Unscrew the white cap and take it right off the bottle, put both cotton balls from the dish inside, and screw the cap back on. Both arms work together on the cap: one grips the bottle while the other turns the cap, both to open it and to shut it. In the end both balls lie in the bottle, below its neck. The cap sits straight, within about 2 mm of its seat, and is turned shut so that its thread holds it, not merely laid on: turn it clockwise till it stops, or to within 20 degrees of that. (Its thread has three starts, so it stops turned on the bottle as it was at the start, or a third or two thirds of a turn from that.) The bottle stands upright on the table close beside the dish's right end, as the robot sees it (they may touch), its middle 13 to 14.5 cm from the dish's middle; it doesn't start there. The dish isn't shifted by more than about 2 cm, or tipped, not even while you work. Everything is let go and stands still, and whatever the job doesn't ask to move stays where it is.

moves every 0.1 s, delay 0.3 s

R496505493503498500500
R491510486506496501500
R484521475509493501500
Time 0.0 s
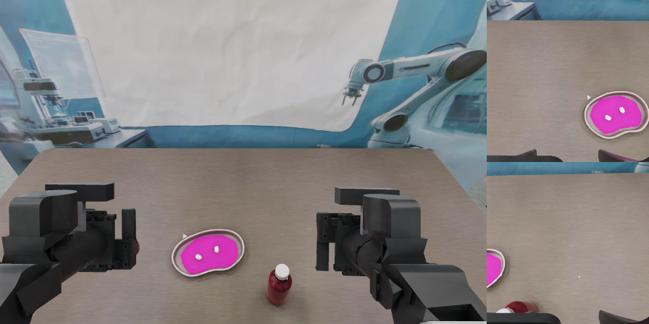C543 R550625315501569573600501498075 L440622316502566575600499498073

R476532469509489502500
R480531476504490501500
R480533476504490501500
R477534476508489501500
R481532477504490501500
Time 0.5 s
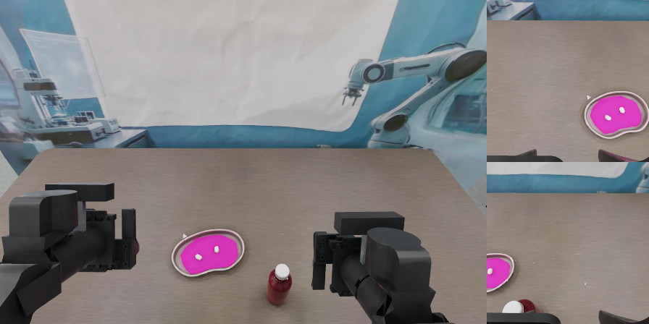C543 R545627308495554584600502505075 L440622316502566575600499498073

R480532477505490501500
R478533478508489501500
R476540473510487500500
R478542475510487500500
R480548481505490499500
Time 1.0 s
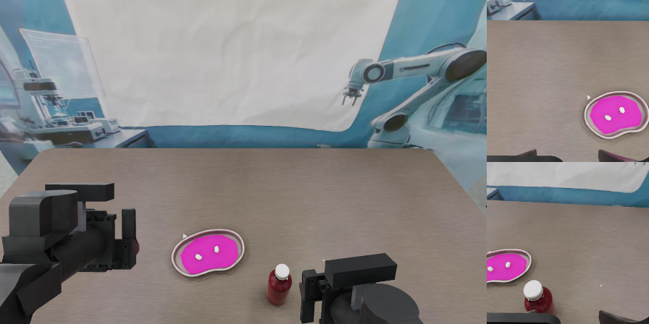C543 R539632302485540590599502515075 L440622316502566575600499498073

R481555485499492498500
R487547490495496498500
R496547495492499497500
R500541501493501497500
R501543501491501497500
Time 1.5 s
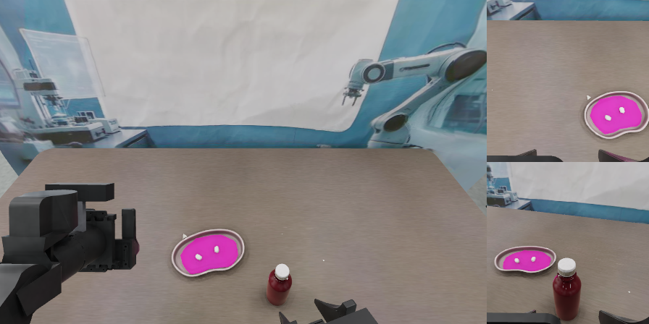C543 R528646294469525592595500532075 L440622316502566575600499498073

R502548497489501496500
R502541496490501496500
R502536495491501497500
R502530495493501497500
R502526494494501498500
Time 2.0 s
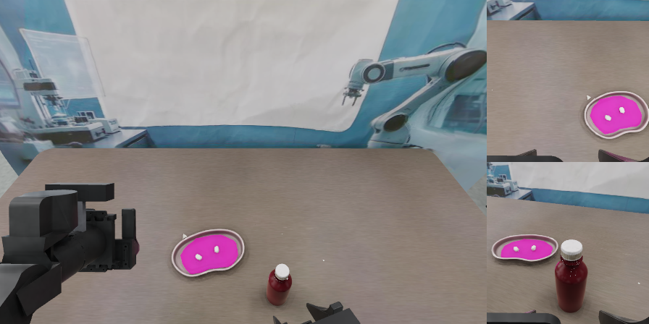C543 R528654296470528591595500532075 L440622316502566575600499498073

R503524493494501498500
R502515495496501498500
R501509497498501499500
R501509497
R501509497
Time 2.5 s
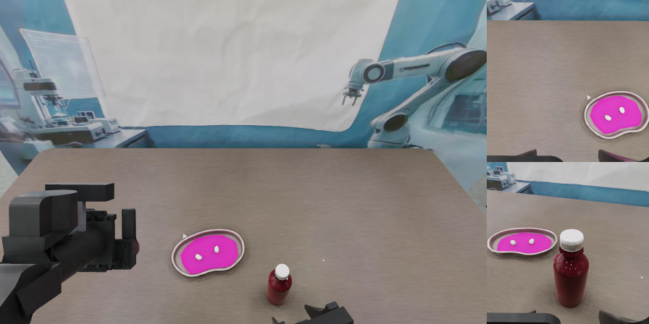C543 R527657297470530591595500531075 L440622316502566575600499498073

R501510497497500499500
R501510497497500499500
R501510497497500499500
R501510497497500499500
R501510497497500499500
R501510497497500499500
R501510497497500499500
R501508497
R501507497
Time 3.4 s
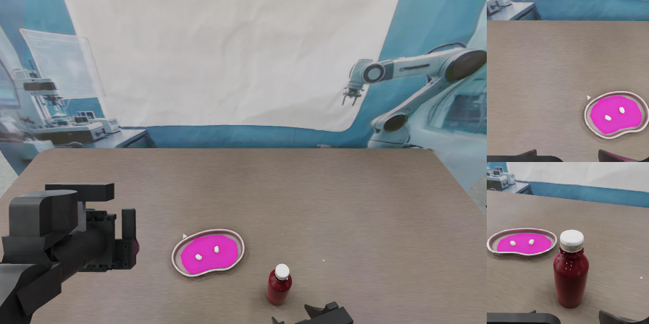C543 R527657297470530591595500531075 L440622316502566575600499498073

R501506497
R501506497
R501506497
R501506497
R501506497
R501506497
R501505498
R501502499
hold
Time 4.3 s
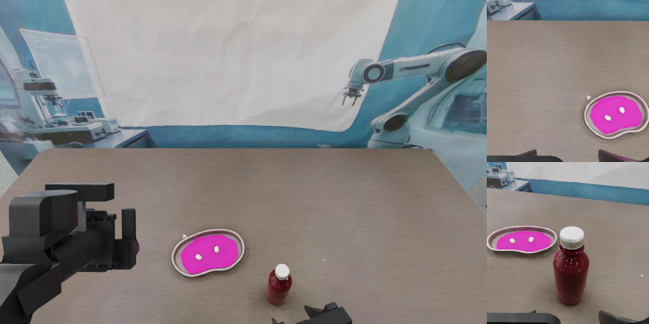C543 R527658297471531590595500531075 L440622316502566575600499498073

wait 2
R498501504501500501500
R497501509503500501500
R496503516505500502500
R495506520505500502500
R495510521505500502500
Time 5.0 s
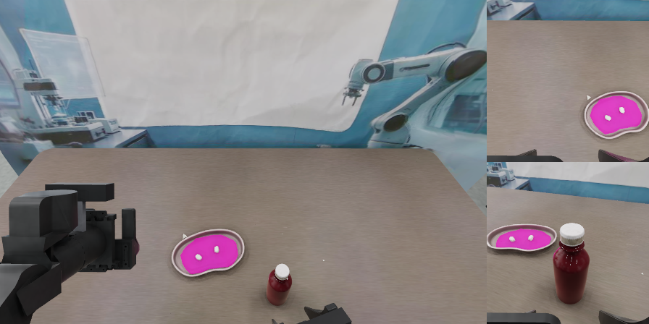C543 R527659297471531591595500531075 L440622316502566575600499498073

R495512521504500502500
R495508523505500502500
R495503524505500502500
R495498523505500502500
R494495524507500502500
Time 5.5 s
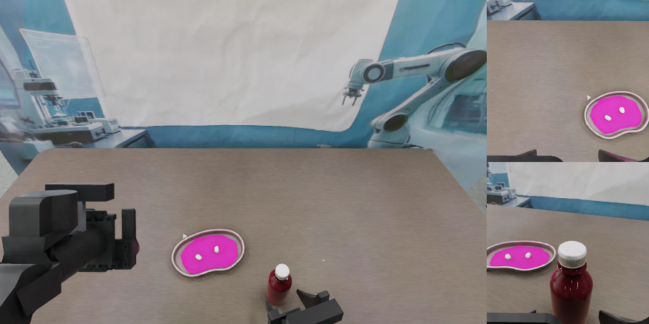C543 R524659308470517594595500531075 L440622316502566575600499498073

R494491525508500503500
R496496522506500502500
R497497519505500502500
R498495516504500502500
R498494512503500501500
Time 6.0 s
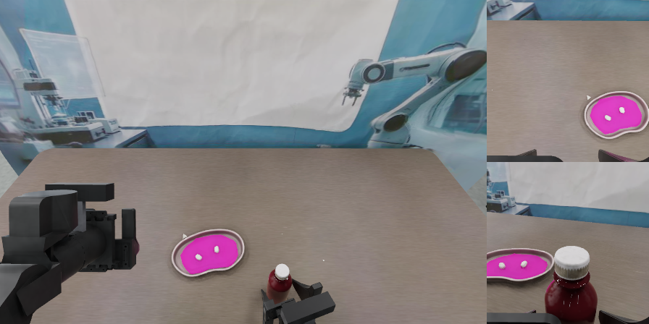C543 R522661314470511595595500531075 L440622316502566575600499498073

R498492510503500501500
R499494507
R500497505502500501500
R500500503500500500500
R501502501
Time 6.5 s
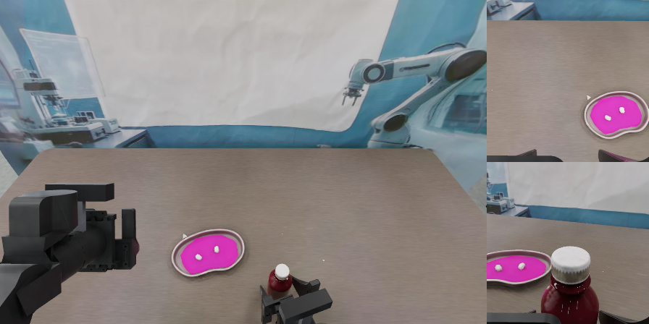C543 R522662316470510595595500530075 L440622316502566575600499498073

hold
hold
hold
R501499502
hold
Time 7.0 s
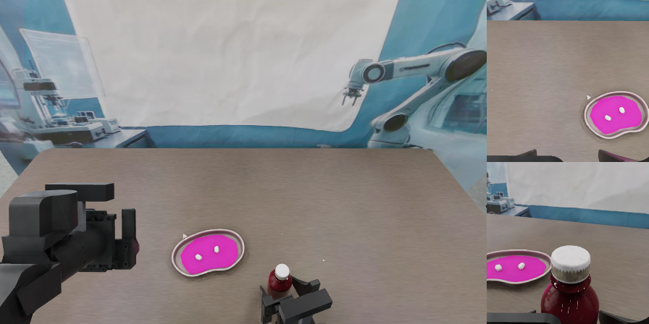C543 R522662316470510595595500530075 L440622316502566575600499498073

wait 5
R499500501500499500460
R499500501500499500460
R499499501501500500460
R500499501501500500460
R500499501500500500460
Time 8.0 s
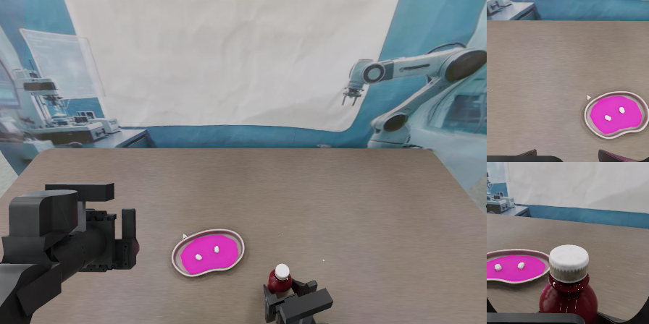C543 R522662316469510595595500531050 L440622316502566575600499498073

R500499501500500500460
R497484505503500501490
R495470508506500502490
R492457511509500503490
R479453508510497504490
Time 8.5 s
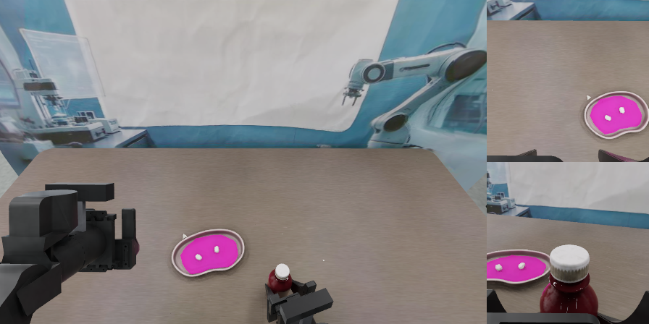C543 R522662316469510595595500531050 L440622316502566575600499498073

R467458502508494503490
R469470498505495503490
R469483497503494502490 L504500499498502501500
R466493498501494501490 L508499497497504501500
R460500496499492500490 L510498497496505502500
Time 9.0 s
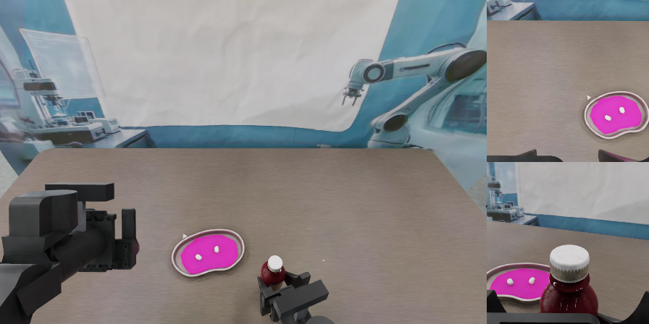C543 R514652316462506592593499538050 L440622316502566575600499498073

R457502495499491500490 L516501493493508503494
R457500494500491500490 L521505490490510504494
R460496495501492501490 L521508490489511504500
R458493496502492502490 L522508490489511505500
R457492496502491502490 L522508488489512505500
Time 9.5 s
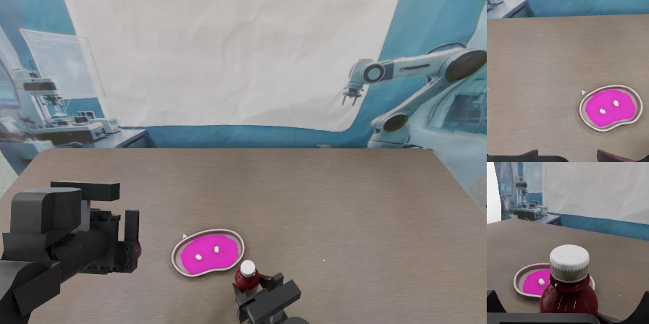C543 R499654313450508586586499550050 L445621312506571570600500491065

R458492495502491502490 L521507489489511505500
R457492494502491502490 L520507489489511505491
R454493493501490502490 L521507489489511505491
R456494493501490502490 L521507489490511505500
R459498493501490502490 L523508487488512506500
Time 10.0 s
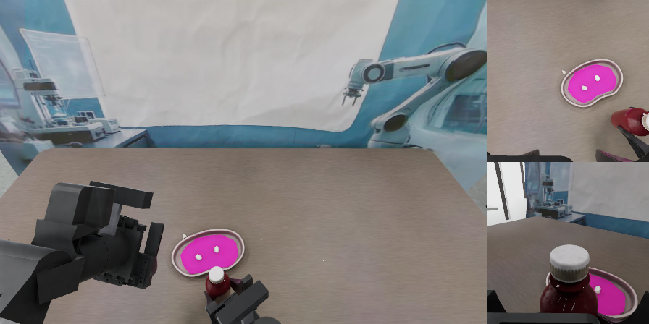C543 R484655310438508578579499562050 L454622306513581557597502475061

R460505492501490501490 L526509484486514507495
R473514490499493500490 L525511489485513507493
R486518489499495499490 L520513495487510506500
R496518491498498499490 L515513499489507505500
R498515491 L510510499492505504500
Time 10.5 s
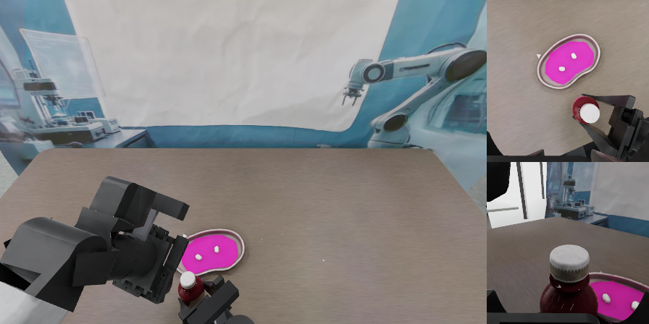C543 R470658308430508571571499571050 L464624298516591539591503458053

R498511491498498498490 L508511504492503504500
R497505493 L507512507492502504500
R496502493 L506515508491501504500
R496502493 L505515506491501504500
R496502494 L505513505492501504500
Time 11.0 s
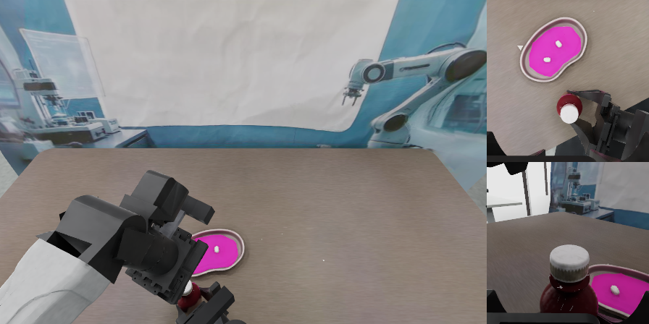C543 R470662307429510570570499571050 L468626299513595529588502453053

R496502493 L505511505493501503500
R496502493 L505511504494501503500
R496502494 L504509502495501502500
R497502494 L503507501496501502500
R496502493 L501506498497501502500
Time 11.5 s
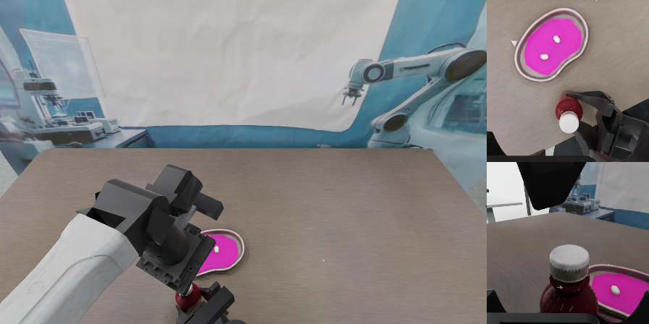C543 R470662307429510570570499571050 L469630301510597520588501452053

R496502494 L500507496497501502500
R497502494 L500507496497501502500
R497502494 L500507496497501502500
R496502494 L500507496497501502500
R497502494 L500507496497501502500
R497502494 L500507496497501502500
R497502494 L499507497497500502500
R497502494 L498507497497500502500
R497502494 L498507498497500501500
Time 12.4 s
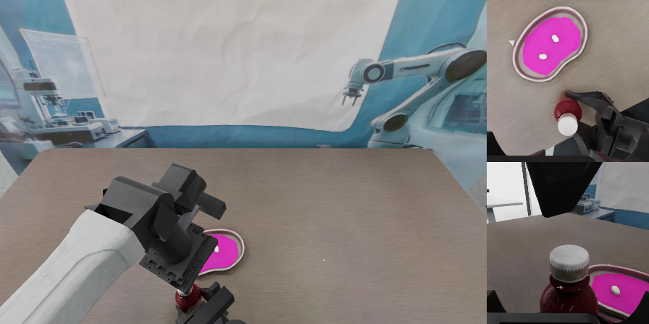C543 R470662307429510570570499571050 L470630301509598519587501451053

R497502494 L498507498497500501500
R498502496 L498507498497500501500
R499501497 L498507498497500502500
R499501498 L498507498497500501500
R500501498 L498506498
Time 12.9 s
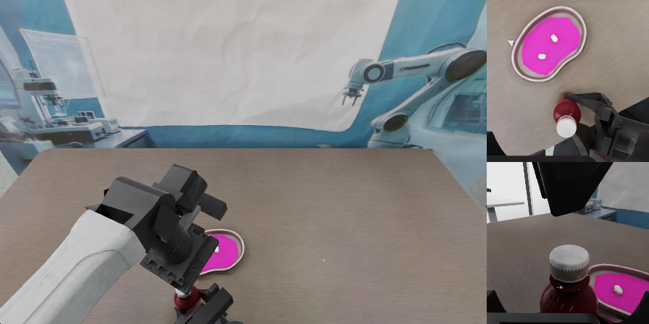C543 R469662306428510569569499572050 L470630301509598519587501451053

R500501498 L498506499
R500501498 L499505499
R500501498 L499505499
R500501498 L499505499
R500501498 L499505499
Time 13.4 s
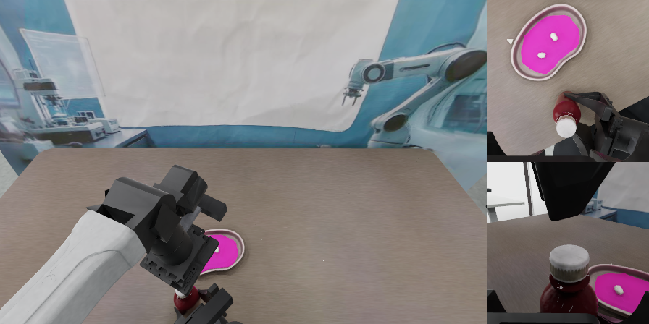C543 R469662306428510569569499572050 L470631301509598518587501451053

R500501498 L499505499
L499504499
L499503500
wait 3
L501502503498500501500
L503502507497500502500
L504508511493500503500
L505508515493500503500
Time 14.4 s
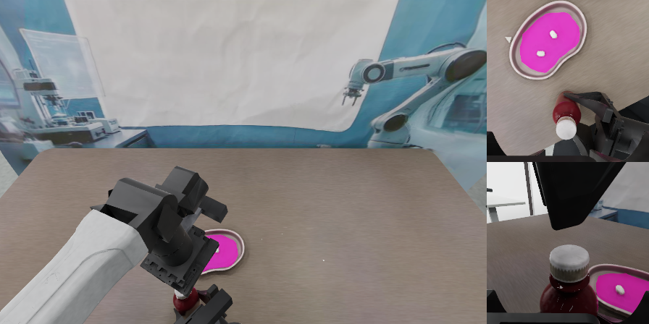C543 R469662305428510569569499572050 L470632300508598516587501451053

L505506513495500502500
L503504510498500501500
L501501507500500500500
L501500506
L501501505501499500500
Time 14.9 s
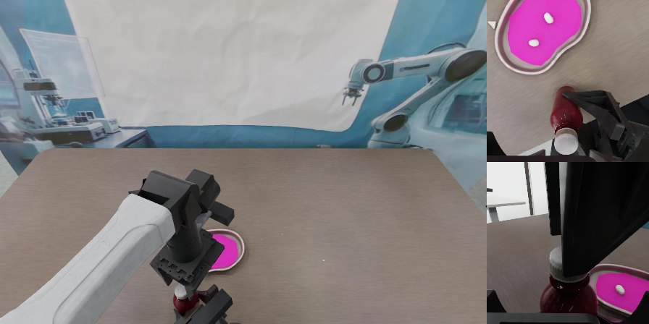C543 R469662305428510569569499572050 L470639302501600501587500450053

L500501503
L500504504
L500505503500499500500
L500507503
L500506503
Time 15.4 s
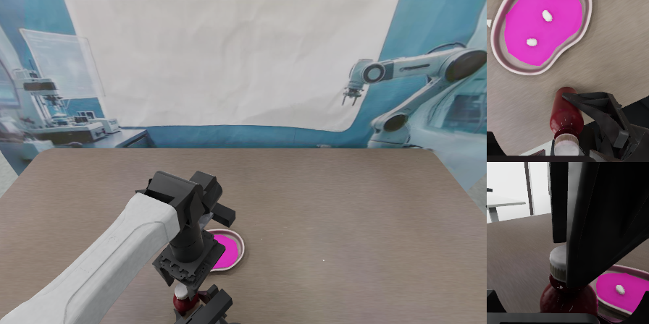C543 R469662305428510569569499572050 L470640302500600499587500450053

L500504503
L500502503
L500501503
L500501502
hold
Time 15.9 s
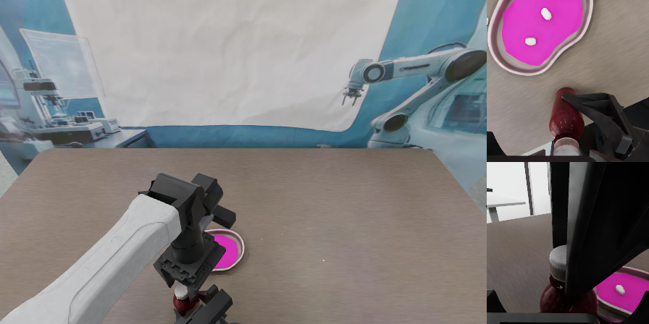C543 R469662305428510569569499572050 L471642302500600499587500450053

L499501501499500500460
L500501501499500500460
L500500501500500500463
L500499501500500500474
L500499501500500500474
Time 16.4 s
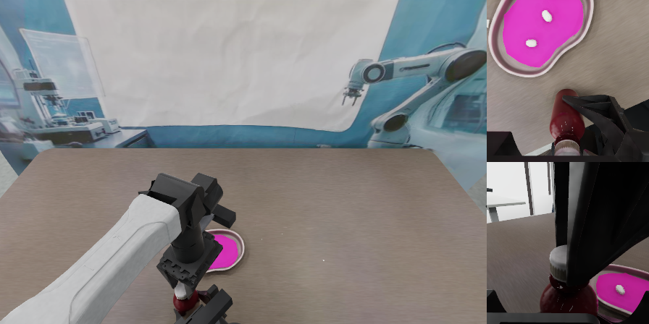C543 R469662305428510569569499572050 L470642303500600499587500450027

L500499501500500500474
L500499501500491500490
L500499501500483500490
L500499501500476500490
L501499501500471500490
L501493500502469499490
L501487499504469498490
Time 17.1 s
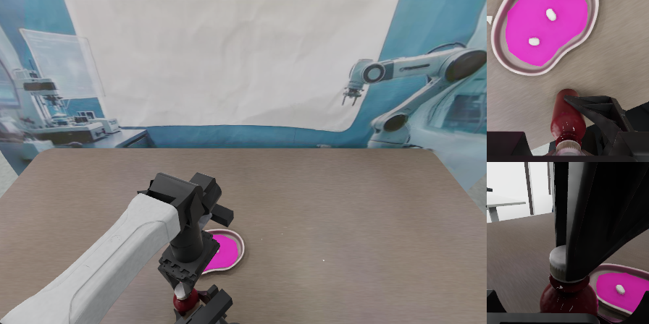C543 R469662305428510569569499573050 L470642303500600499591499458027

L501487499504469498490
L501488499504469498490
L501488499504469498490
L501488499504469498490
L501487499504470498490
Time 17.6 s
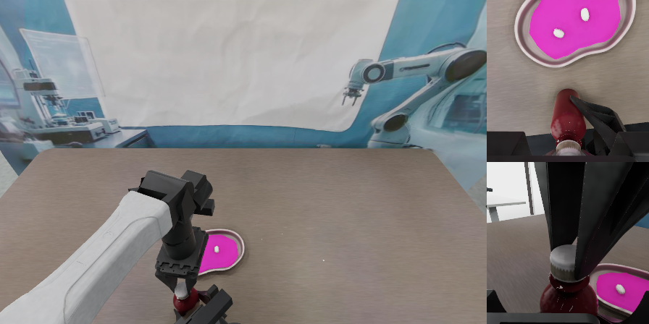C543 R469662305428510569569500573050 L470642303500600498599500489027

L501487499505470498490
L501487499505470498490
L501487499505470498490
L501487499504470498490
L501487499504470498490
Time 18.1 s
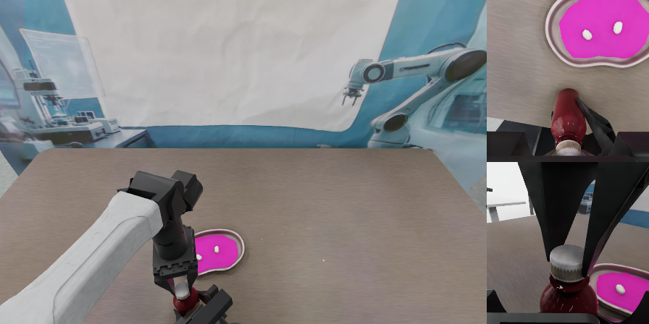C543 R469662305428510569569500573050 L470642302500600498597500525027

L501487499504470498490
L501487499504470498490
L501488500504470498490
L500488500504470498490
L501474503507478497490
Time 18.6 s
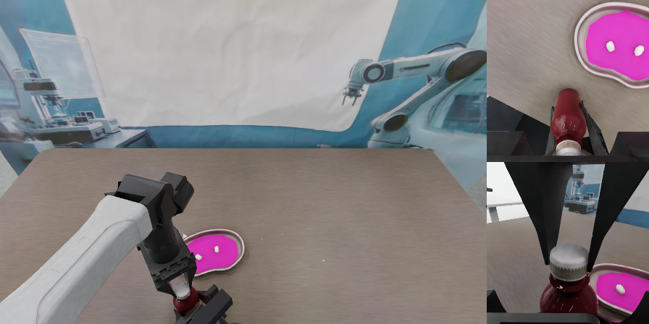C543 R469662305428510569569500573050 L470642302501600498580501560027

L502460506510486497490
L493456511512492497490
L483457515514495497490
L475475517510502498490
L473490516505510500490
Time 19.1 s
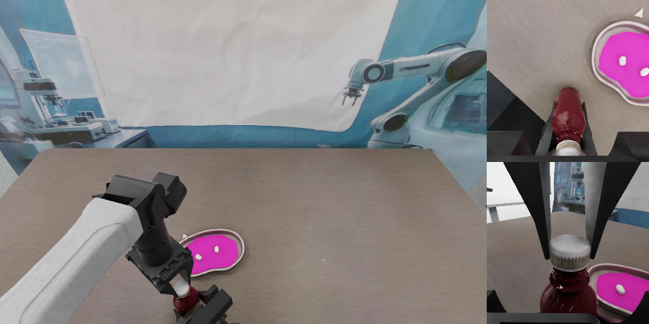C543 R469662305428510569569500573050 L470637303501600500563499577027

L475498514504519501490
L477504514502525502490
L478507513502528502490
L478506515503530502490
L478506514504531502490
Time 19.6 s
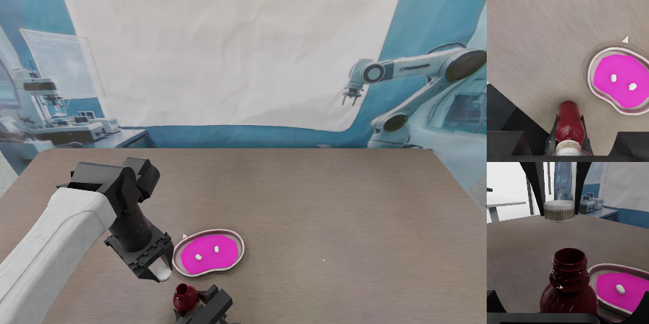C543 R469662305428510569569500573050 L459636308501600503569497572027

L478506515504531502490
L482507510502527501490
L486508506501522501490
L490508504501519501490
L491510501499517501490
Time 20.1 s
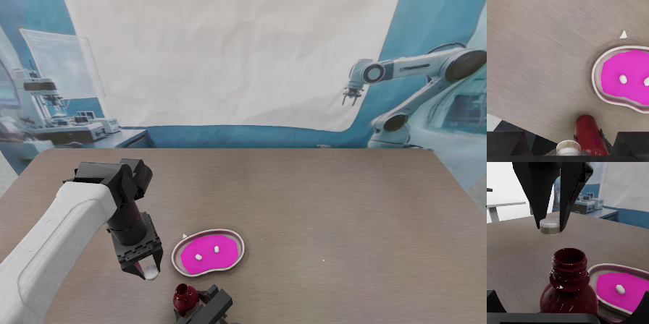C543 R469662305428510569569500573050 L451643311501600500590499545027

L489523501498512501490
L487535502498508501490
L486537502498505501490
L489536499498503501490
L493532500
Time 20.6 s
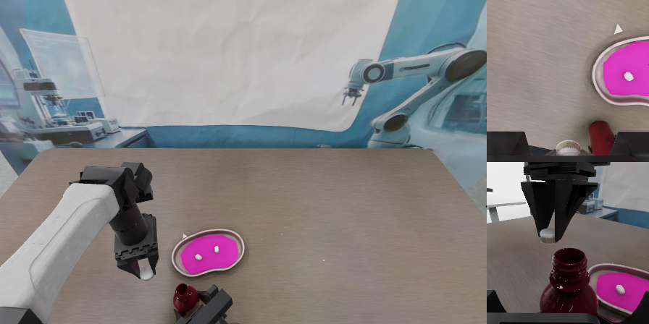C543 R469662305428510569569500573050 L447650314501600501596499528027

L495527499
L496523498
L496518499
L497511499
L497509500
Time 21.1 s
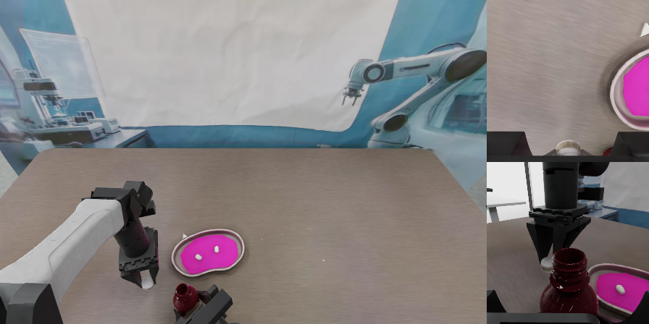C543 R469662305428510569569500573050 L445664314501600499597499526027

L498509500
L498510500
L498510499
L498510499
L497509499
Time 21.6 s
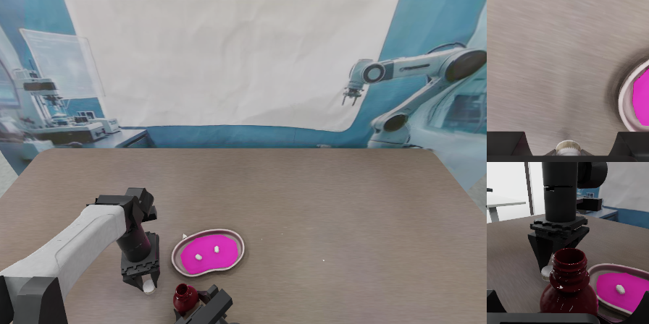C543 R469662305428510569569500573050 L444668314501600499597499526027

L497508499
L498505499
L498502500
hold
hold
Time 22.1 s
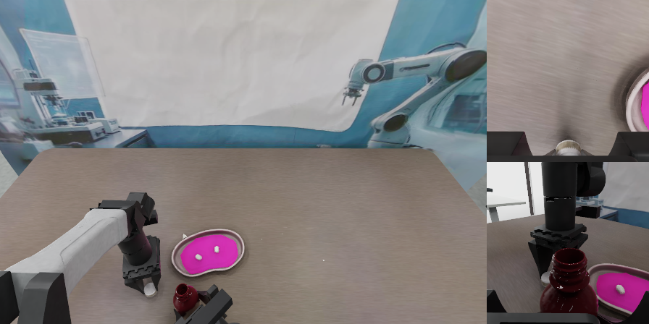C543 R469662305428510569569500573050 L444672314501600499597499526027

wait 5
L499503500
L500506500
L500506499
L500506498
L500504498499500500528
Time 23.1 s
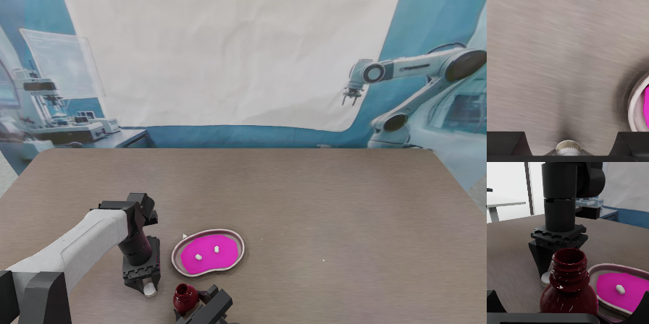C543 R469662305428510569569500573050 L444673315500600500597500525027

L500502498500500500528
L500501498500500499526
L500500498500500499505
hold
L502499499
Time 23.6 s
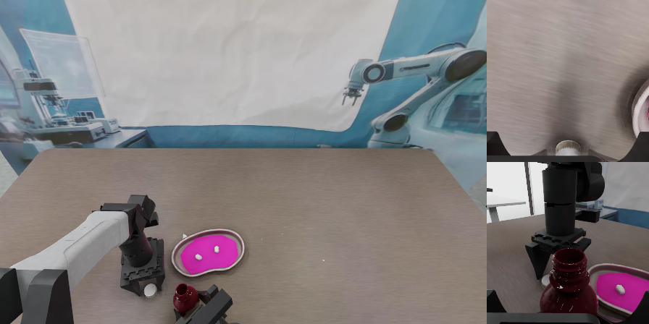C543 R469662305428510569569500573050 L444674314500600499597500525052

L502499499
L502498499
L502482507504500499500
L502465515509500499500
L504453516509501499500
L506445517510501499500
L513449521515506499500
L518457523518512499500
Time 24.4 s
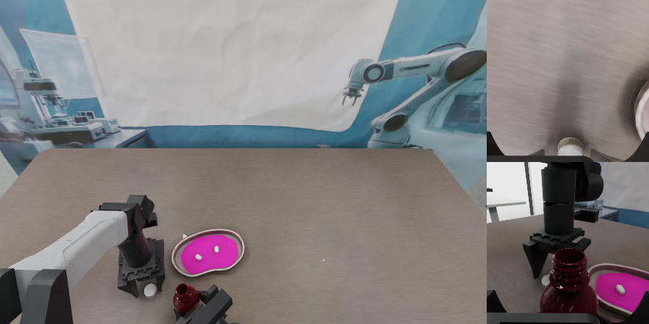C543 R469662305428510569569500573050 L443673314500600498597500525054

L525471517516517499492
L529482514514520500492
L530483514514521500500
L529482513514521500500
L527481514514520500492
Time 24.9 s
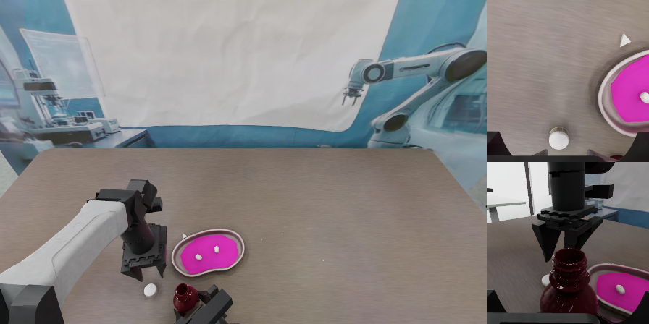C543 R469662305428510569569500573050 L449663320501599511599497512044

L527480515515520500492
L527480514515521499495
L527481512515521500500
L527486513511516499500
L526491514507511499500
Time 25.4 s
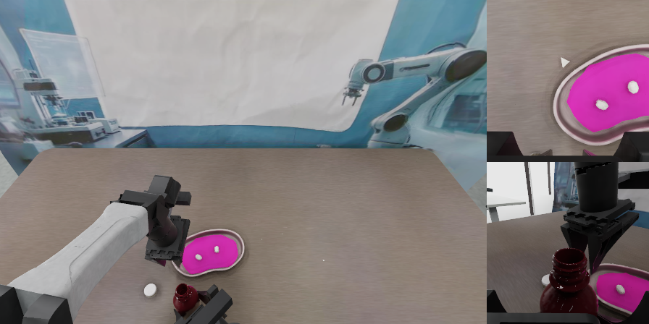C543 R469662305428510569569499573050 L459662328506596526599498486038

L524494515505507499500
L523496518504504498500
L521496518504503498500
L518494516504502498500
L515491513504502498500
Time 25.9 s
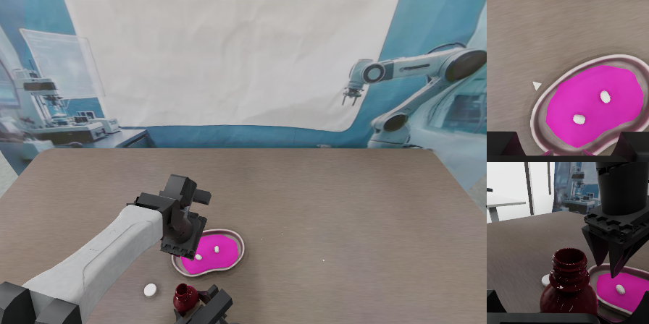C543 R469662305428510569569499573050 L467663332509594532596500472033

L512489510504501498500
L510491506503501498500
L508493503
L508495501502501499500
L507498498500501499500
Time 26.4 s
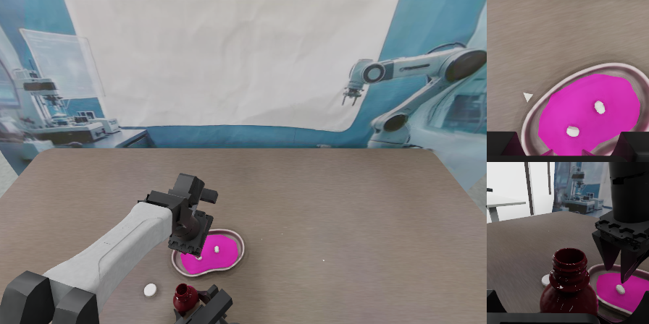C543 R469662305428510568569499573050 L469664334510594532596500471033

L506500495
L506501494499501500500
L506501494
L506499495
L506499496
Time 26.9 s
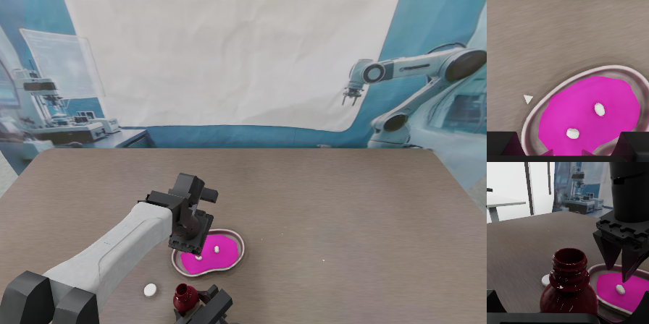C543 R469662305428510568569499573050 L469665335510594533596500471033

L506499496
L506499496
L506499496
L505499496
L505499496
L502499497
L501499498
L501499498
L501499498
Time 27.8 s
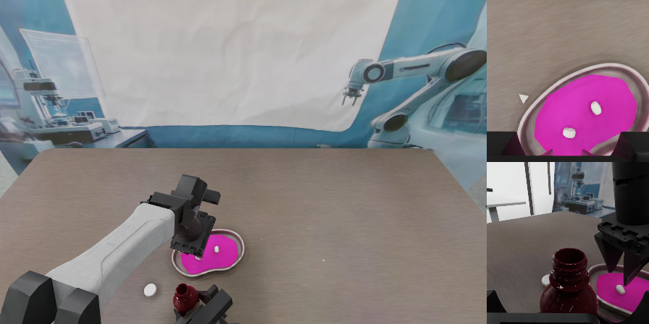C543 R469662305428510568569499573050 L470665334510594533595500470033

L501499498
L501499498
L501499498
L501499498
L501499498
L501498498
L501498499
L501497500
L500497500
L501499501
L501501502
L502505504
L502509506
L503513507
L503516507
L504511511501500499500
L505505515
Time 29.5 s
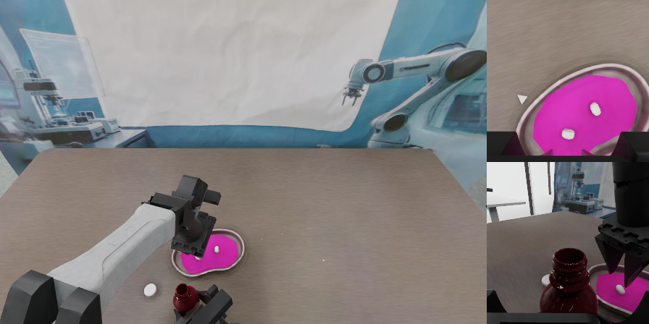C543 R469662305428510568569499573050 L471666335510594533595500470033

L506499517504500498500
L506495517505500498500
L505492516505500498500
L505491513504500498500
L504494511503500498500
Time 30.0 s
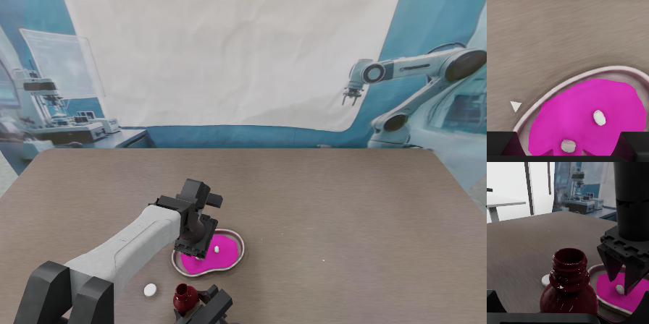C543 R469662305428510568569499573050 L471671336510594532595500470033

L503496509
L502498507502500499500
L502501504501500499500
L501503502500500499500
L501504501
L501504501
L501503501
L501502502
L501502502
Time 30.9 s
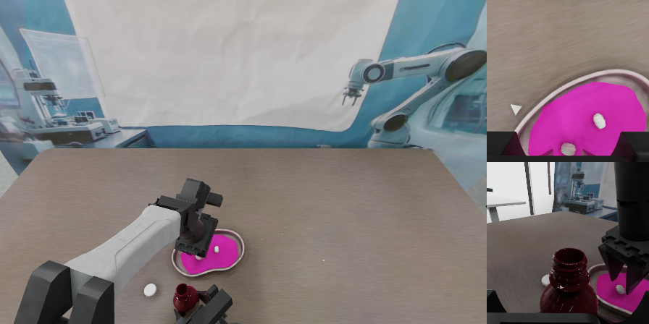C543 R469662305428510568569499573050 L471671336510594532595500470033

L501502502
L501502502
L501502502
L501502502
L501502502
L501502502
L501501502
L501501502
L501501502
L501501502
L500506499498500500500
L499510496497500501500
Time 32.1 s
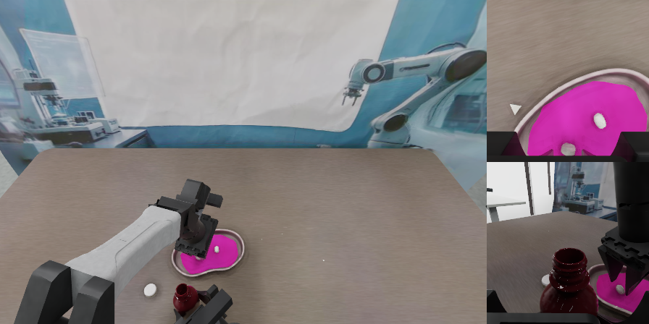C543 R469662305428510568569499573050 L471671337510594532595500470033

L499510496497500500473
L499508497497500500473
L500506498498500500486
L500504500
L500504499
L500504500
L501488502503500498500
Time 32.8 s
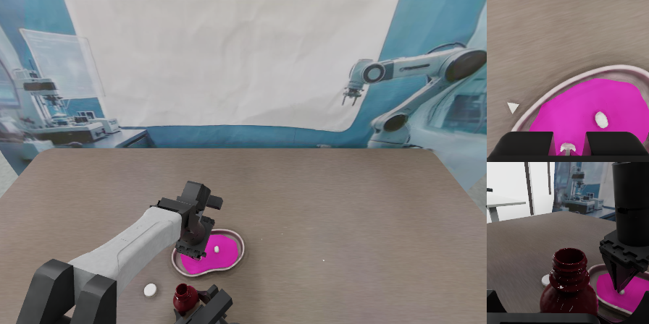C543 R469662305428510568569499573050 L471673336510595531595500470004

L502472504507500497500
L502458505510500496500
L502444507514500495500
L504428507517501494500
L504421504517501494500
L503426488510504497500
L502430477504506499500
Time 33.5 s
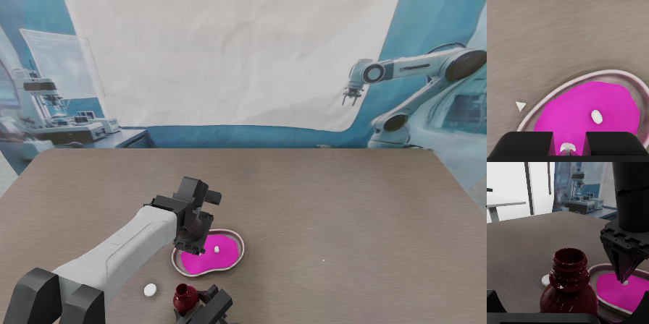C543 R469662305428510568569499573050 L471662337512591539595500470004

L503432471502508500500
L504432471503509499500
L503445469504508499500
L502457468504506498500
L501468466502505499500
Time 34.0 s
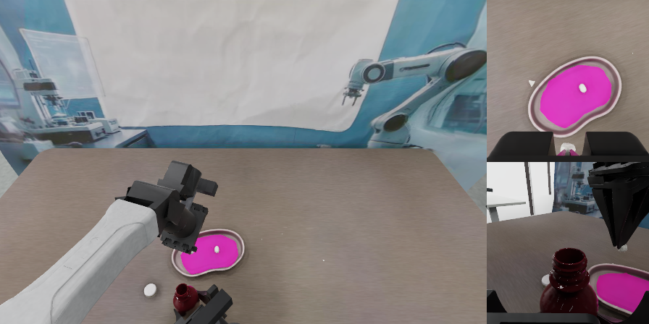C543 R469662305428510568569499573050 L470644325512593534594500467004

L500480465501504499500
L500490467501502499500
L500493471
L500492478
L500495486503500498500
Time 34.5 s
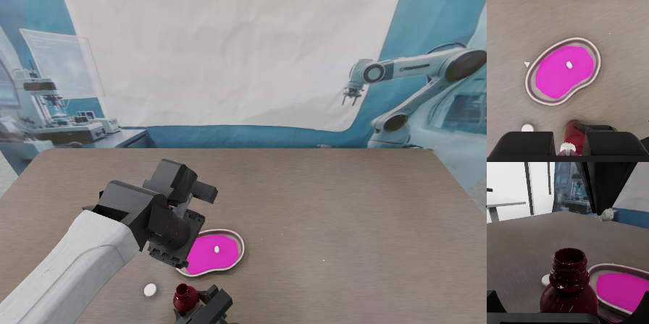C543 R469662305428510568569499573050 L470633310513594532592501460004

L500499490503500498500
L500502493503500498500
L500500495503500498500
L500495497503500498500
L501491499504500498500
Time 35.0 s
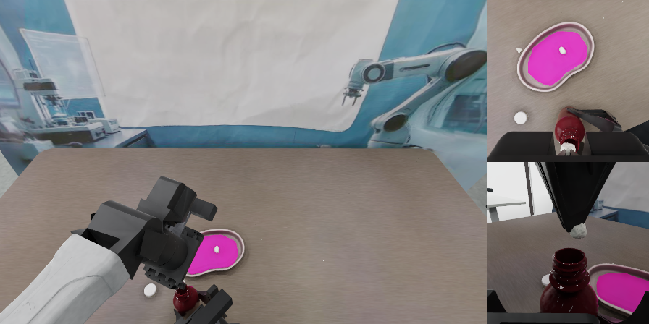C543 R469662305428510568569499573050 L470636303514594531591500460004

L501493500503500498500
L502496500502500499500
L501499500501500499500
L502501501500500500500
hold
L501499502
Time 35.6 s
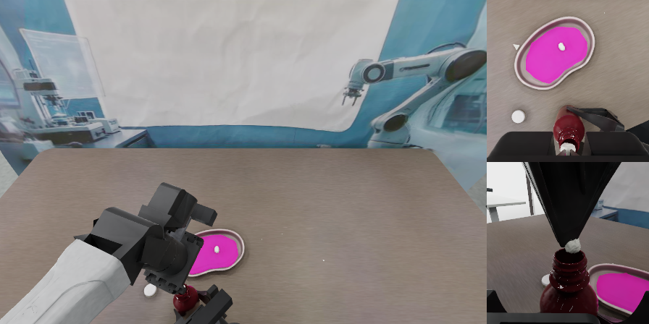C543 R469662305428510568569499573050 L470637303514594530592500460004

L501500502
L501499502
L501499502
L501499502
L501499502
L501499502
L501499502
L501498502
L501498501
L501498502
L501498502
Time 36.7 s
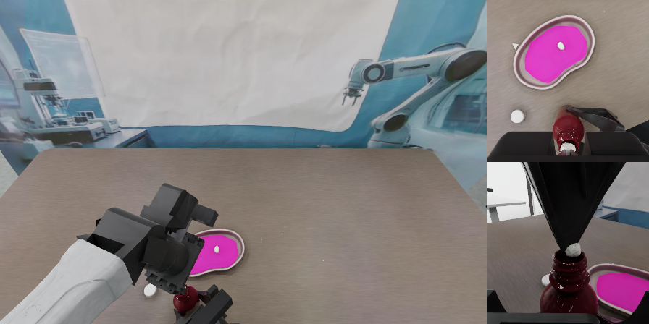C543 R469662305428510568569499573050 L470638303513595530592500460004

L500498502501500499528
L500498502501500499528
L500498502501500499516
L500498501
L500498501
L500498501
L500498501
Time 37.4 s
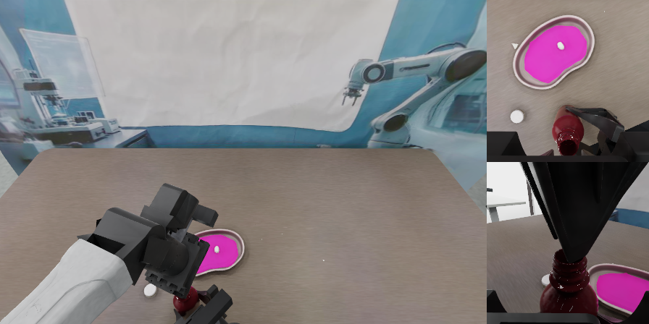C543 R469662305428510568569499573050 L470638303513595530592500460033

L504490512503500499500
L508482522505500498500
L512481535505500498500
L512483540504500498500
L512498539503500499500
L510511537
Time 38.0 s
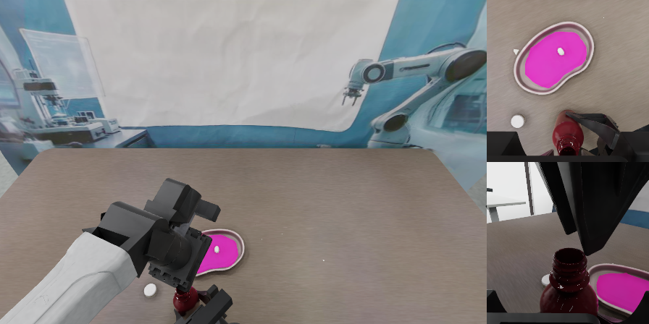C543 R469662305428510568569499573050 L473636308514594532592500460033

L508514532
L507517532502499499500
L507518533503499499500
L506517532503499499500
L505519531
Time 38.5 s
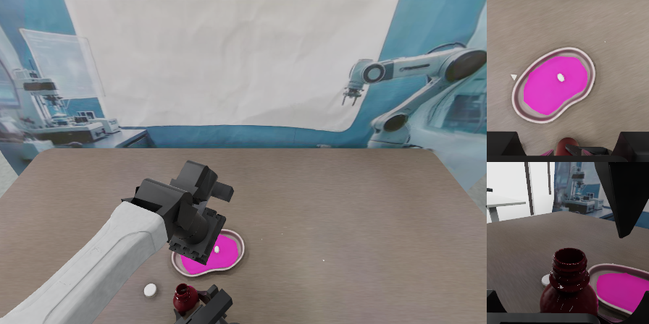C543 R469662305428510568569499573050 L478642321514594532592500460033

L506520533
L506518533503499499500
L505517530502499499500
L504514527502498499500
L503510526503499498500
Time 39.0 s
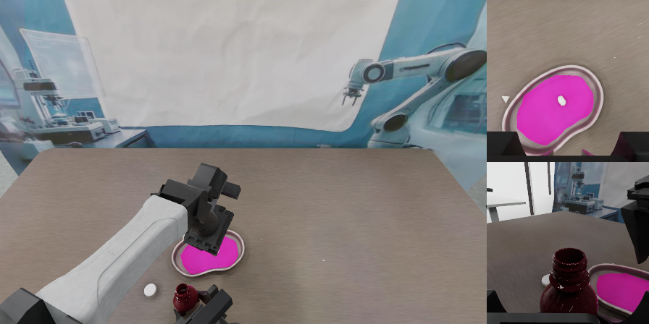C543 R469662305428510568569499573050 L482654332514594532592500461033

L502507523503499498500
L502504520503499499500
L501501518503499499500
L501498514503499499500
L500495511503499499500
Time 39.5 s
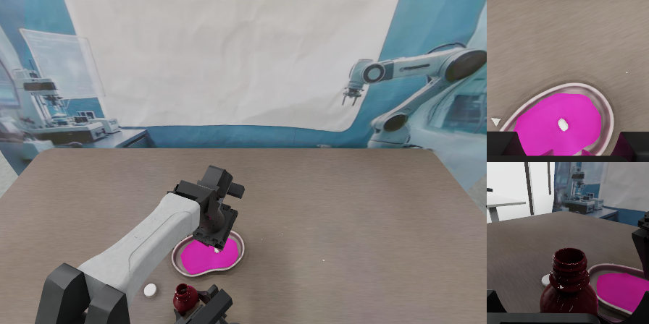C543 R469662305428510568569499573050 L484662338514594532592500461033

L499496508
L498498506501499499500
L496501503
L495503500499499500500
L495506498498499501500
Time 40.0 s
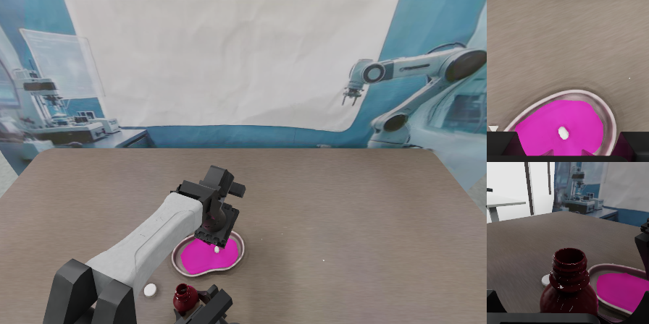C543 R469662305428510568569499573050 L484663340514593533592500461033

L494506498
L494506498
L494506498
L495506498
L495506498
L495505498
L495505499
L495505499
L495505499
L495505499
L495505499
L495505499
L495505499
L495505499
L495504499
L496503500
L498502500
hold
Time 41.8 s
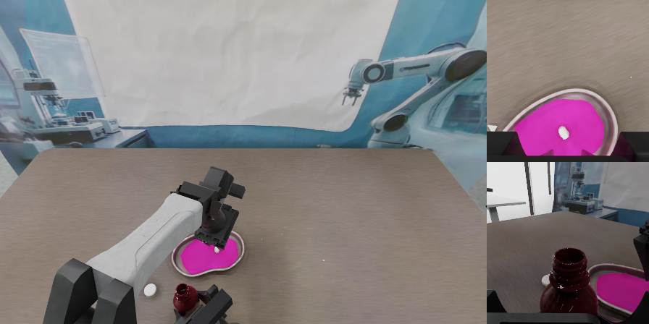C543 R469662305428510568569499573050 L483664339513594532592500462033

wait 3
L499503501
L500505502
L500509504
L500512505
L500512505
L499511504
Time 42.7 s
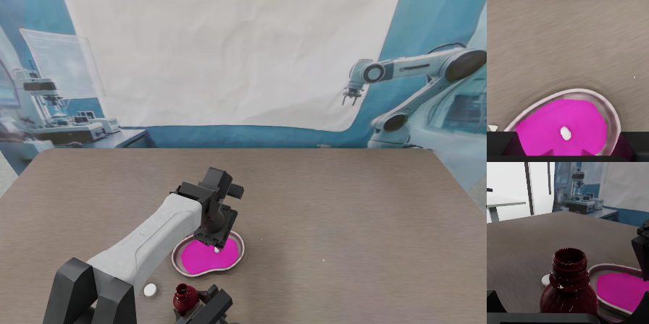C543 R469662305428510568569499573050 L483665340513594532593500462033

L499508504
L500507504
L500508503
L500509503
L500506502
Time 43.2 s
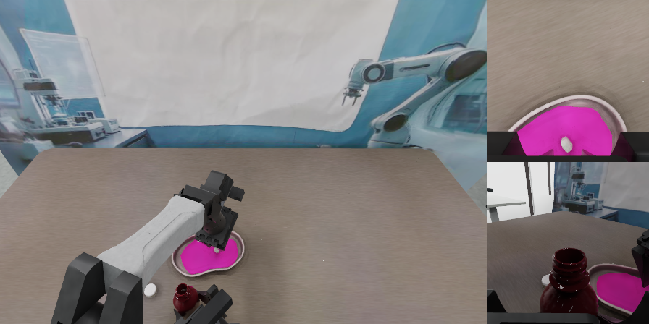C543 R469662305428510568569499573050 L484669342513594532593500462033

L499503501
hold
hold
hold
L499504499499501500500
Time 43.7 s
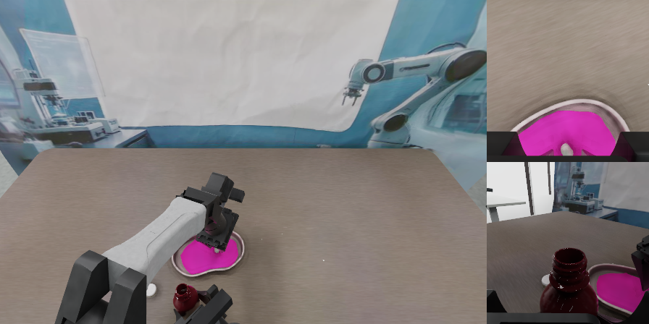C543 R469662305428510568569499573050 L484672342513594531593500463033

L498508497497501501500
L498507496497501501474
L499505497498501500474
L500501498499501500488
L500501498
L500501498
L500501498
L501484500503501499500
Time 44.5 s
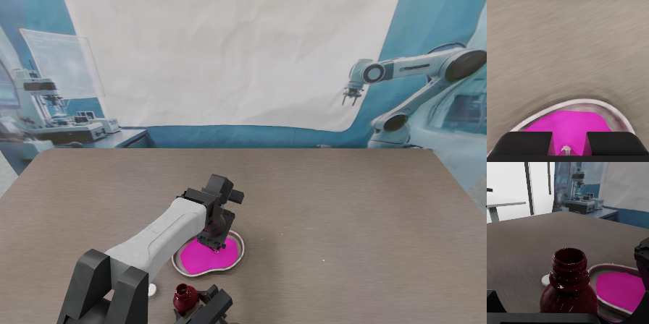C543 R469662305428510568569499573050 L483673342513595530593500463004

L501467502507501497500
L502451503511501496500
L502436504514501494500
L500425498514501494500
L497423489512501495500
L492431471506502498500
L488440459502502499500
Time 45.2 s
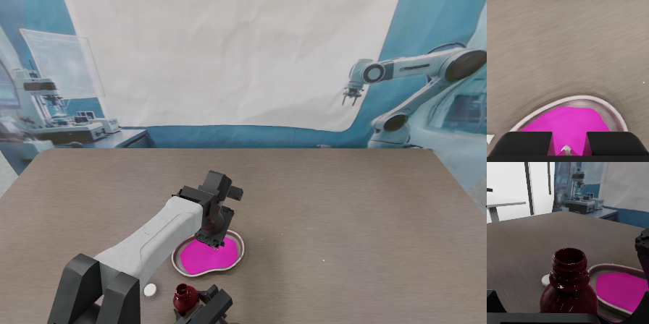C543 R469662305428510568569499573050 L483663342515592536593500463004

L487445452500503500500
L487446451499503500500
L489451456501503500500
L491458461503503499500
L492465463503503499500
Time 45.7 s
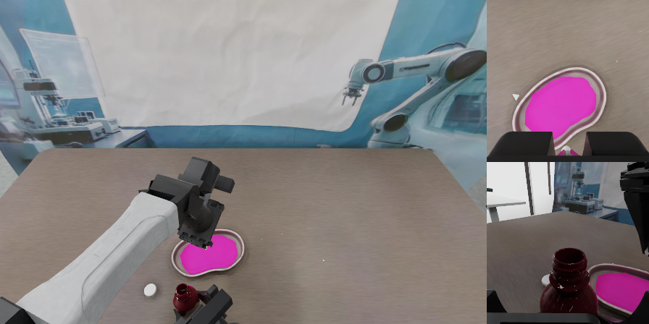C543 R469662305428510568569499573050 L478645328514593534593500463004

L492475461502503499500
L494481463503503498500
L495485466503503498500
L497486472504503498500
L499492480504502498500
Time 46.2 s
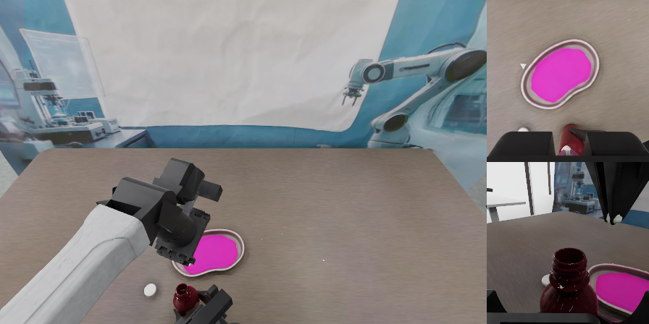C543 R469662305428510568569499573050 L471635311513594531593500462004

L501497485504502498500
L502499490504502498500
L502497491503502498500
L502492493504502498500
L503489495505502498500
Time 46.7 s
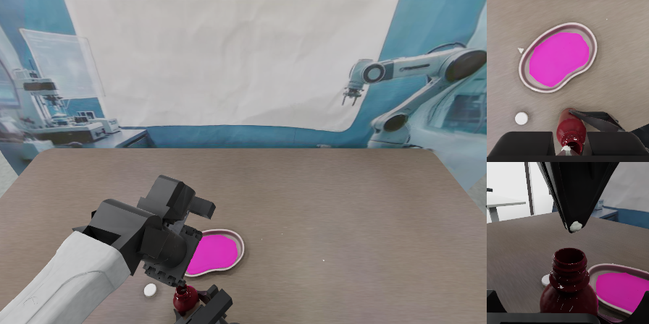C543 R469662305428510568569499573050 L469636304513594530592500461004

L504490497504502498500
L504493498503502499500
L504496498502502499500
L505499499501502499500
L505498499
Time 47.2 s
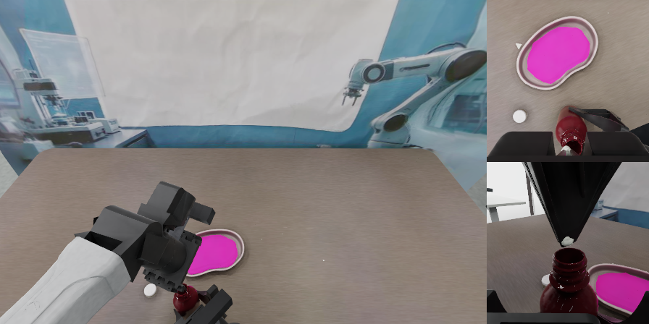C543 R469662305428510568569499573050 L469638303513595530592500461004

L504498499
L504498498
L505498498
L504497498
L504497499
L505497499
L505497499
L505497499
L505497498
L504497499
L504497499
L503497499
L503497499
L503497499
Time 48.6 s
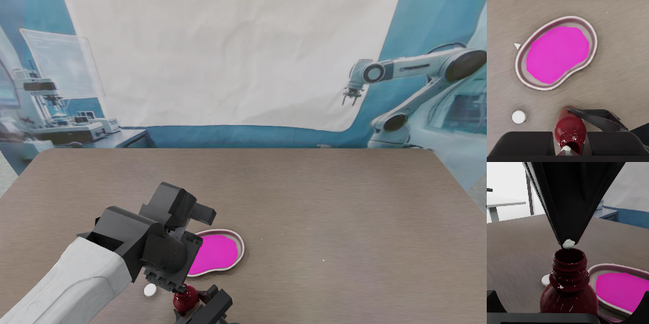C543 R469662305428510568569499573050 L470638303513594530592500461004

L503497499
L503497499
L502497499
L501497499
L501497499
L500497499
L500497500
L500497500
L500497500
L500497500
L500497500
L500497500
L500497500
L500498500501500500528
L500498500501500500528
L500498500500500500515
L500498500
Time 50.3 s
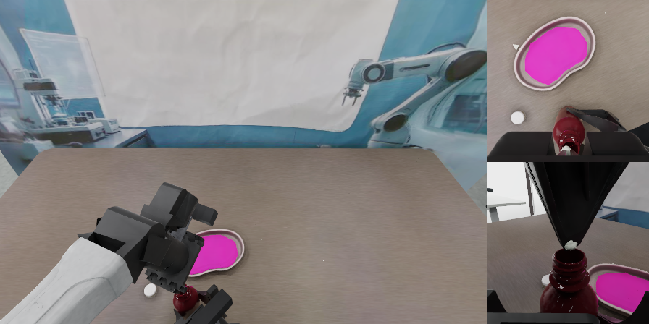C543 R469662305428510568569499573050 L470638303513594530592500460010

L500497500
L499497500
L499497500
L494489507503500499500
L489481514505500498500
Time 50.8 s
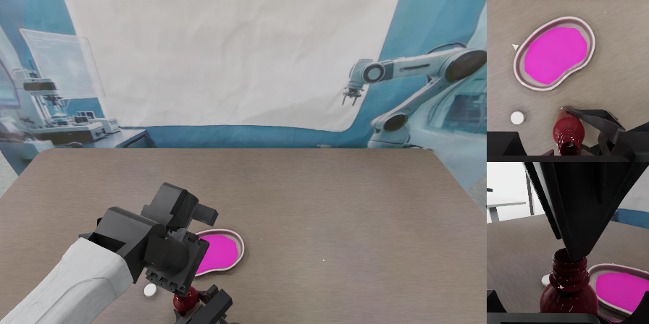C543 R469662305428510568569499573050 L470638303514594530592500460032

L477481519505500499500
L467482524505499499500
L474488517503500500500
L480495513498495500500
L484501511494489499500
L484507514491483499508
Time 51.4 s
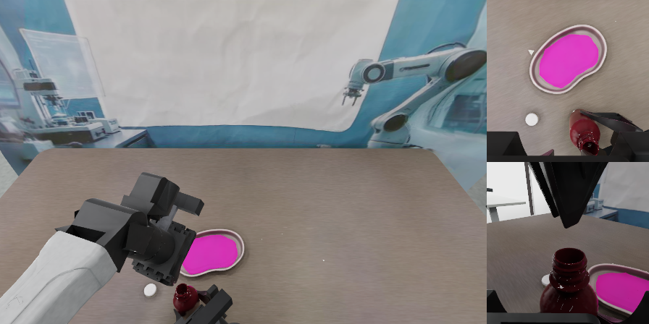C543 R469662305428510568569499573050 L461634308513593534593501462032

L481513514489479499508
L482515514489477499508
L481515514490476499500
L481515514490475499506
L481515513490475500506
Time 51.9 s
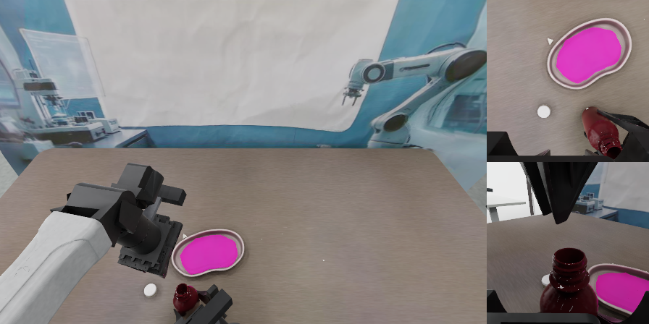C543 R469662305428510568569499573050 L456637310508597525597498475041

L482516513490475500507
L483517513490475501500
L484525508489477501505
L485531504490481502500
L487530501491486502500
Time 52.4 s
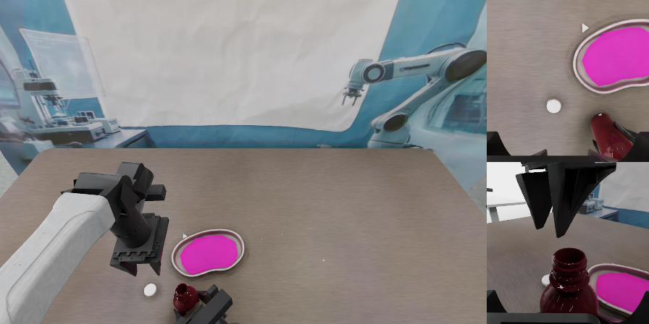C543 R469662305428510568569499573050 L449645313503600509600496507051

L490530500493490502500
L492530499495494501500
L493529498495496501500
L493525497495496501500
L494522498496497501500
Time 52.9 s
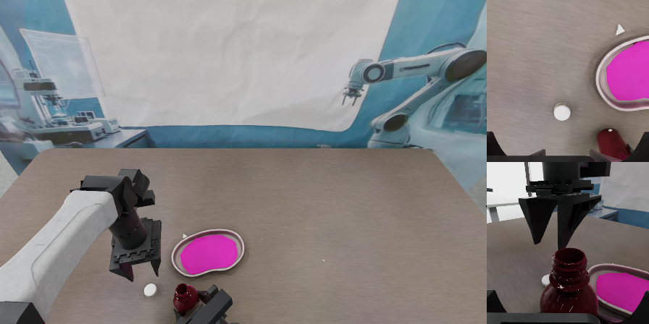C543 R469662305428510568569499573050 L446654315502600503598497522052

L494520498496497501500
L494519497496497501500
L494519497496497501500
L494519497495497501500
L494518497495497501500
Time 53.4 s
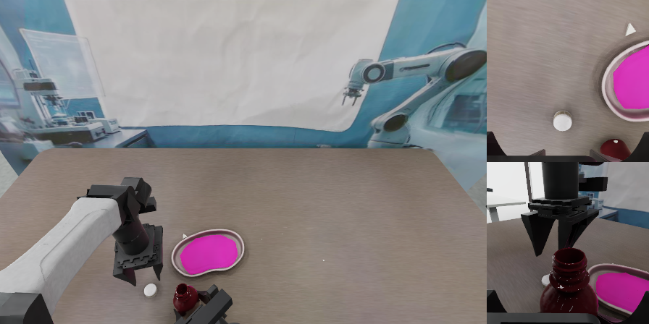C543 R469662305428510568569499573050 L445659315502600503598498522052

L494515498496497501500
L494513497496497501500
L494511498496497501500
L494510498496497501500
L494510498496497501500
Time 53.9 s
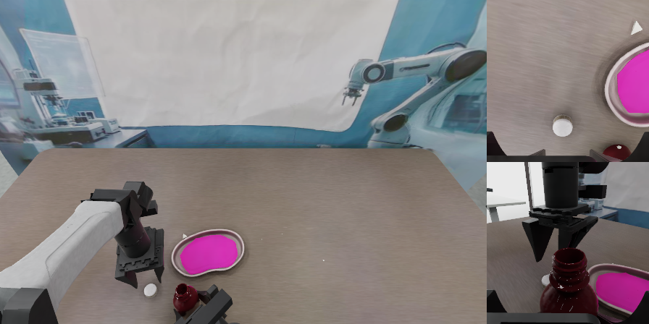C543 R469662305428510568569499573050 L445662314502600502598498522052

L494510498497497501500
L494510498497497501500
L494510498496497501500
L494509498496497501500
L494509498497497501500
L494509498497497501500
L494509498496497501500
L494509498496497501500
L494509498497497501500
L494509498497497501500
L494509498496497501500
L494509498497497501500
L494509499497497501500
L494511498497497501500
L494513499497497501500
L494517499496497501500
L494519499496497501500
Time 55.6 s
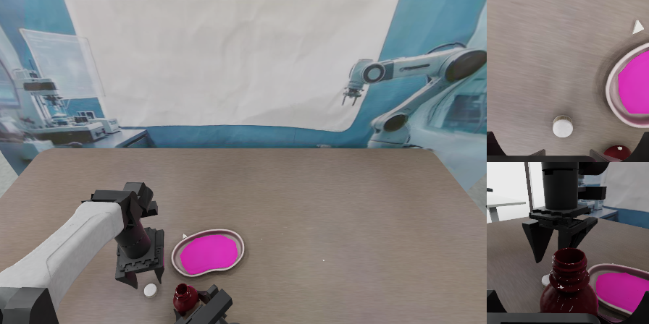C543 R469662305428510568569499573050 L445662314502600502598498522052

L493522498496497501500
L493523497495497501500
L493522497495497501500
L494521497496497501500
L494519496496497501500
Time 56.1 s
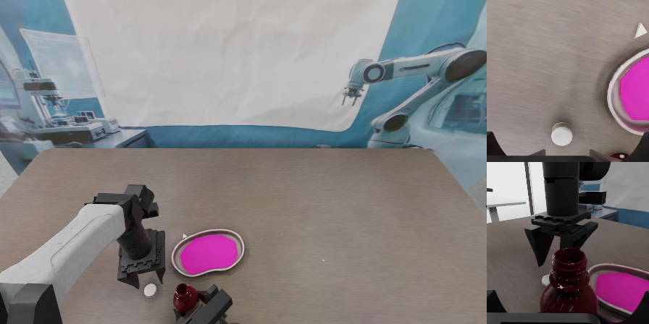C543 R469662305428510568569499573050 L445666315502600503597498522052

L494518496496497501500
L494519497496497501500
L494519497496497501500
L494517496495497501500
L494514496495497501500
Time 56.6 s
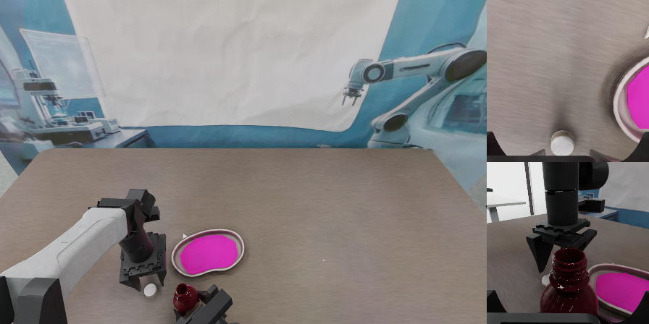C543 R469662305428510568569499573050 L445670316502600503597497522052

L494511497496497501500
L494510497496497501500
L494510497496497501500
L494510497497497501500
L494510497497497501500
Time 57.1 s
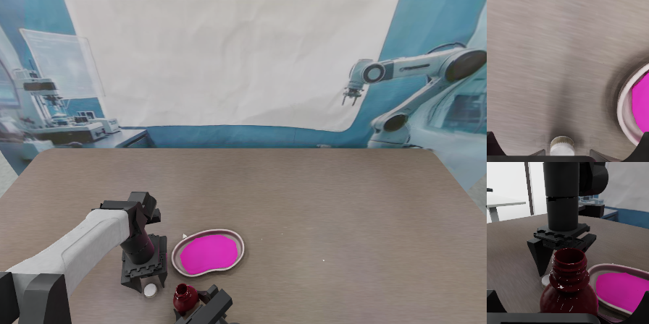C543 R469662305428510568569499573050 L445672315502600502597498522052

L494510497496497501500
L494509497496497501500
L494509497496497501500
L494509497496497501500
L494509497496497501500
L494509497497497501500
L494509497497497501500
L495507497497498501500
L496507497497498501500
L496507498497498501500
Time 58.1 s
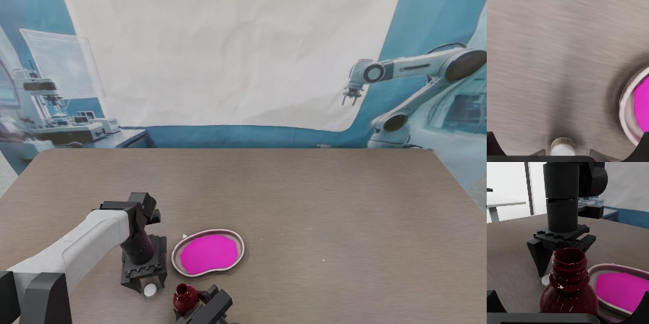C543 R469662305428510568569499573050 L445672315502600501597498523052

L496506498497498501500
L496506498498498501500
L496505498
L496505498498498501500
L496505498498498501500
L496505498498498501500
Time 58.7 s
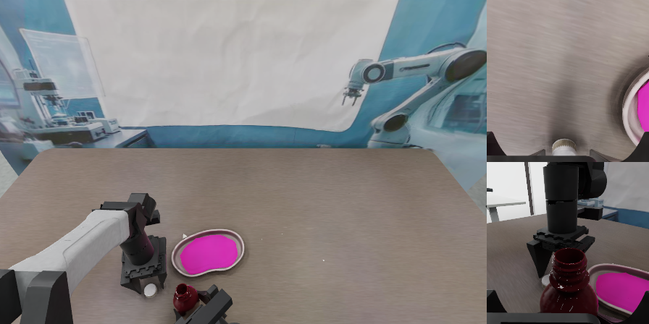C543 R469662305428510568569499573050 L444673315502600501597498523052

L496505498498498501500
L496505498498498501500
L497505498
L498503498
L499502499
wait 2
L500500499500500500460
L500500499500500500460
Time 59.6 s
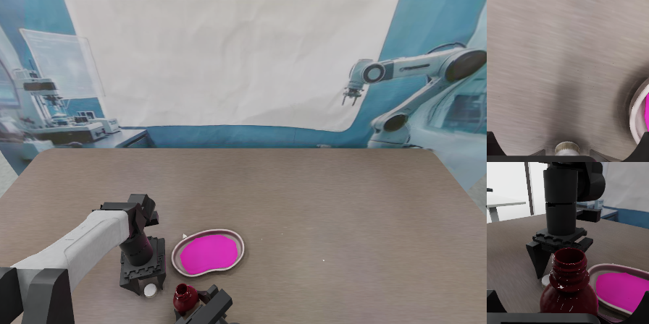C543 R469662305428510568569499573050 L444674315501600499597499525052

L500500499499500500461
L500500499500500500474
L500500500500500500474
L500500499500500500474
L500479507504497500490
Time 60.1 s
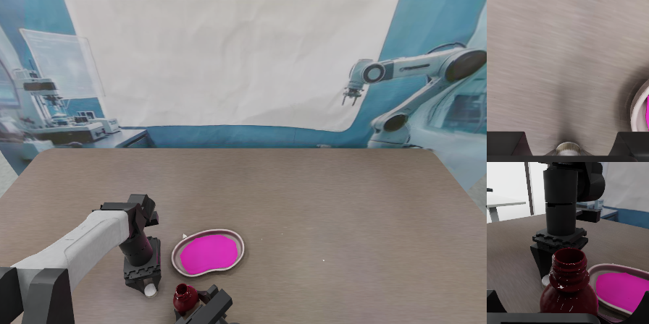C543 R469662305428510568569499573050 L444674315501600499597500525027

L501459514509494499490
L501440515511489499490
L501426518514484499490
L501418515514481499490
L501419513514480498490
L505425508513479498490
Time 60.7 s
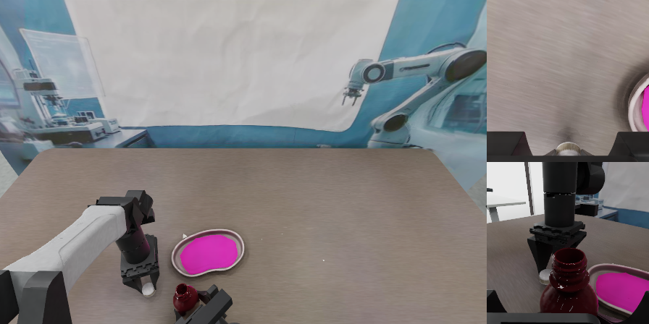C543 R469662305428510568569499573050 L443665314500600497594500533027

L510428503512478498490
L522442495510480497490
L530454489510482496490
L532466487508486496490
L536470484507488496490
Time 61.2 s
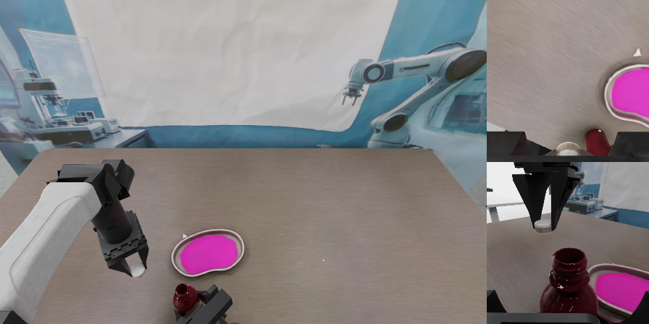C543 R469662305428510568569499573050 L444641313501600503582498557027

L539474481507488495490
L537478481506489495490
L537481482504491496490
L535485483502494497490
L529489485501496497490
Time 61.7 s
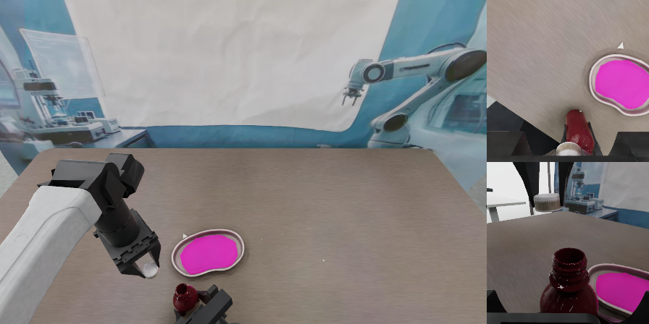C543 R469662305428510568569499573050 L456633308502600508573493568027

L521497489499497498490
L514502491498498499490
L512504492497499500490
L512506493496500500490
L511507495496501500490
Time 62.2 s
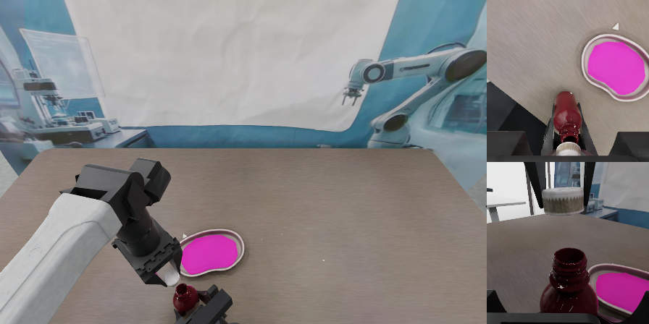C543 R469662305428510568569499573050 L467632304502600507568494573027

L508508496496501500490
L506508496496501501490
L505508496496501501490
L504508496496501501490
L504506495497501501490
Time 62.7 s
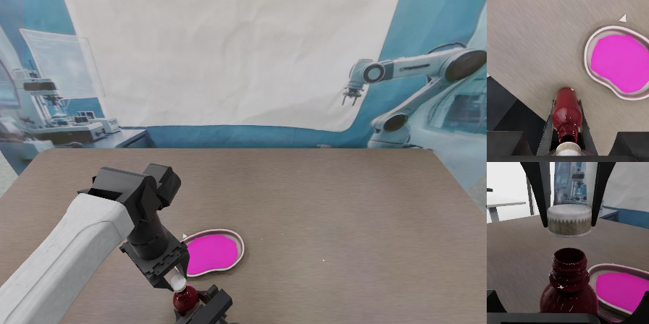C543 R469662305428510568569499573050 L469635303501600502568497573027

L503503496
L503500496
L503500496
L503500496
L503500496
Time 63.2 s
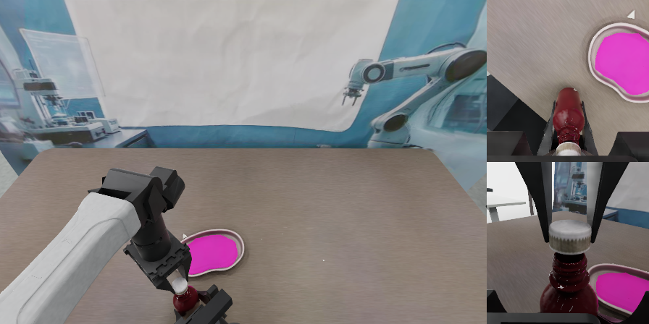C543 R469662305428510568569499573050 L469637303500600499568501574027

L504499497
L504499497
L503499497
L502499498
L502499498
L502499498
L502499498
L502499498
L502499498
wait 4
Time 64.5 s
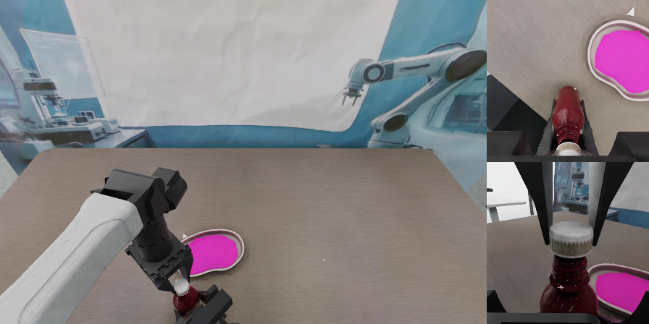C543 R469662305428510568569499573050 L470637302500600499568501573027

L499502500
L498504500
L498505499
L499505501
L499505502
L499505500
L499505499
L499504499
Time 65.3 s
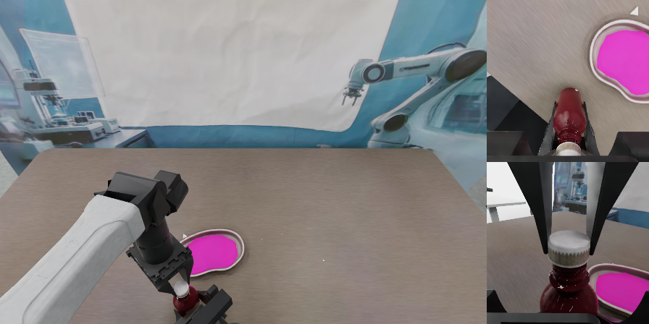C543 R469662305428510568569499573050 L470640302499600498568502573027

L499504498
L499504498
L499503498
L499502498
L499502498
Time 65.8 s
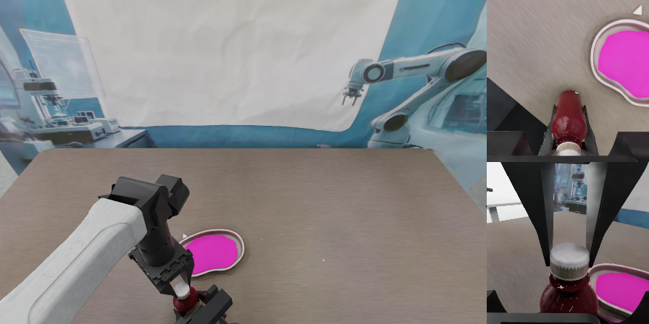C543 R469662305428510568569499573050 L470642302499600499568502573027

L499502498
L499502498
L499502498
L499502498
L499502498
L499502498
L499502498
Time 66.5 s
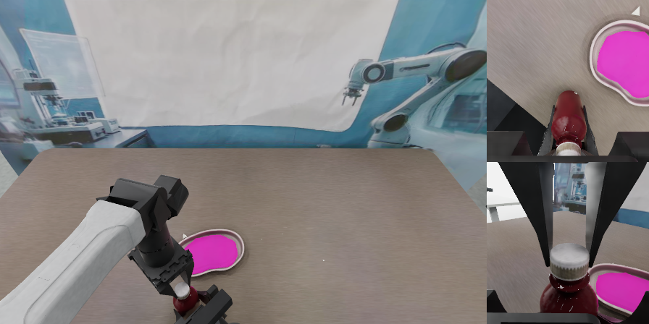C543 R469662305428510568569499573050 L470642302499600500568501573027

L499502498
L500502498
L500502498
L500503499499508499490
L500503500499516499490
L500503500499523500490
L499502500499527500490
L500502502499529500490
L501501502499530500490
L501501502500530501490
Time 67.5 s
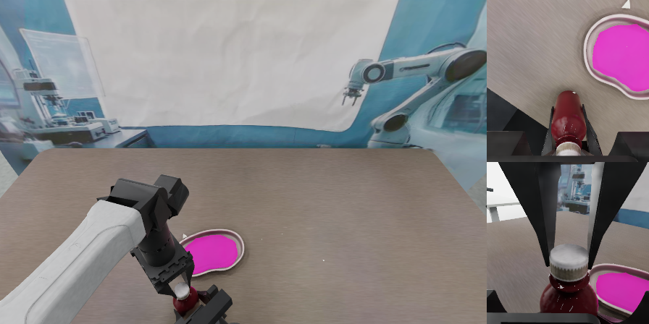C543 R469662305428510568569499573050 L470642302501600500579499562026

L501501502500531501490
L501501502500531501490
L501501502499531501490
L501501502499531501490
L501501502499531501490
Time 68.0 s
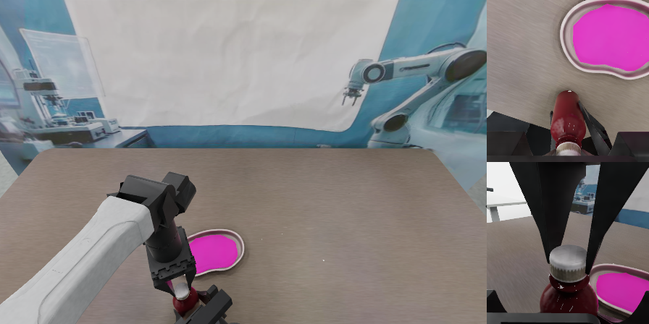C543 R468662305428510568568499573050 L470642303501600501593499536026

L501501502499531501490
L500501502499531501490
L500501502499531501490
L501501502499531501490
L501501502499531501490
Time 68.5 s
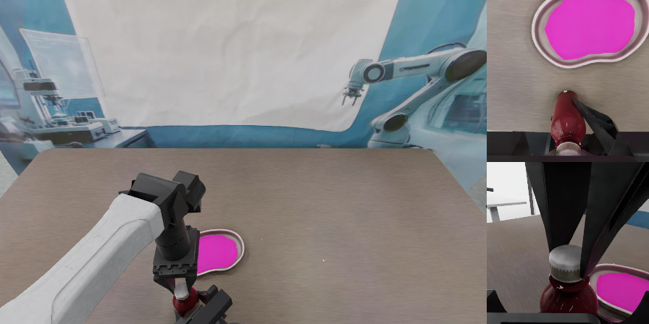C543 R468662305427510568568499573050 L470642303501600501600499499026

L501501502499531501490
L501502502499531501490
L501502502499531501490
L501501502499531501490
L501502502499531501490
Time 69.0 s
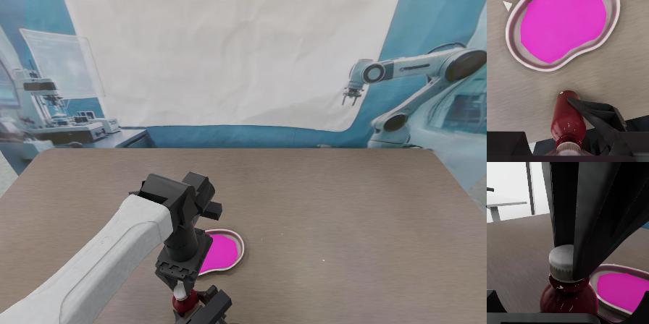C543 R468662305427510568568499573050 L470642303501600501594500465026

L501502502498524500490
L500502501498517500490
L500502501498514500490
L500502501498511501490
L500501501499510501490
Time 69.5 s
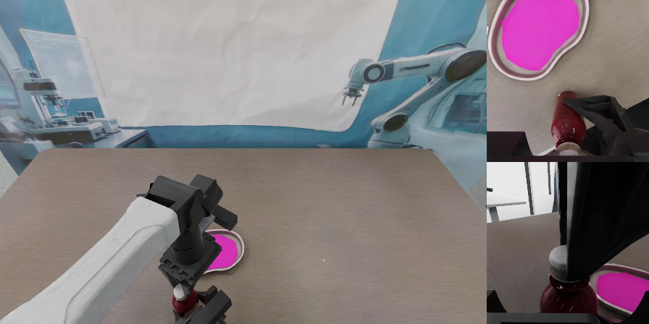C543 R468662305428510569569499572050 L470642303501600501583500445026

L500501501499509501490
L500502501499508501490
L500502501499508501490
L500501501498508501490
L500502501498508501490
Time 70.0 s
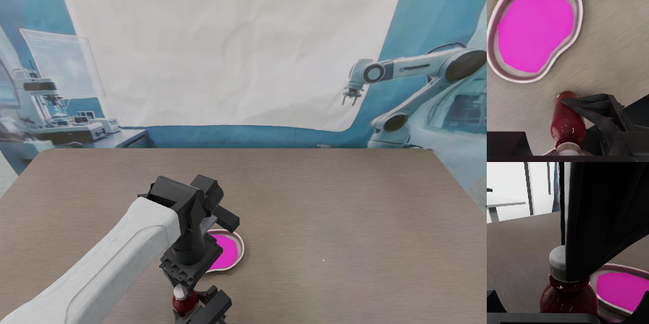C543 R468662305428510569569500572050 L470642303501600501581500441026

L500502501499508501490
L500501501499508501490
L500502501498507501490
L500501501499507501527
L500501501499507501527
L500502501499507501524
L500502502499505501500
L500501501499503501500
hold
L501500502
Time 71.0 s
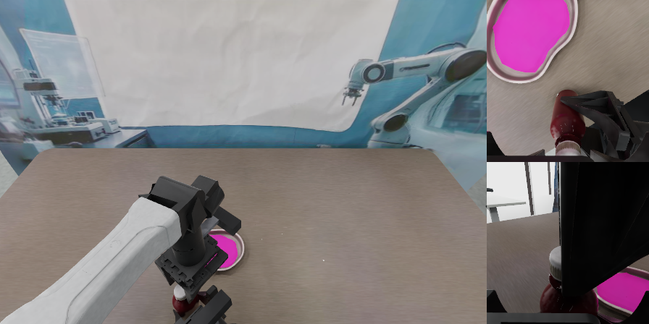C543 R468662305428510568569500573050 L470643302501600500578499437051

L501501502
L500489499504502498500
L498477496508502497500
L493468492512501495500
L489459491516500493500
L480460496519497491500
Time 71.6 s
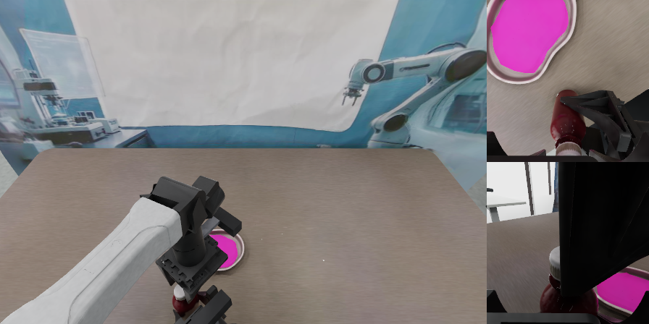C543 R468662305428510568569500573050 L470643302500600499577499436051

L474466503521494489500
L466473506519491488500
L465475505518491488500
R497485503502500502490 L471477504516493489500
R494471505504500505490 L476479503515495490500
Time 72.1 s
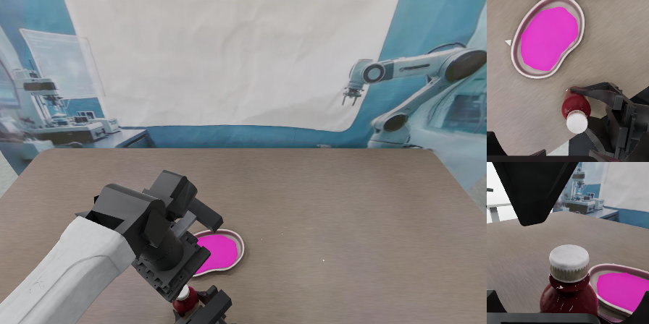C543 R468662305428510568569499573050 L461631301510597522581505442051

R491456508506500507490 L480481503514497491500
R492456508507501508490 L487485501510499493500
R498445511508502509490 L484482502512498492500
R506441511507503507490 L477479505516496490500
R520452514506507506490 L473477504517494490500
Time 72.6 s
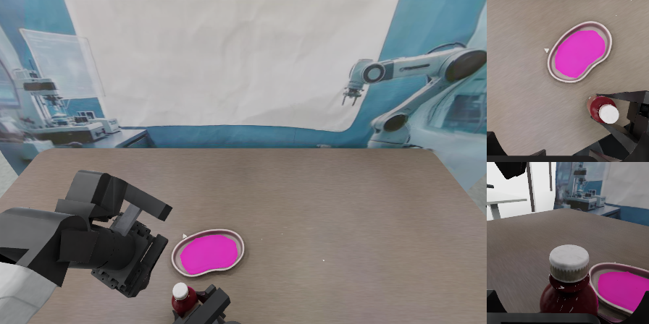C543 R468661305427512568568500573050 L450626303516591539588505452051

R530463518506510506490 L477476502516496491500
R538483516503512503490 L483478502515498491500
R531495510501509501490 L490484501511500493500
R532493512502509502490 L498488499507501496500
R535486516503511503490 L503490499505503497500
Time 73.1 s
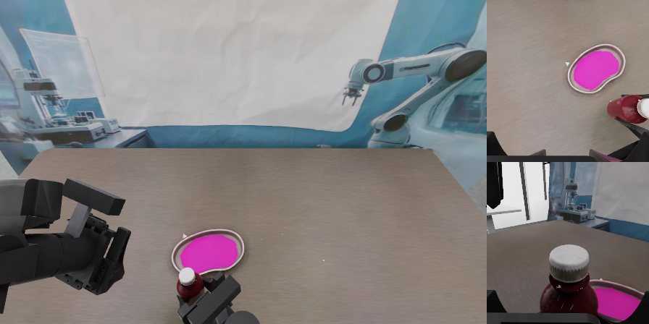C543 R476650309432508573573500568050 L438620305520579557593503463051

R537483518504512503490 L502491500505502498500
R537481518505512503490 L501495502503501499500
R539484519504512503490 L499499503501501499500
R538486517504511502490 L499501504500500499500
R538486518504511502490 L499500504
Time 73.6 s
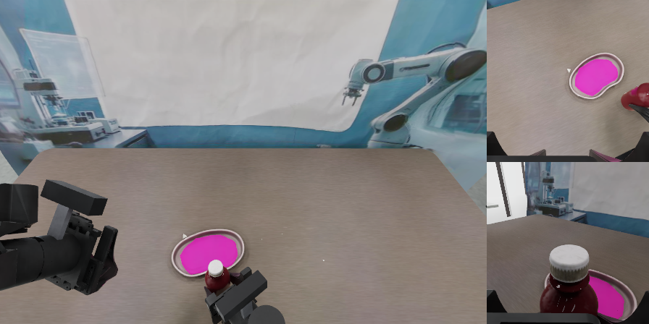C543 R488652313441511580580500560050 L438619305524577559593500462051

R538485518504511502490 L499499503
R536486517504511502490 L499497503
R531485524505511502490 L499497502
R526485531505510502490 L499497502
R523486537505511502490 L499497502
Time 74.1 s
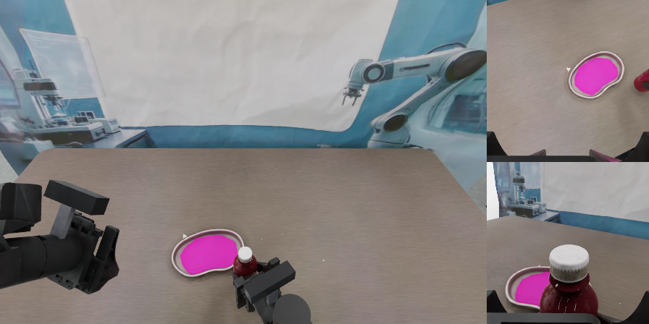C543 R505652322455511589589499545050 L438620306524578558592500462051

R512485545505509502490 L499497502
R504484549506507502490 L499497502
R502483539506505502490 L499497502
R500486537505506502490 L499497501
R497488536505506502490 L500497501
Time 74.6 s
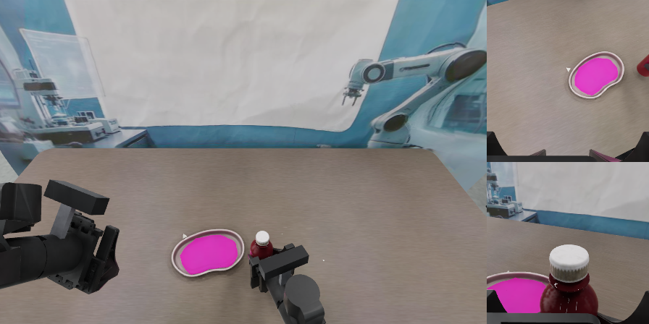C543 R512653334464511593593499536050 L438620306524578558592500462051

R495489536504506502490 L500498501
R496493530504505502490 L500498501
R497494525504505502490 L500498501
R497495522504504502490 L500498501
R498490517505504502490 L500498501
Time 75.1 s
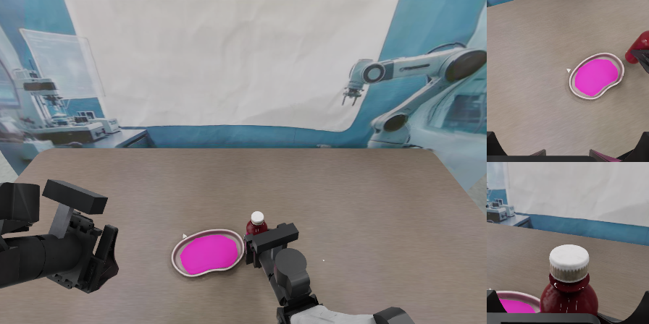C543 R509654346466510594594499534050 L438620306525577558593499462051

R499485513505504502490 L500498501
R500482511506504503490 L500498501
R501485508505504502490 L500498501
R502489506504503502490 L500498500
R502492504503503502490 L500498500
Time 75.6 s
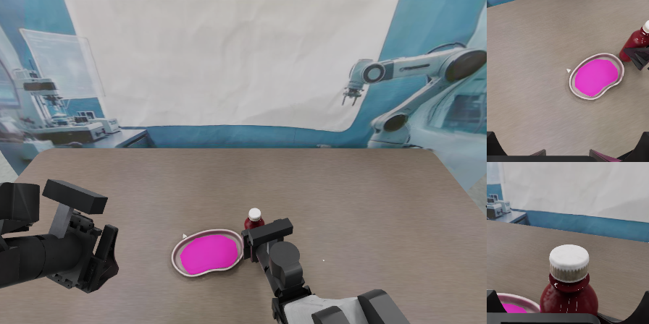C543 R509657349467511594594499533050 L438620306525577558593499462051

R502494502502503501490 L500498500
R502497501502503501490 L500498501
R503499499501503501490 L500498500
R503499499501503501490 L500498501
R503499500501503501490
R502497501502503501490 L500498500
R502496501502503501490
R502496501502503501490
R503496501502503501490 L500498501
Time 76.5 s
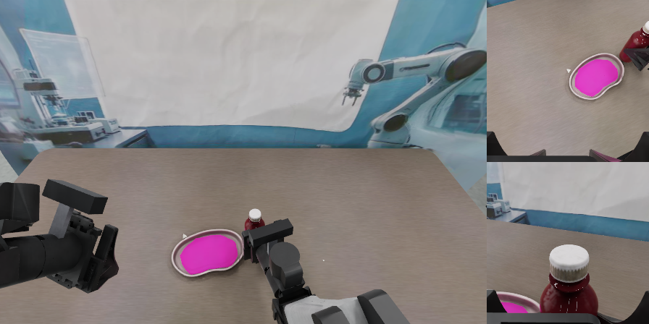C543 R509658349467512594594499533050 L438620306525577558593499462051

R503496501502503501490 L500498500
R502496501502503501490 L500498501
R502496501502503501490
R502496501502503501490 L500498500
R502496501502503501490 L500498500
R502496501502503501490
R503497501501503501490
R503498501
R502499501 L500498501
hold
L500498501
L500498501
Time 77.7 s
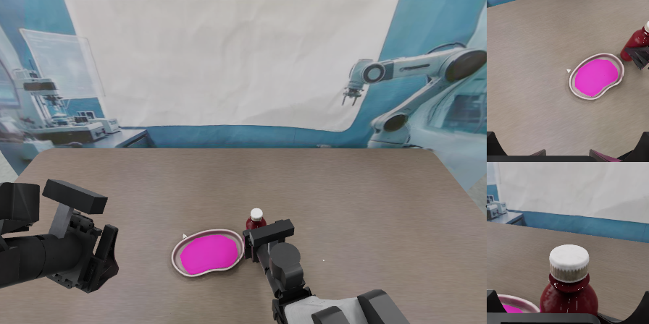C543 R510657349469511595595499531050 L438620306525577558593499462051

R501502500
R502506500
R502511500
R502514499
R502511500
R501508500
R501506501
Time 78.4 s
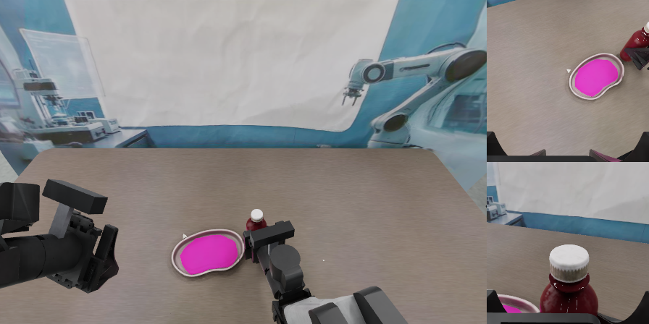C543 R510659349470510595595499531050 L438620306525577558593499462051

R501507501
R502509500
R502507500
R502504500
R502504500
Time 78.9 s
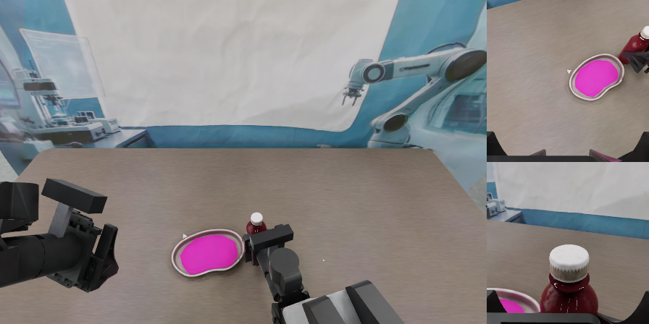C543 R510662349470510595595499531050 L438620306525577559593500462051

R502504500
R502504500
R502504500
R502504500
R502504500
R502504500
R502504500
R501504499
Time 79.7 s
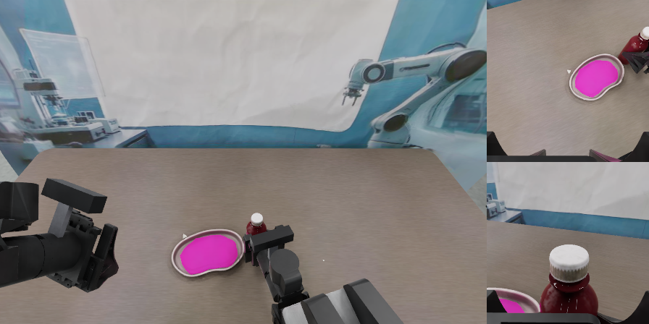C543 R510662349470509595595499530050 L438620306525577559593500462051

R501503499
R501503499
R501503499
R501503499
R501503499
R501503499
R500503499
R500503499
R500503499
R501503499500500500526
R501503499500500500526
R500503499499500499524
R498496501
R496488503503500501500
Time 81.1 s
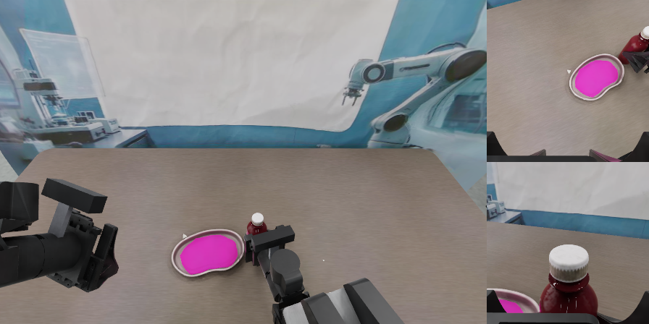C543 R511664349470511595595500530070 L438620306525577559593500462051

R496487503504499501500
R496487503504499501500
R498476498506499501500
R499464493508500502500
R502458484508500502500
R504449479509499503500
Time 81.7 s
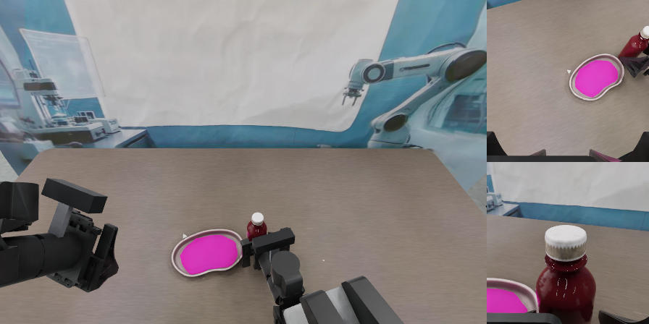C543 R512667348471514595595500530074 L438620306525577559593500462051

R505448473508499502500
R506453469505499501500
R507454468501500500500
R507453468500500500500
R505452474502499501500
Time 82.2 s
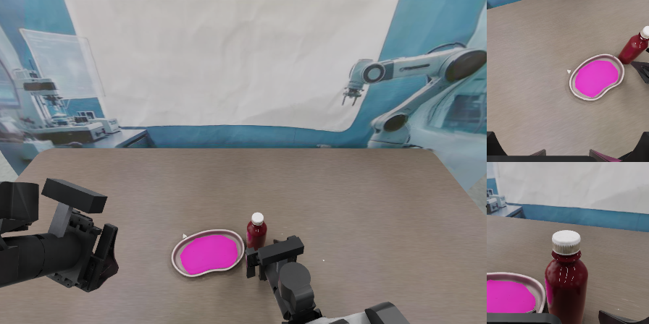C543 R515660336471516594595500530074 L438620306525577559593500462051

R505441473503499501500
R506434470501499500500
R503438482506499502500
R497442501512499504500
R495465506509500503500
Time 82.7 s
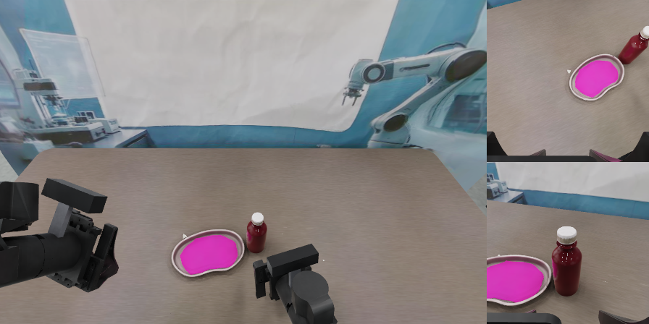C543 R521653320472534590595500530074 L438620306525577559593500462051

R496482502505500502500
R497487501504499501500
R496490501503499501500
R497493500
R497495499501499501500
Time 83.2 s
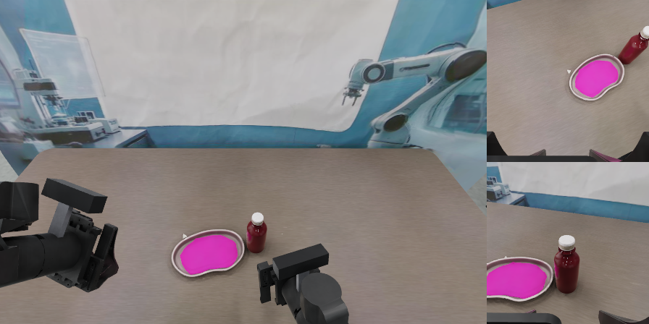C543 R521646319472530591595500530074 L438620306525577559593500462051

R497497499
R498497499501499500500
R498497499
R497494499
R497492500
R497491500503500501500
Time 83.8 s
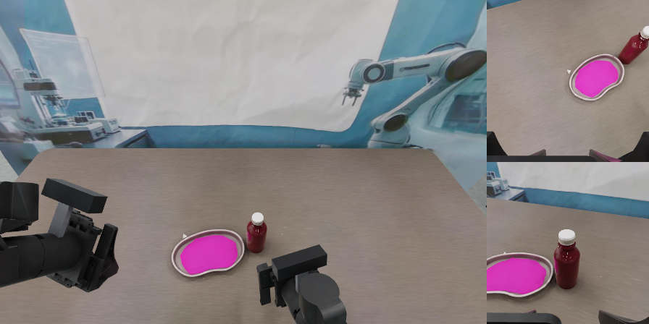C543 R521648319472532590595500530074 L438620306525577559593500462051

R497490501503500501500
R497489501503499501500
R496489500503499501500
R496489500503499501500
R497489501503500501500
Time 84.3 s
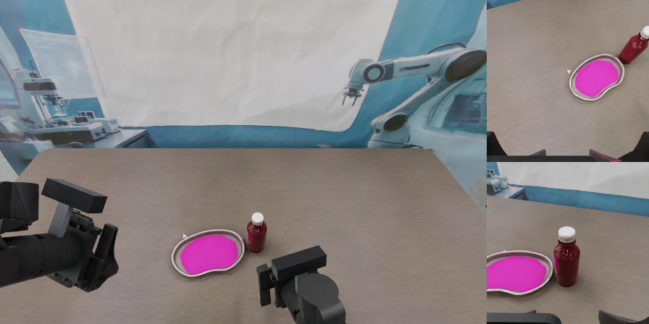C543 R521649318472533590595500530074 L438620306525577559593500462051

R497489501504499501500
R497489501504499501500
R497489500503499501500
R497489501503499501500
R497488501504500501500
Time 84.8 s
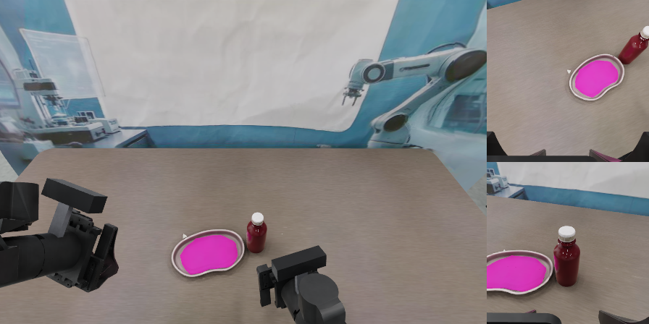C543 R521649318472533590595500530074 L438620306525577559593500462051

R497488501504499501500
R497488501504499501500
R497489501504499501500
R497489501504500501500
R497489501503500501500
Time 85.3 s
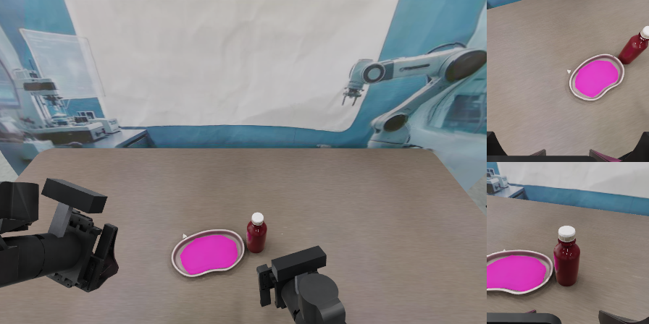C543 R521649318472533590595500530074 L438620306525577559593500462051

R497488501504499501500
R496488501504499501500
R496488501504499501500
R497488501504499501500
R496488501504499501500
done
